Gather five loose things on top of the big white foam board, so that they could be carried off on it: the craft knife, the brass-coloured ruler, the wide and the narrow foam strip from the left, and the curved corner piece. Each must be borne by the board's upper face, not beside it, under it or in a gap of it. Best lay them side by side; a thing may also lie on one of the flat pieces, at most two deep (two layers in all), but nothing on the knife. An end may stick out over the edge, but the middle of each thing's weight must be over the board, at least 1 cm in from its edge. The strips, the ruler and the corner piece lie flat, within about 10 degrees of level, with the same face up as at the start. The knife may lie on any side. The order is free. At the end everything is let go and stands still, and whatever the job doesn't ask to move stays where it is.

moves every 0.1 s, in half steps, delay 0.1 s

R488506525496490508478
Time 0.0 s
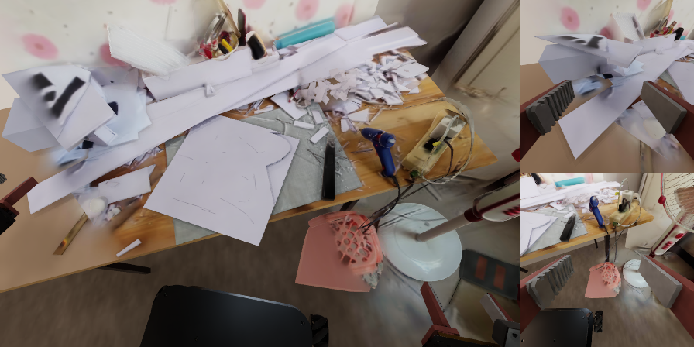C563 R560599252513559580599501483070e555586133 L364602305514537592599500484070e341590167

R472514548491480516478
R461518578488480518487
R450524597482480520500
R447520607481484515500
R450520607482488512500
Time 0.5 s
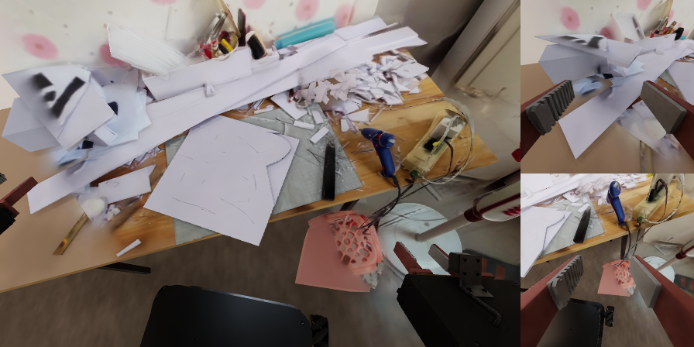C563 R550606277489571570599517498049e561594167 L364602305514537592599500484070e341590167

R447522604481492511500
R447522604480494506500
R446522605479498502500
R447522604477502499500
R449522603477504491500
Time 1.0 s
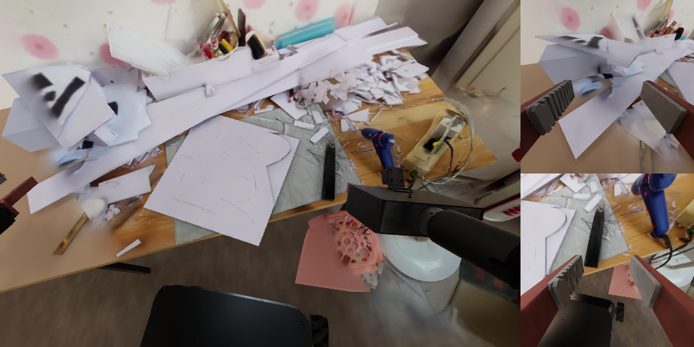C563 R538613303486582556598519495049e554591202 L364602305514537592599500484070e341590167

R448524601477506487500
R461528570482508484500
R475532541486508480500
R487530516491506484500
R492518503497504488500
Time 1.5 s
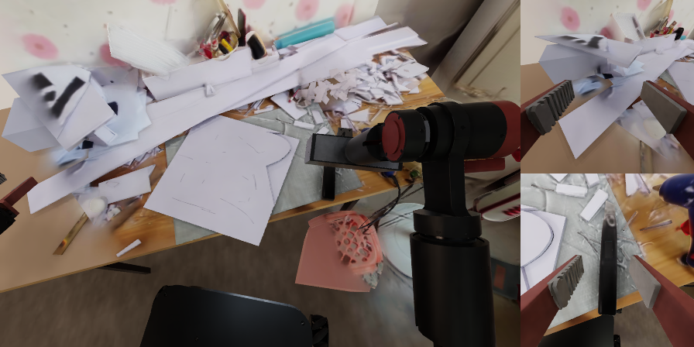C563 R531621320505590542599501484049e543580224 L364602305514537592599500484070e341590167

R496514498498502494500
R495510496
R495506496
R495502496
R495502496
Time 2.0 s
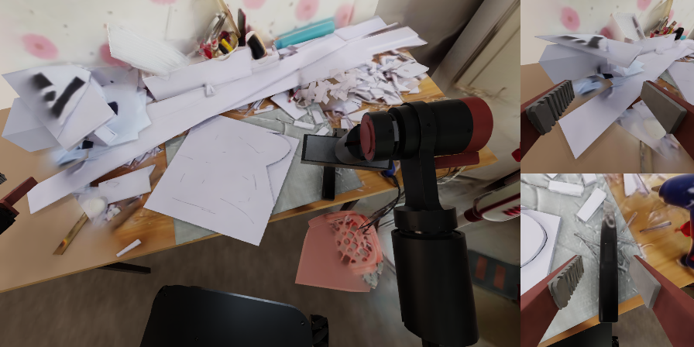C563 R530622320507590543599500484049e542580224 L364602305514537592599500484070e341590167

R495504496
R498502497
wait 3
R502516496
R505530494
R501534494
R501532497
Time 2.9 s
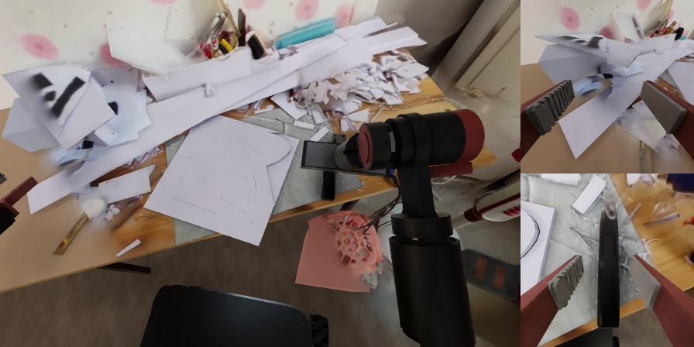C563 R530627319507590542599500484049e542582223 L364602305514537592599500484070e341590167

R502524499
R500516500
R500510500
R500508500
hold
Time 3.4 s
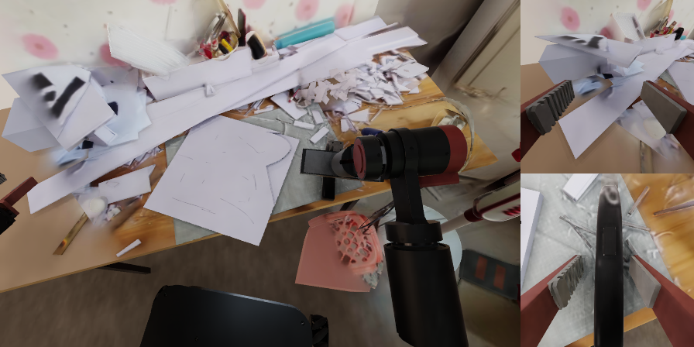C563 R530631319507590542599500484049e542583221 L364602305514537592599500484070e341590167

hold
hold
hold
R502500499500500500473
R500500500500500500473
R500500500500500500483
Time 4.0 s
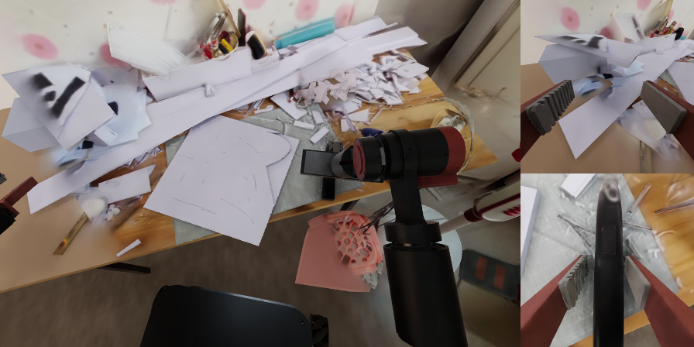C563 R530631319507590542599500484029e542583221 L364602305514537592599500484070e341590167

R500500500500500500493
R500500500500500500493
R500498500500500500493
R500488500
R500478500
R500466500
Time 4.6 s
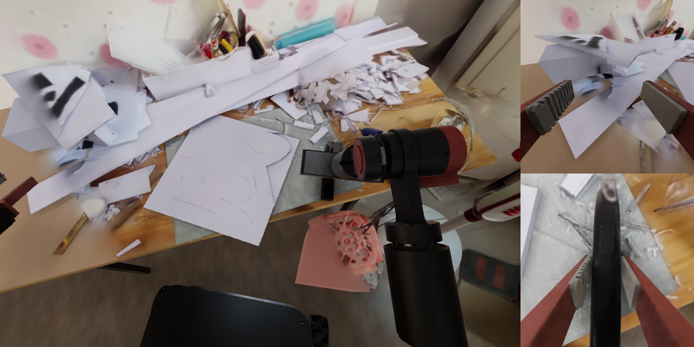C563 R530630318507591542599500484029e542583222 L364602305514537592599500484070e341590167

R500456500
R500472500
R500494500
hold
hold
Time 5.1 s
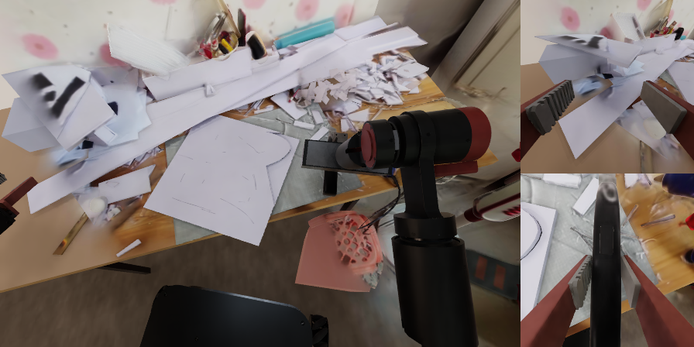C563 R531623319507590542599500484029e540581223 L364602305514537592599500484070e341590167

R468496495
R436490488
R403490482500500500504
R386490479500502500490
R378494477
R379498479500500500504
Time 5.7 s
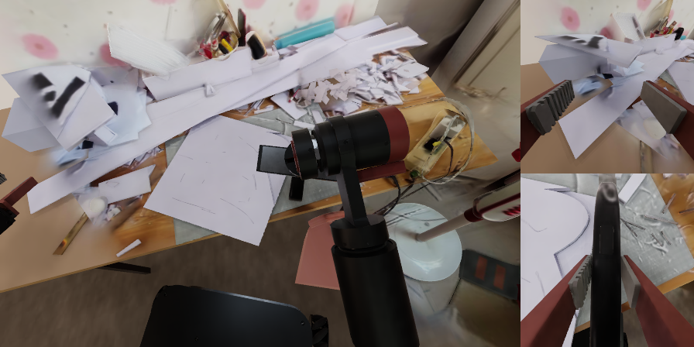C563 R502621314508590542598500482029e525579223 L364602305514537592599500484070e341590167

R379500479
R380498478500500500490
R378498477500500500504
R378498477
R405510482502500499490
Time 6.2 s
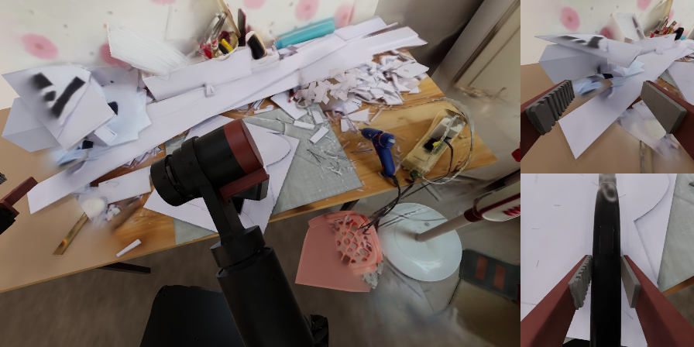C563 R473622308508591541598500482029e510575222 L364602305514537592599500484070e341590167

R432524489
R467530494500500500504
R492528498
R500520500500500500490
R500512500500500500504
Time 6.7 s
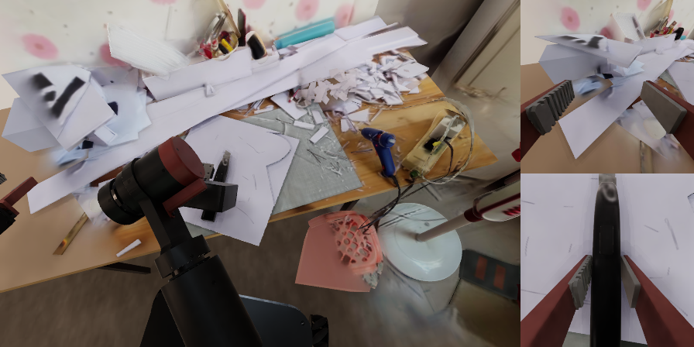C563 R464628306508590542598500482029e502572221 L364602305514537592599500484070e341590167

R500506500
R500502500500500500490
hold
R500500500500500500504
R500494500500500500514
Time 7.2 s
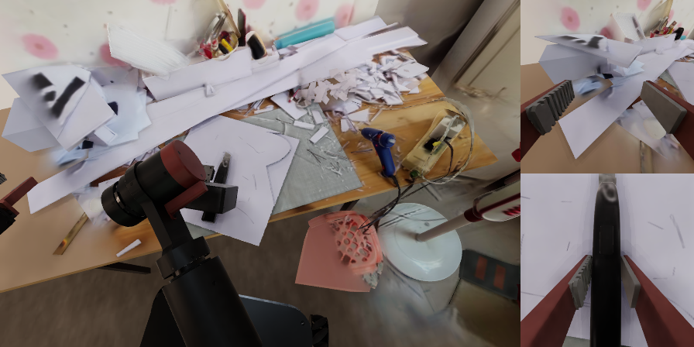C563 R463629306508590542598500482029e502572221 L364602305514537592599500484070e341590167

R500490500500500500514
R506476501498502501507
R511464505
R549470522498506501500
R588480537494512502500
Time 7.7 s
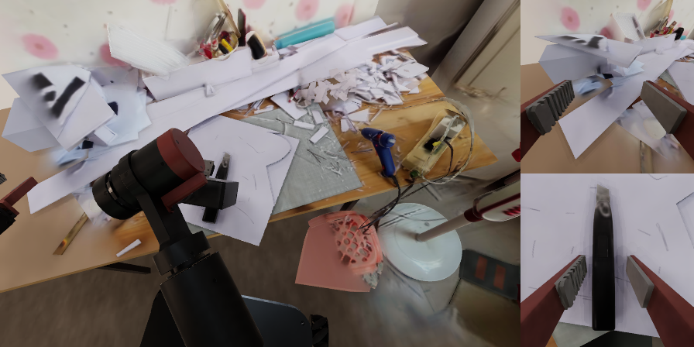C563 R471622309508591540598501478042e506570225 L364602305514537592599500484070e341590167

R604488545493514500500
R602492547494514502500
R601494545494514502500
R600496543494514502500
R568510529496510501500
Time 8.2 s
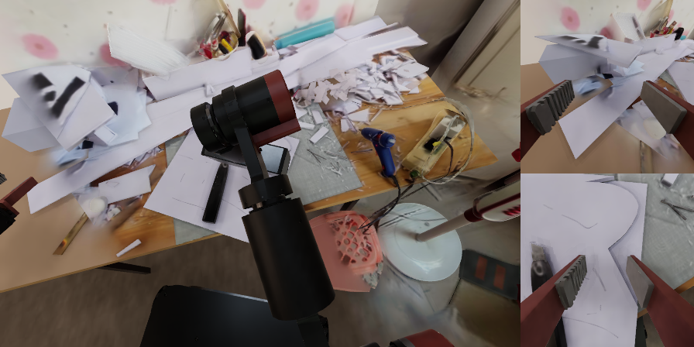C563 R496621320512594533594500467042e515568232 L364602305514537592599500484070e341590167

R537524516
R513522505
R501516502
R500512500
R500506500
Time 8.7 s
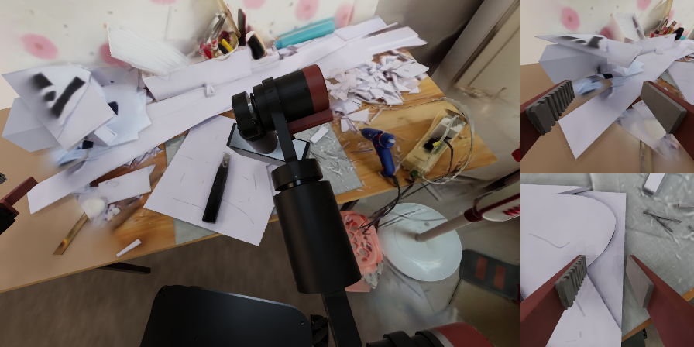C563 R501625322512594533594500465042e519567234 L364602305514537592599500484070e341590167

hold
hold
hold
hold
R507512500500502500460
R517522500500500500460
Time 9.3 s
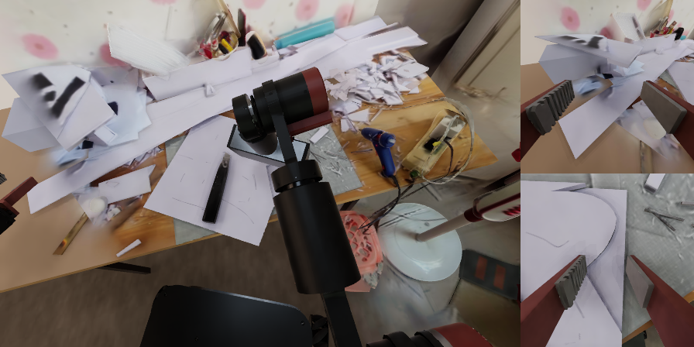C563 R501626323512594533594500465032e519567234 L364602305514537592599500484070e341590167

R513520501500500500469
R504518499498500501481
R500514500500500500493
R500508500
hold
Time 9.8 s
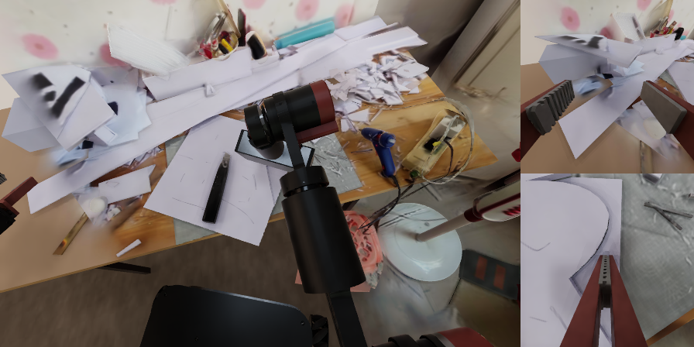C563 R503631323513594533594500465000e520568233 L364602305514537592599500484070e341590167

hold
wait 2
R500506500
R501510502
R506506498
R509502496
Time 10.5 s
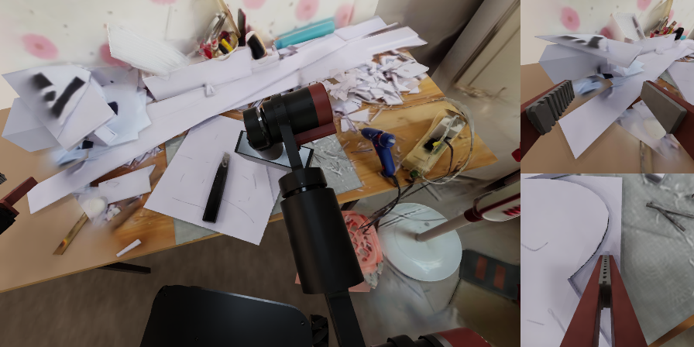C563 R503631323512593534594500465000e521569233 L364602305514537592599500484070e341590167

R514502495498502501500
R520502494
R522504493500502500500
R519502492
R517502493
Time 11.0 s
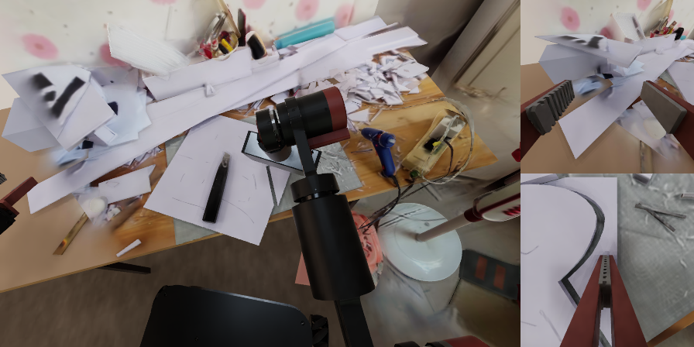C563 R507631322512593534593501464000e522571231 L364602305514537592599500484071e341590167

R515504494497502499500
R509494496e493500497
R505484497e491500497
R499490498
hold
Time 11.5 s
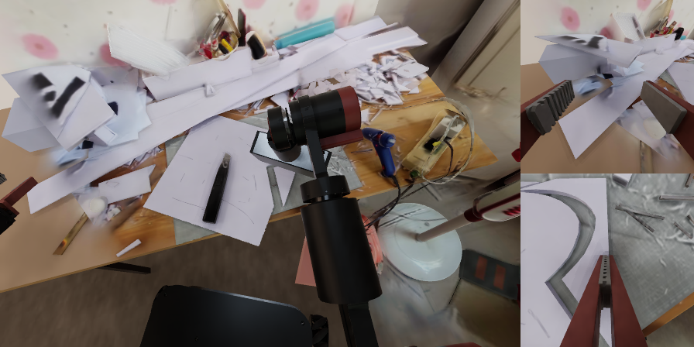C563 R510630321513594532593500462000e522571231 L364602305514537592599500484071e341590167

hold
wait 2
R481496496500498500540
R463490492500494500540
R474494494500496500540
R494500499500500500540
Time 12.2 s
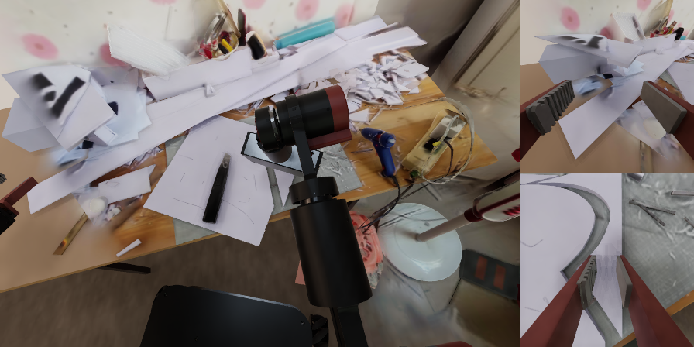C563 R505629320512594533594500465033e521571230 L364602305514537592599500484071e341590167

R500502500500500500531
R500502500500500500519
R500500500500500500507
hold
hold
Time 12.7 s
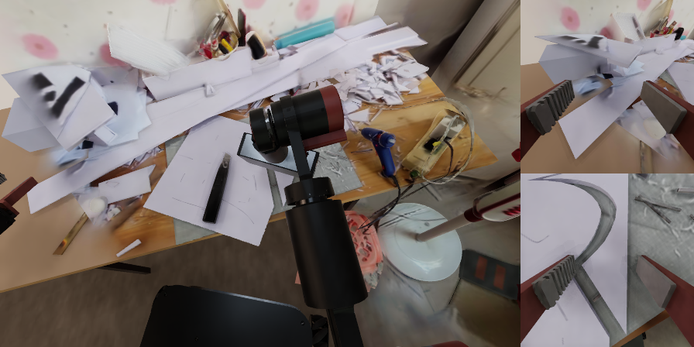C563 R504629320512594532594500465064e520571230 L364602305514537592599500484071e341590167

hold
R499508503500498500500
R499516506500494500500
R499514503
R498512501
R498508501
R500506500
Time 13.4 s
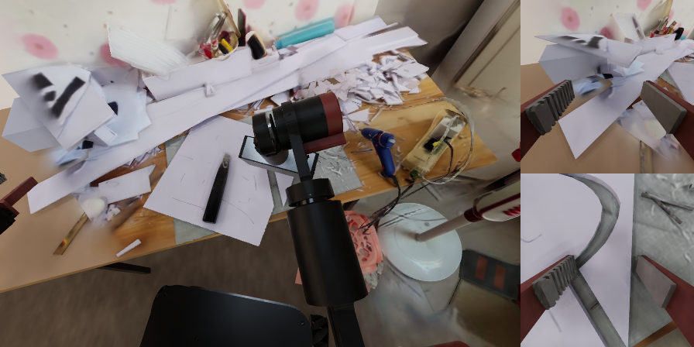C563 R505632321511594533595500467064e520571230 L364602305514537592599500484071e341590167

hold
hold
hold
hold
R500500500500500500483
R500500500500500500483
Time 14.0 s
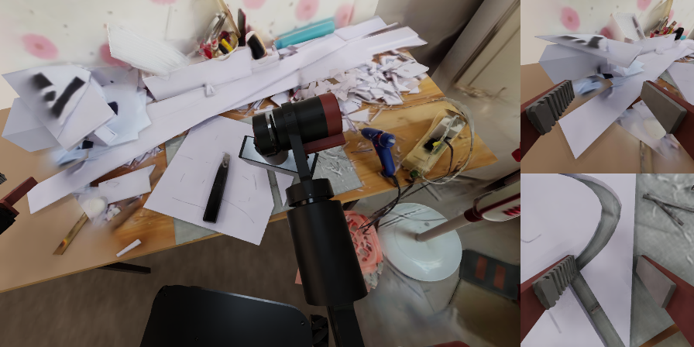C563 R504632321511594533595500468056e520571230 L364602305514537592599500484071e341590167

R500500500500500500491
R500500500500500500494
R500500500500500500494
R500500500500500500494
R500488500500500500504
R500476500
R500464500
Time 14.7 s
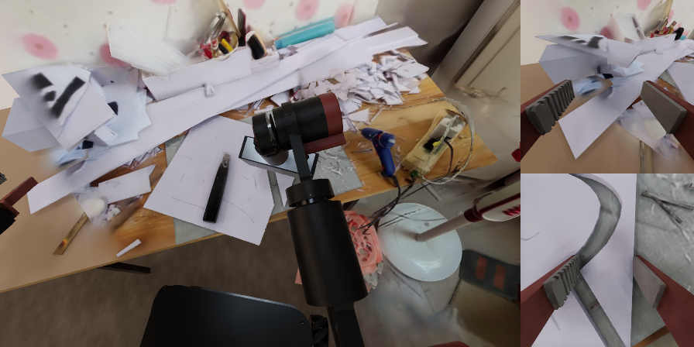C563 R505631320512594532594500467054e520571231 L364602305514537592599500484071e341590167

R501456502
R501474502
R500494500
hold
hold
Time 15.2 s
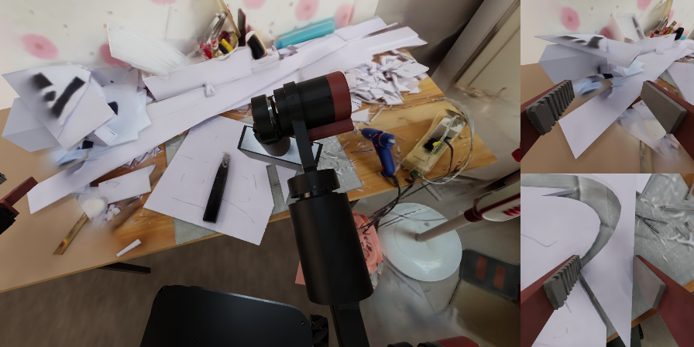C563 R505625321512594533594500467054e520570231 L364602305514537592599500484071e341590167

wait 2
R474492494500488500500
R447484486500476500500
R418488476500466500500
R399496470500460500500
R427520478501470502500
R463538489501484502500
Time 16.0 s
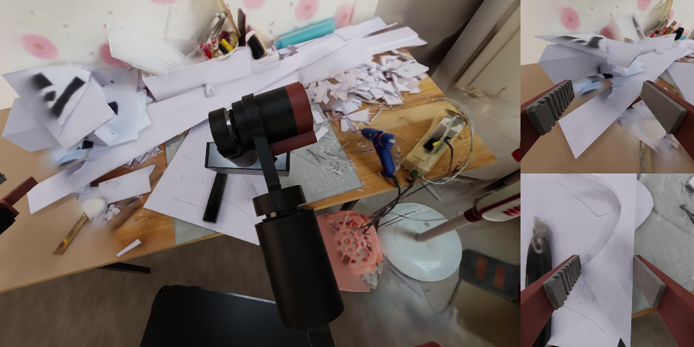C563 R484625315501594535600500497054e515572228 L364602305514537592599500484071e341590167

R487536495500494500500
R496526498
R500516500
R500510500
R500504500
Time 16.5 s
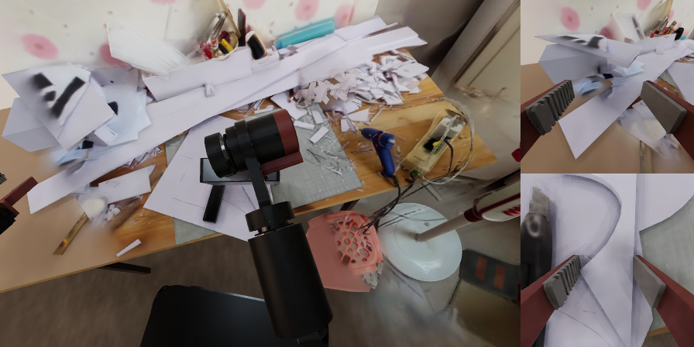C563 R483630315500594535600500499054e514573226 L364602305514537592599500484071e340590168

hold
hold
hold
R500496500500500500515 L519508489488516503460
R500492500500500500515 L540516477478532507460
R500476500500500500508 L554518473473536511461
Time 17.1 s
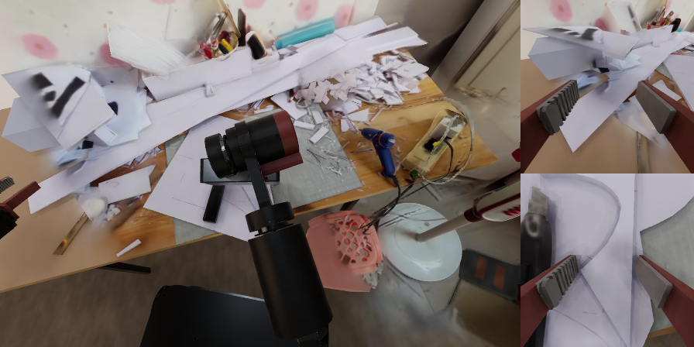C563 R483629314500594535600500499068e515574226 L370606302526548584595501470042e328589177

R500460500 L559522469469536511473
R523440487502500499500 L559520469471534510485
R543426471504502499500 L558522468472532509494
R567452457509504499500 L558520468472530509500e456484613
R586484441512502499500 L559520469473528511500e475488619
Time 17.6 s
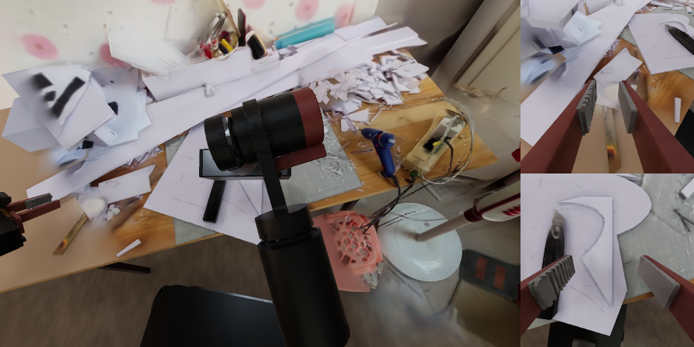C563 R492615309501592539600500498068e519578222 L385611293542570558583497445022e312587200

R593494434510504500500 L557518470476524514500
R591494435509504499500 L556518472476522514500
R592494437511504498500 L558518472477520516500
R592492437512504499500 L558518472476518519500
R591492435512502499500 L558516472477518523500
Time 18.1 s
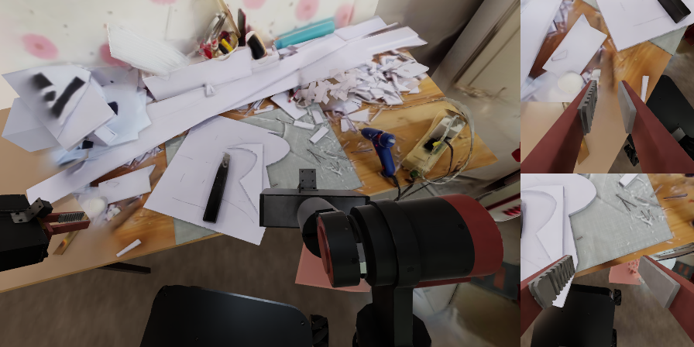C563 R517612292503587549600500494068e533592204 L400617284539587530571492430021e319586229

R591492435512504499500 L558516472478518525500
R590492436512504499500e547524420 L558516472476520526500
R588492440509502499500e546516418 L557520470474522530500
R563494457507502500500 L544526480481516530500
R538498474 L528530488490510528500e591500520
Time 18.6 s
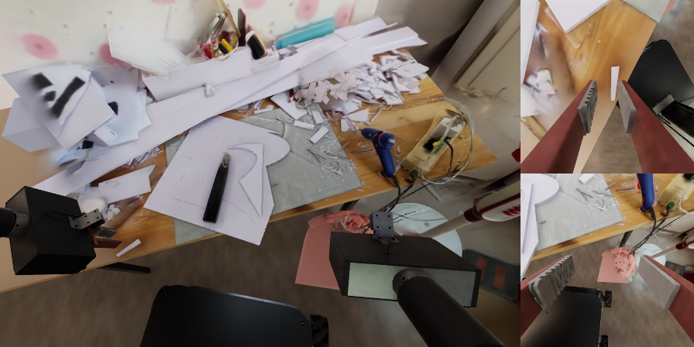C563 R540610276505582557600500491068e545598187 L414624277517598505560494420021e342585249

R515500487 L511524495497504524500e569508499
R502500496 L504514499501500516500
L500510500500500507500
L500506500e516512482
Le514512481
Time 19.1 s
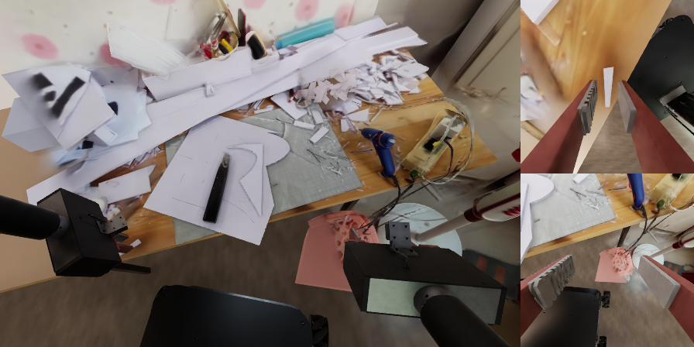C563 R541610274504582557600500492068e548598183 L415628276504600503559500419021e354585251

hold
hold
hold
hold
hold
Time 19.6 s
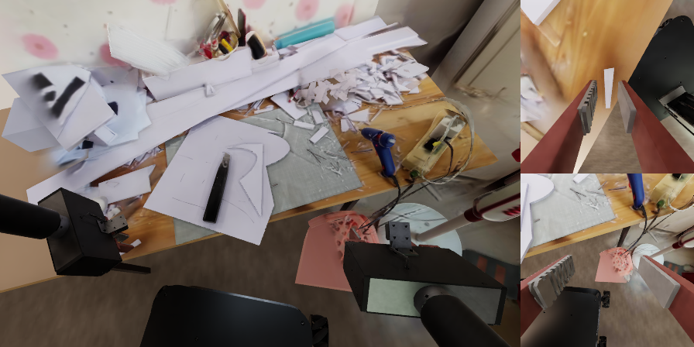C563 R541610274504582557600500492068e548598183 L416629275504600503559500419021e356587248

L501512497
L498526494
L499524496
L499518498e509516474
L500512500e514516471
L502508499
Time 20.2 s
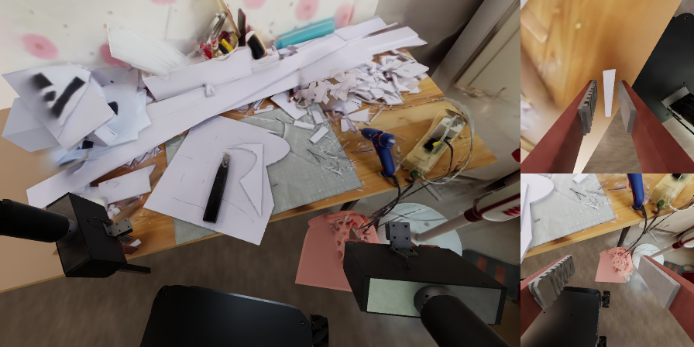C563 R541610274504582557600500492068e548598183 L415634275504600503559500419021e356589245

hold
hold
hold
hold
L500500500500502500485
L500500500500502500485
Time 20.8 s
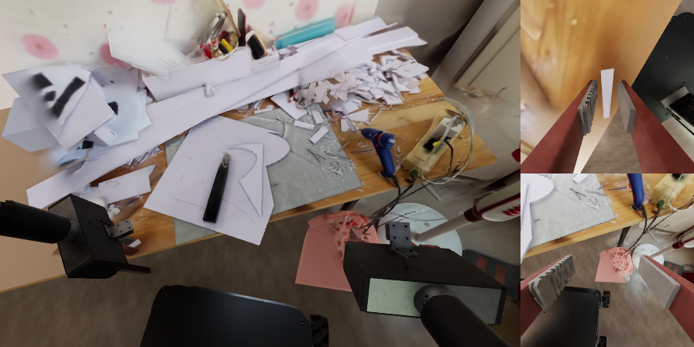C563 R541610274504582557600500492068e548598183 L416634275504600503558500419012e356589244

L500502500500500500494
hold
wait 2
L500488500
L500476500
L500464500
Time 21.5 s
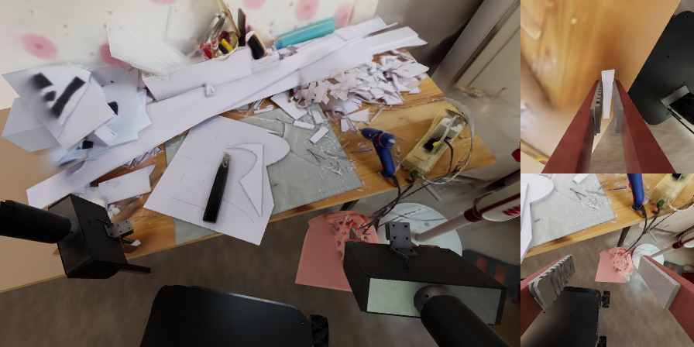C563 R541610274504582557600500492068e548598183 L415633275503600502559500419009e357589244

L500456500e527498501
L500474500e521502495
L502494499
hold
hold
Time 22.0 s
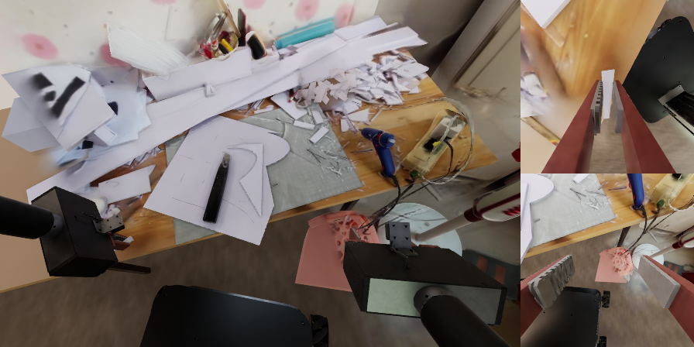C563 R541610274504582557600500492068e548598183 L416626275504600503559500419009e362587246

L514492524
L526484548500498500500
L541484574502494499500
L550492592502494499500
L554494596502494499500
L553494595500494500500
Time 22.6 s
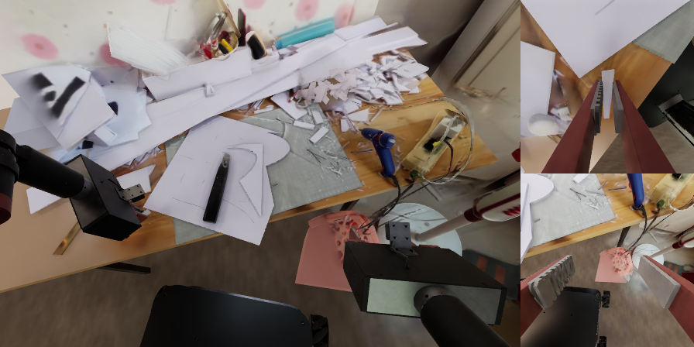C563 R541610274504582557600500492068e548598183 L426625295503600503562500422009e370580255

L538514563
L521532534
L506532513
L501524502
L502516499
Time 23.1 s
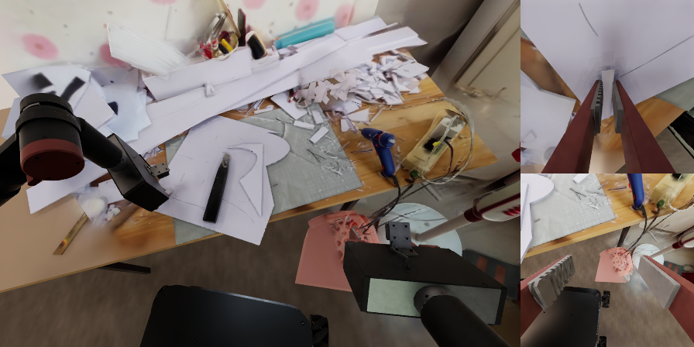C563 R541610274504582557600500492068e548598183 L431630304504600503563500423009e375574260

L500510500
L500504500
hold
hold
hold
L500496500500498500528
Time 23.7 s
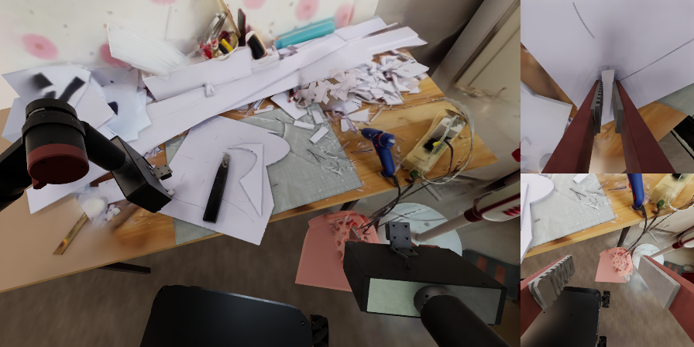C563 R541610274504582557600500492068e548598183 L431632304504600503563500423009e375574260

L500490500500498500528
L494468499500496500519
L487450495500494500506
L443464476500482500500
L401484458498470501500
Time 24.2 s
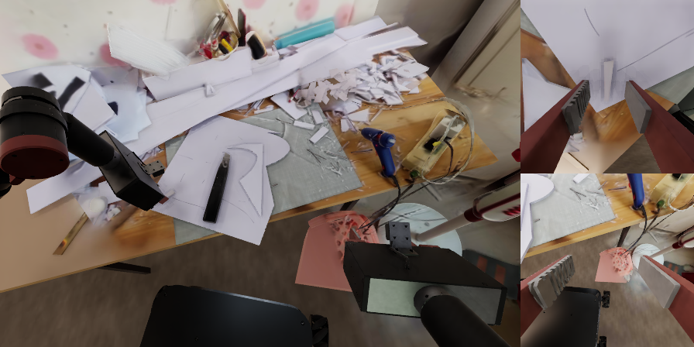C563 R541610274504582557600500492068e548598183 L427623302505600504569500428037e372576258

L387500451497470502500
L387504451497470502500
L384504451497468502500
L387502451498468501500
L387504451498470501500
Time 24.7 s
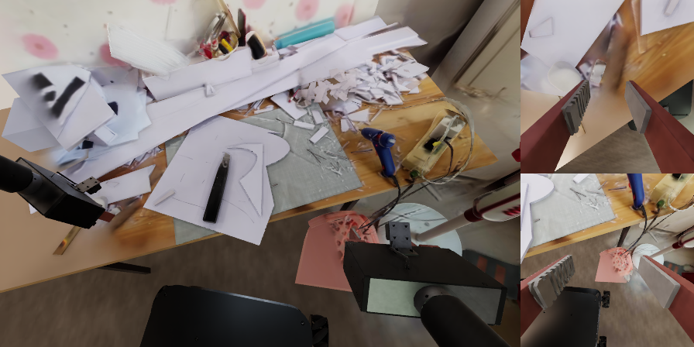C563 R541610274504582557600500492068e548598183 L395623289502600502588499452037e355587246

L386504450498470501500
L417518464498476501500e461524442
L448534477498484501500e476518451
L477530487498492501500
L495522496
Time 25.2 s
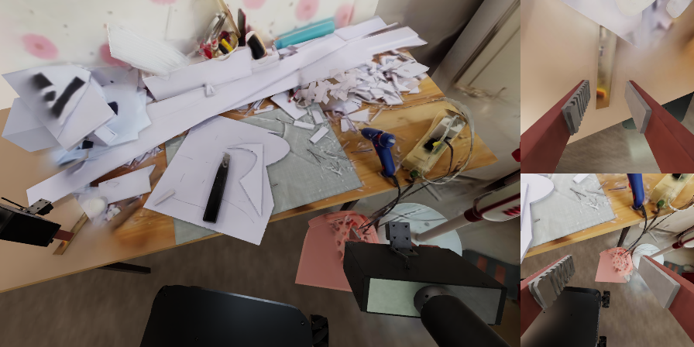C563 R541610274504582557600500492068e548598183 L376628280500600500595500470037e344593234

L500514500
L500506500
hold
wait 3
L500510507500508500500
L502520513500518500500
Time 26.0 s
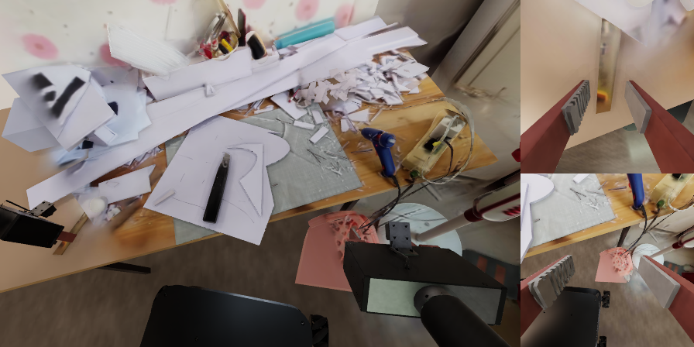C563 R541610274504582557600500492068e548598183 L376631281500600501595500468037e342594232

L501518509500512500500
L499514503
L500512500
L500508500
hold
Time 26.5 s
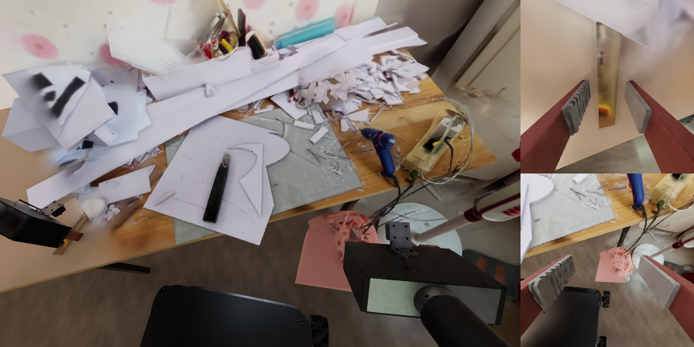C563 R541610274504582557600500492068e548598183 L376634282501600501593500462037e340593232

hold
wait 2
L500502500500500500477
L500502500500500500477
L502500499500500500486
L502498499500502500494
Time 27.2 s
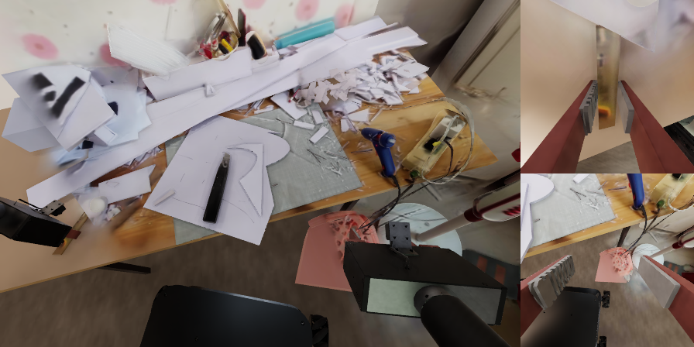C563 R541610274504582557600500492068e548598183 L376634283501600502593500463020e340593232

L500496500500500500494
L500500500500500500494
L500488500500500500504
L500476500
L500464500
L500456500
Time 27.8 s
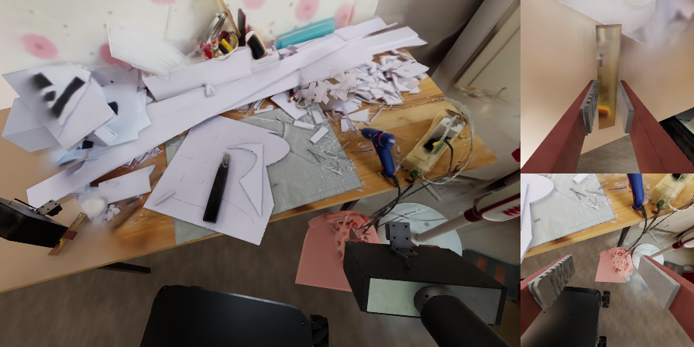C563 R541610274504582557600500492068e548598183 L376630282500600501592500462020e341593234

L500474500
L500494500
hold
hold
L530496509
L560494517
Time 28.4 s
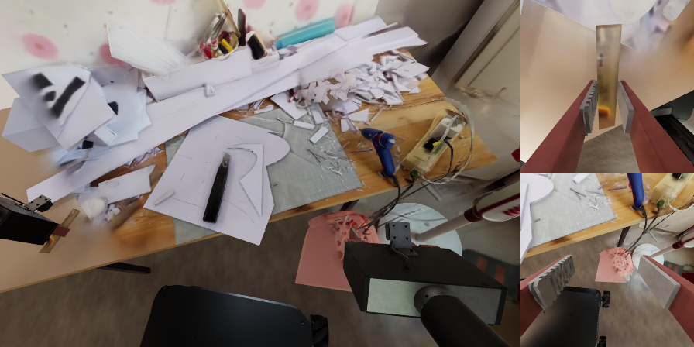C563 R541610274504582557600500492068e548598183 L378626282500600500593500462019e346591238

L591490527
L610488534
L616490535502498499500
L615494533
L615496533
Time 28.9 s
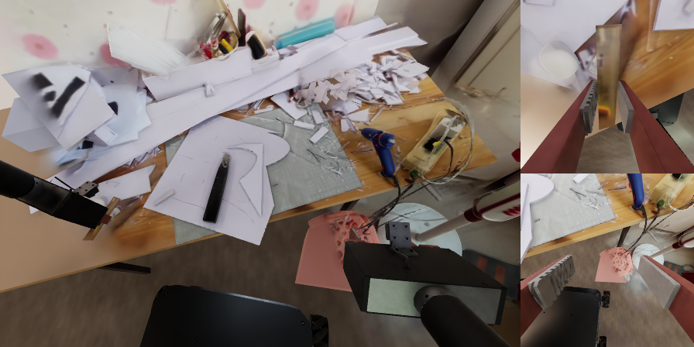C563 R541610274504582557600500492068e548598183 L406625291500600500593500463019e365586247

L616496535
L616496535
L617496534500498500500
L616496535
L615496533
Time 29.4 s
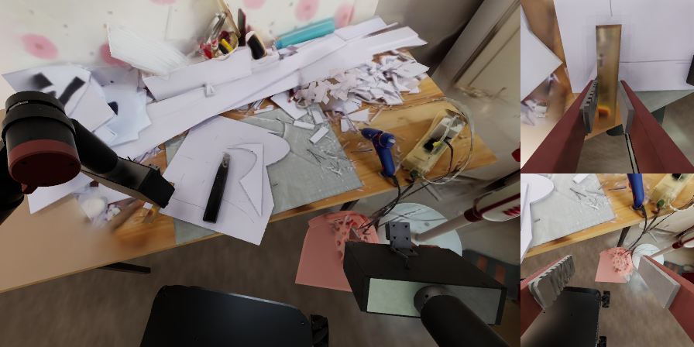C563 R541610274504582557600500492068e548598183 L438625300500600500593500465019e386573255

L586510523
L557526517
L527530508
L507526503
L501518502
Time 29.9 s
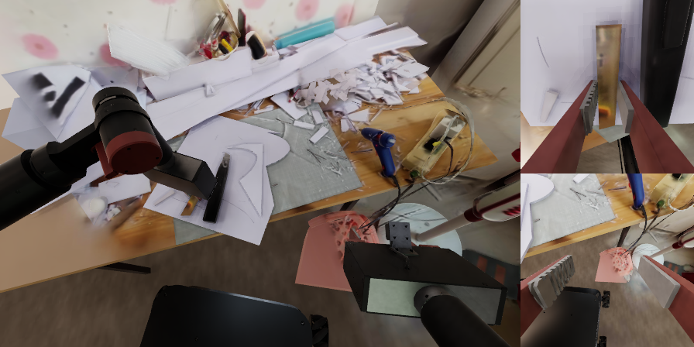C563 R541610274504582557600500492068e548598183 L451631304500600501594500465019e398562258

L501510502
L500506500
hold
hold
hold
L500494500500498500514
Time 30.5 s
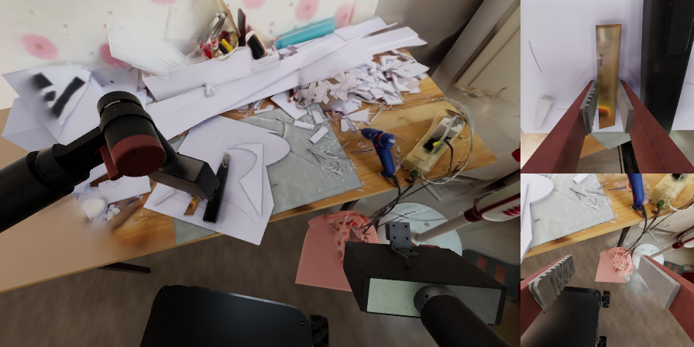C563 R541610274504582557600500492068e548598183 L451632304500600501594500465019e398562258

L500490500500498500512
L498474501502502499505
L496460501502506499500
L455466509503526491500
L413472518508546483500
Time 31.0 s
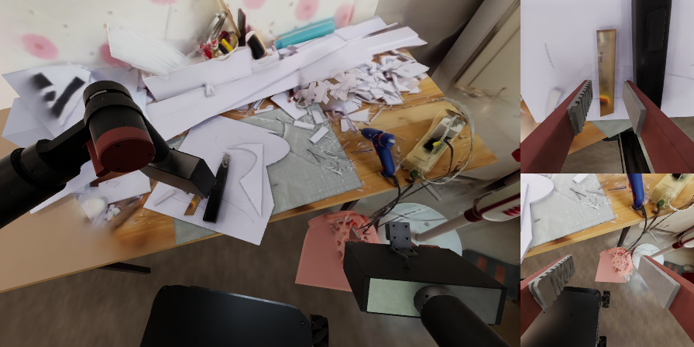C563 R541610274504582557600500492068e548598183 L449624305505600503589497455032e391566258

L389492518510548486500
L387504519511548485500
L387504519514548485500
L385504520515548487500
L390506520515546487500
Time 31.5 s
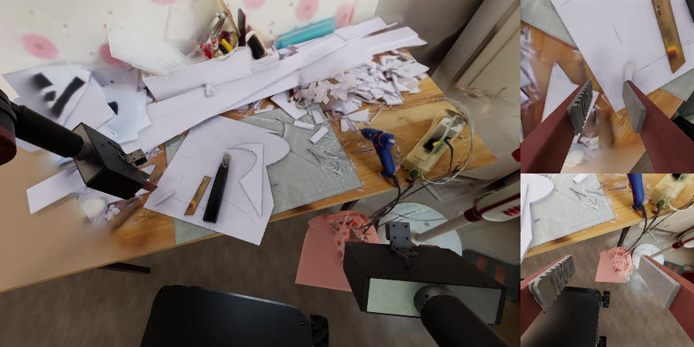C563 R541610274504582557600500492068e548598183 L416623311524597509552495415032e358579256

L393506520518544488500
L427518514513530491500
L460530505507514495500
L486526500502506499500
L496518498
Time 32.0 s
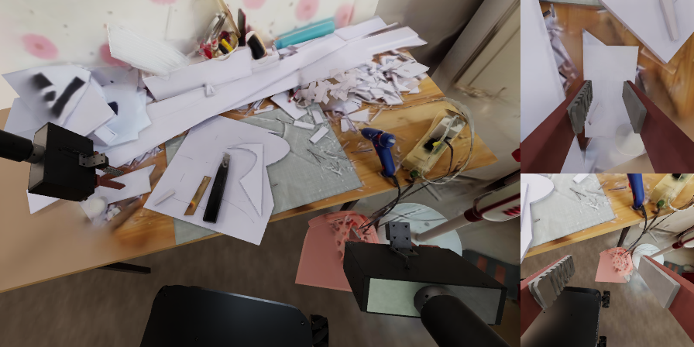C563 R541610274504582557600500492068e548598183 L402628313531594511534500406032e339582252

L500510500
L500506500
hold
hold
hold
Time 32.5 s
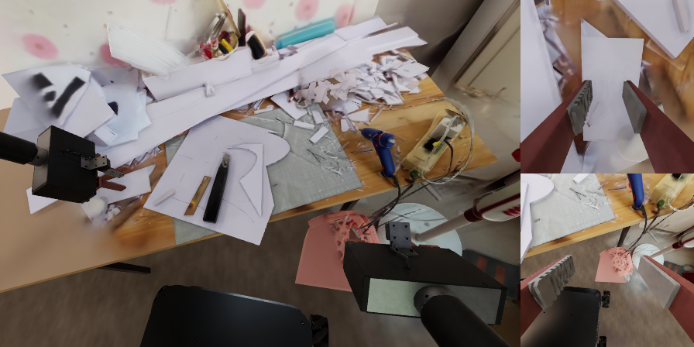C563 R541610274504582557600500492068e548598183 L402629314531594512534500406032e339582251

hold
L503506501
L507516500
L504514499
L500508500
L500504500
hold
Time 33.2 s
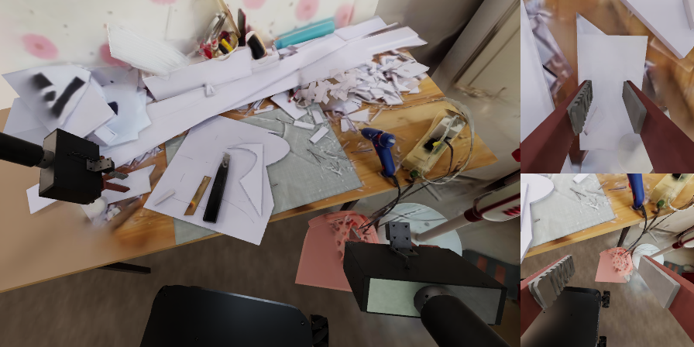C563 R541610274504582557600500492068e548598183 L403632314531594512534500406032e339583251

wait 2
L500504500
L500508500
L499504498500488500500
L498500494500474500500
L497502492500470500500
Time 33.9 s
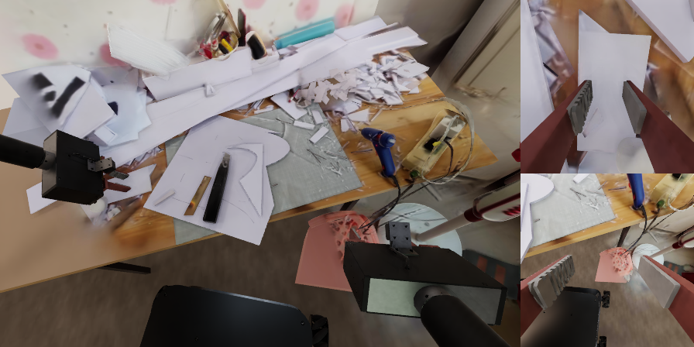C563 R541610274504582557600500492068e548598183 L403632314531594515543501410032e340584249

L497502492500472500500
L497502492500472500500
L497502492500470500500
L498494494500484500500
L501484497
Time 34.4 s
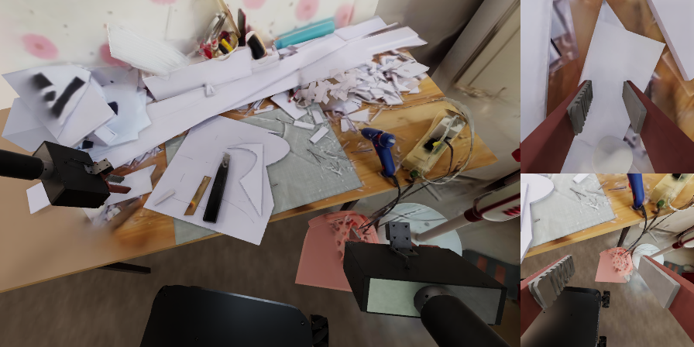C563 R541610274504582557600500492068e548598183 L402632312526594522564501423032e343588243

L502488499
hold
hold
hold
L482498488492500510539
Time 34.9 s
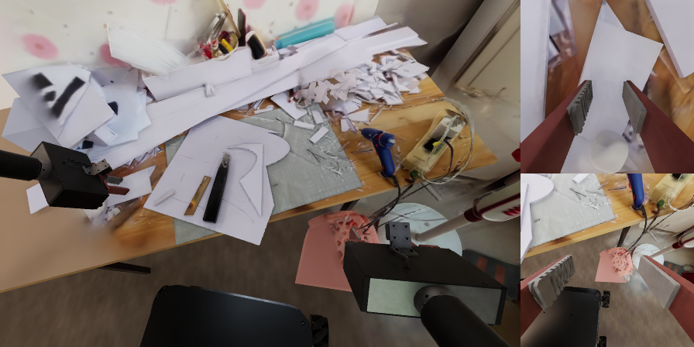C563 R541610274504582557600500492068e548598183 L402631311525594522564501423032e344588245

L469494475485502517539
L458490471480502524529
L451490463477502530516
L460494469483502524500
L468502478487502516500
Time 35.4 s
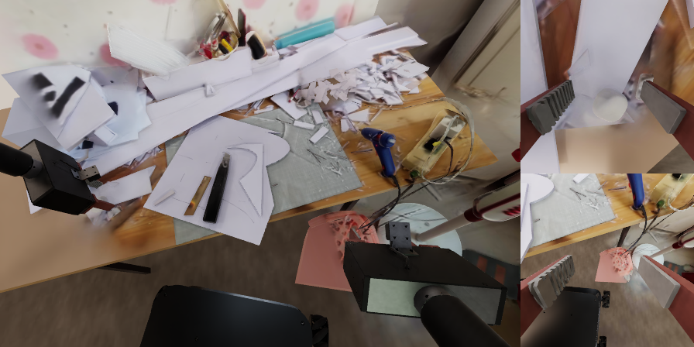C563 R541610274504582557600500492068e548598183 L391629303505600505562501422070e346584251

L482508488491500508500
L496512498
L500510500
L500506500
hold
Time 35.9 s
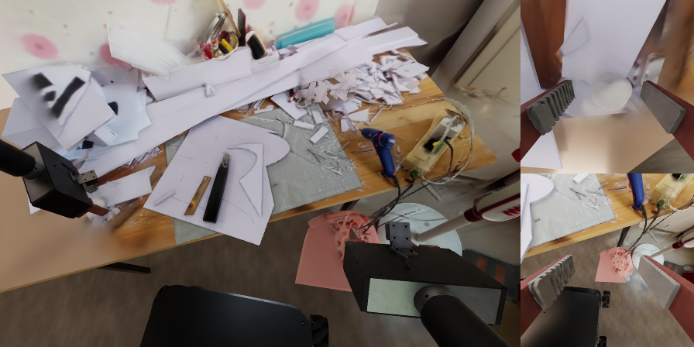C563 R541610274504582557600500492068e548598183 L389631301501600501563500422070e346583252

hold
hold
hold
L510496515508510487460
L520494530515518475460
L524492535517520472460
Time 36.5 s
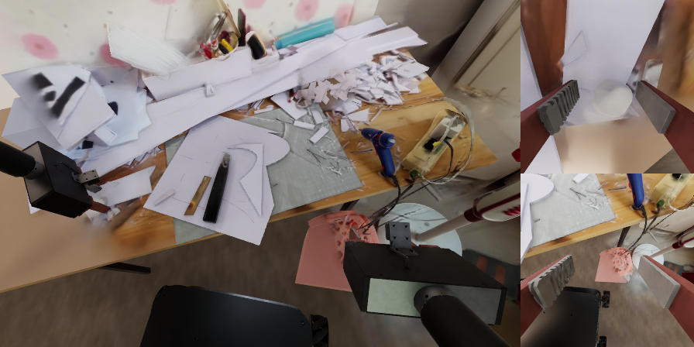C563 R541610274504582557600500492068e548598183 L391631305510599506556499417048e343584250

L526492538520524469460
L522496536516516477465
L519498531510508486477
L512504518504504492490
L503514505
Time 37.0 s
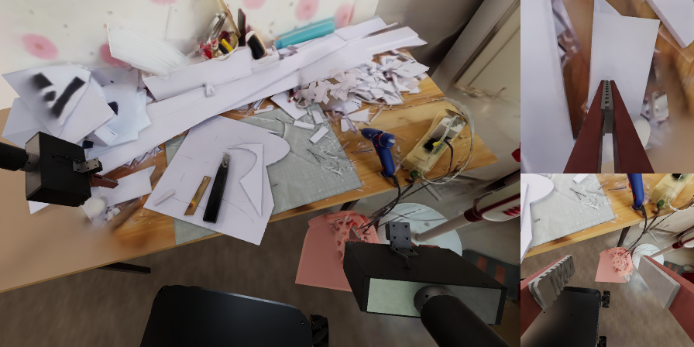C563 R541610274504582557600500492068e548598183 L397630313530594515545500411000e338585247

L500512500
L500508500
L500504500
hold
hold
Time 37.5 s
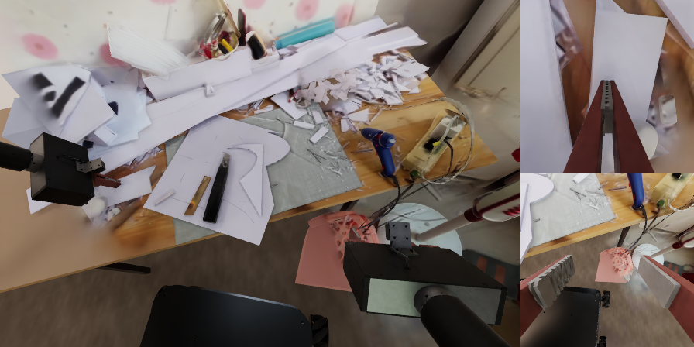C563 R541610274504582557600500492068e548598183 L397632313530594515545500411000e338585247

hold
L500504500
L500508500
L497506495500496500500
L495502489500494500500
L491502480500490500500
L488502475501486502500
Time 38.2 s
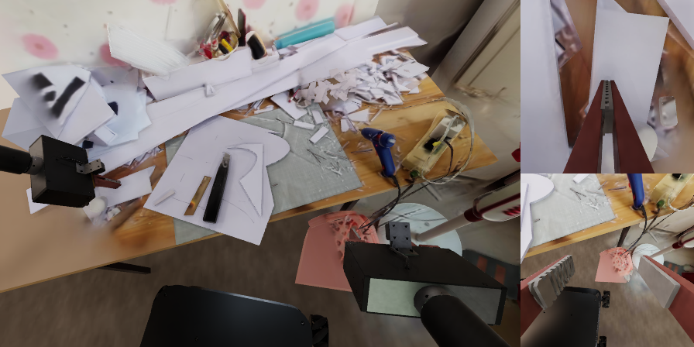C563 R541610274504582557600500492068e548598183 L397632312530594518549500413000e337587244

L488502475498486501500
L488502475498486501500
L490504478500488500500
L491504484500492500500
L496492491
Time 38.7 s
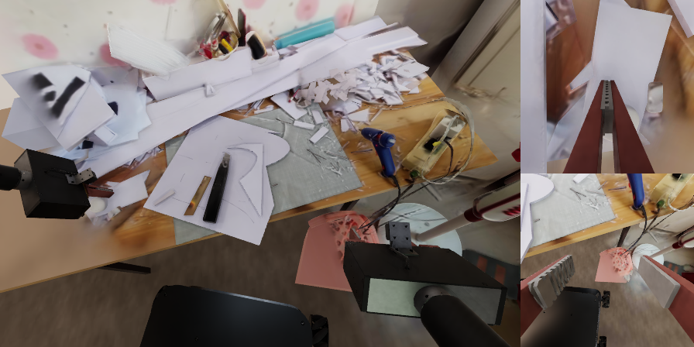C563 R541610274504582557600500492068e548598183 L394632306528594521559501419000e336590238

L498482497
L500490500
hold
hold
hold
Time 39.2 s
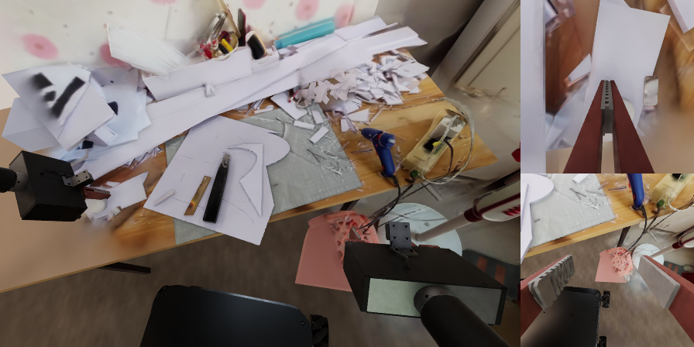C563 R541610274504582557600500492068e548598183 L392631305525595519558501419004e337588241

L485494489493508515540
L471490476484518530540
L469488475481522532540
L467488477481524532540
L481500486486516522537
L493514497492506510525
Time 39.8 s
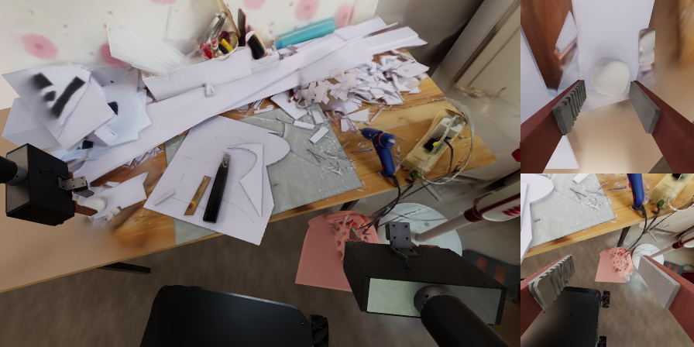C563 R541610274504582557600500492068e548598183 L386629300503600502544501410058e339583250

L497512499498502504513
L500506500
L502504499
hold
hold
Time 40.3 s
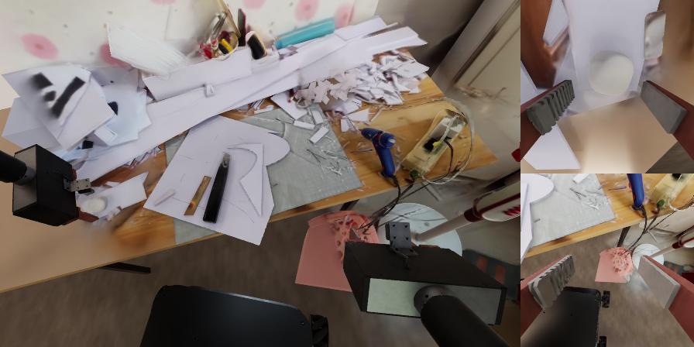C563 R541610274504582557600500492068e548598183 L385632299501600501543500410070e340583251

hold
L500508500
L503516501
L503514501
L500508500
L500504500
hold
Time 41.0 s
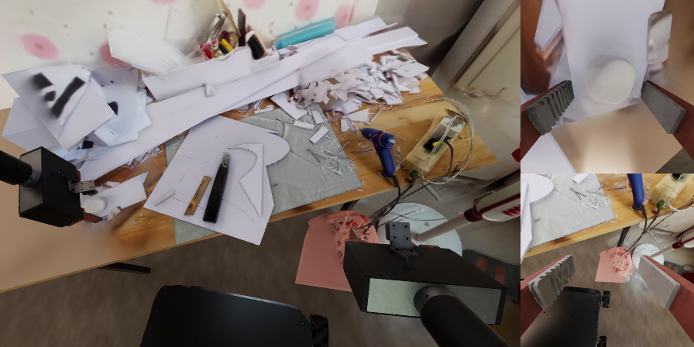C563 R541610274504582557600500492068e548598183 L386634299501600501543501410070e340583251

hold
hold
L500500500500502500488
L500500500500502500488
L500500500500500500494
L500500500500500500494
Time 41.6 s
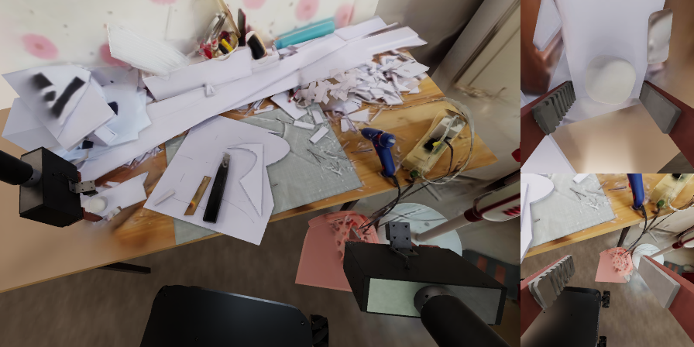C563 R541610274504582557600500492068e548598183 L386634299501600501542501409065e340583251

L500500500500500500494
L500488500500500500504
L500476500
L500466500
L500456500
L500474500
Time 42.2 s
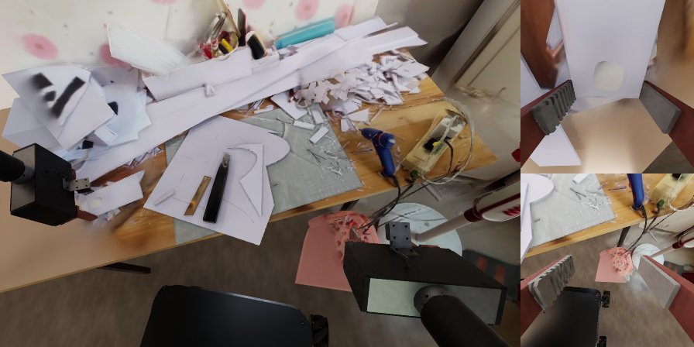C563 R541610274504582557600500492068e548598183 L386627299501600501542501409065e341582253

L500494500
hold
hold
L530494511500494500500
L559488523500486500500
L589486534500480500500
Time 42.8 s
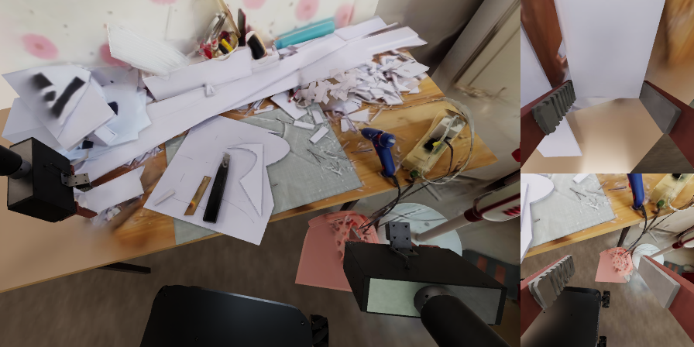C563 R541610274504582557600500492068e548598183 L392625301501600500547500412065e348579256

L609488539500476500500
L616492542502476499500
L614494543502476499500
L614496543502476499500
L616496542502476499500
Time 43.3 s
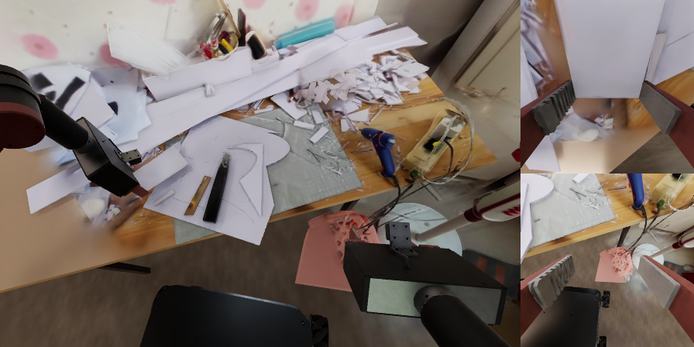C563 R541610274504582557600500492068e548598183 L422625312500600500567500426065e372570263

L586510531500482500500
L560526520499488498500
L528530510502494499500
L507526503
L500520500
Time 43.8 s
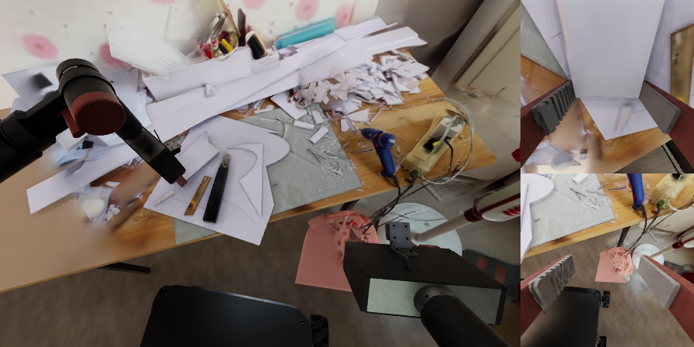C563 R541610274504582557600500492068e548598183 L436630317501600502575500433065e386561265

L500512500
L500506500
hold
hold
hold
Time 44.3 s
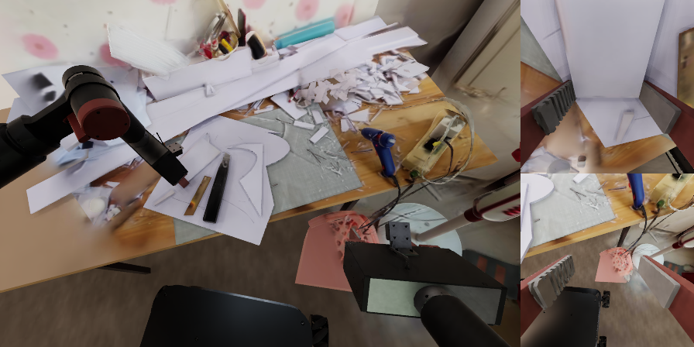C563 R541610274504582557600500492068e548598183 L435632317501600501575500434065e386562265

L500494500500500500514
L500490500500500500506
L500474500
L500456500
L475438488503490498500
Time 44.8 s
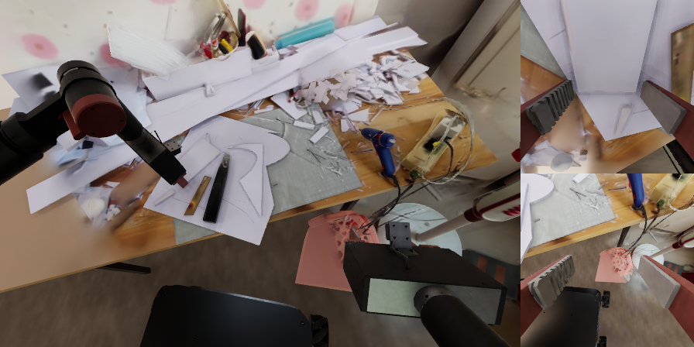C563 R541610274504582557600500492068e548598183 L435627317500600501574501433070e384564264

L450426473509480496500
L421454459512476497500
L403480447512474497500
L398488443513474494500
L400486445512474492500
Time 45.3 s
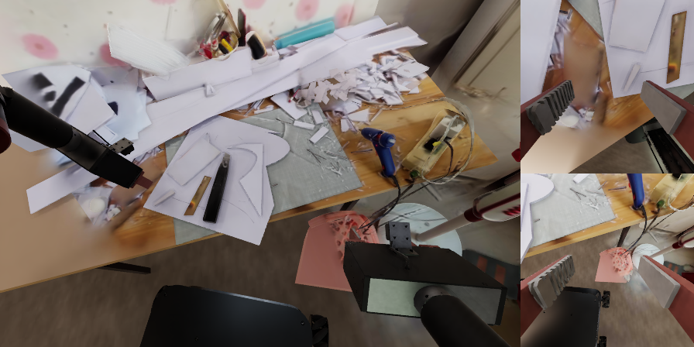C563 R541610274504582557600500492068e548598183 L413613305505599515589503454070e369579255

L401486447512474492500
L406486451512474492500
L434492463508482494500
L459496475505488497500e485520467
L479498487502494499500e498510482
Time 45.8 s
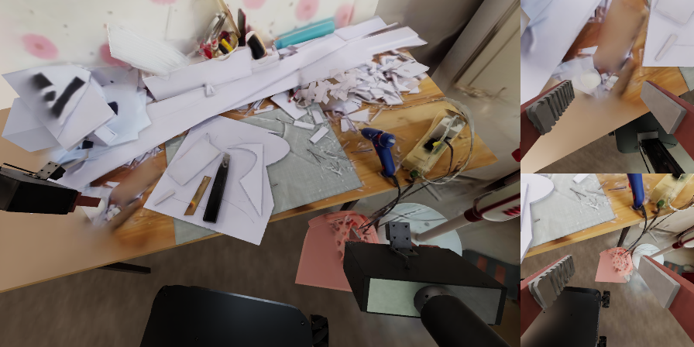C563 R541610274504582557600500492068e548598183 L395610295507597524596501471070e358589244

L495500496
hold
hold
hold
hold
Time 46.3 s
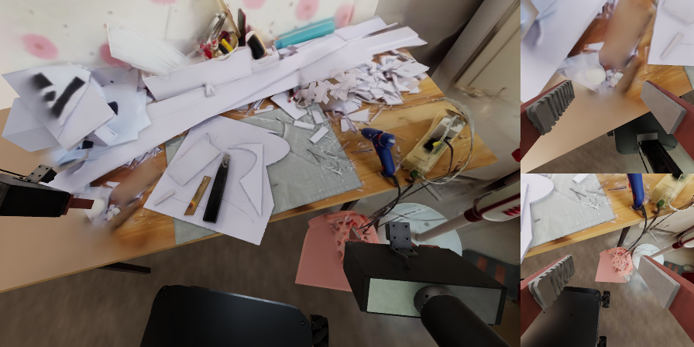C563 R541610274504582557600500492068e548598183 L394610295506597524596501472070e358590243

hold
hold
hold
hold
hold
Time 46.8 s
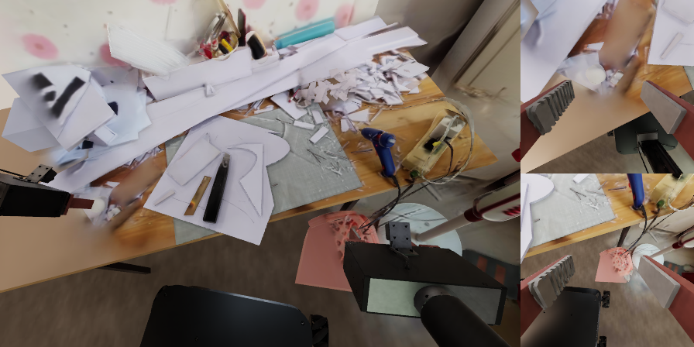C563 R541610274504582557600500492068e548598183 L394610295506597524596501472070e358590243

hold
hold
hold
hold
hold
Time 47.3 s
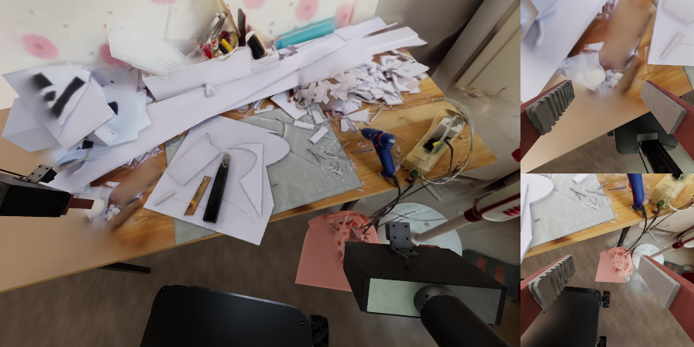C563 R541610274504582557600500492068e548598183 L394610295506597524596501472070e358590243

done
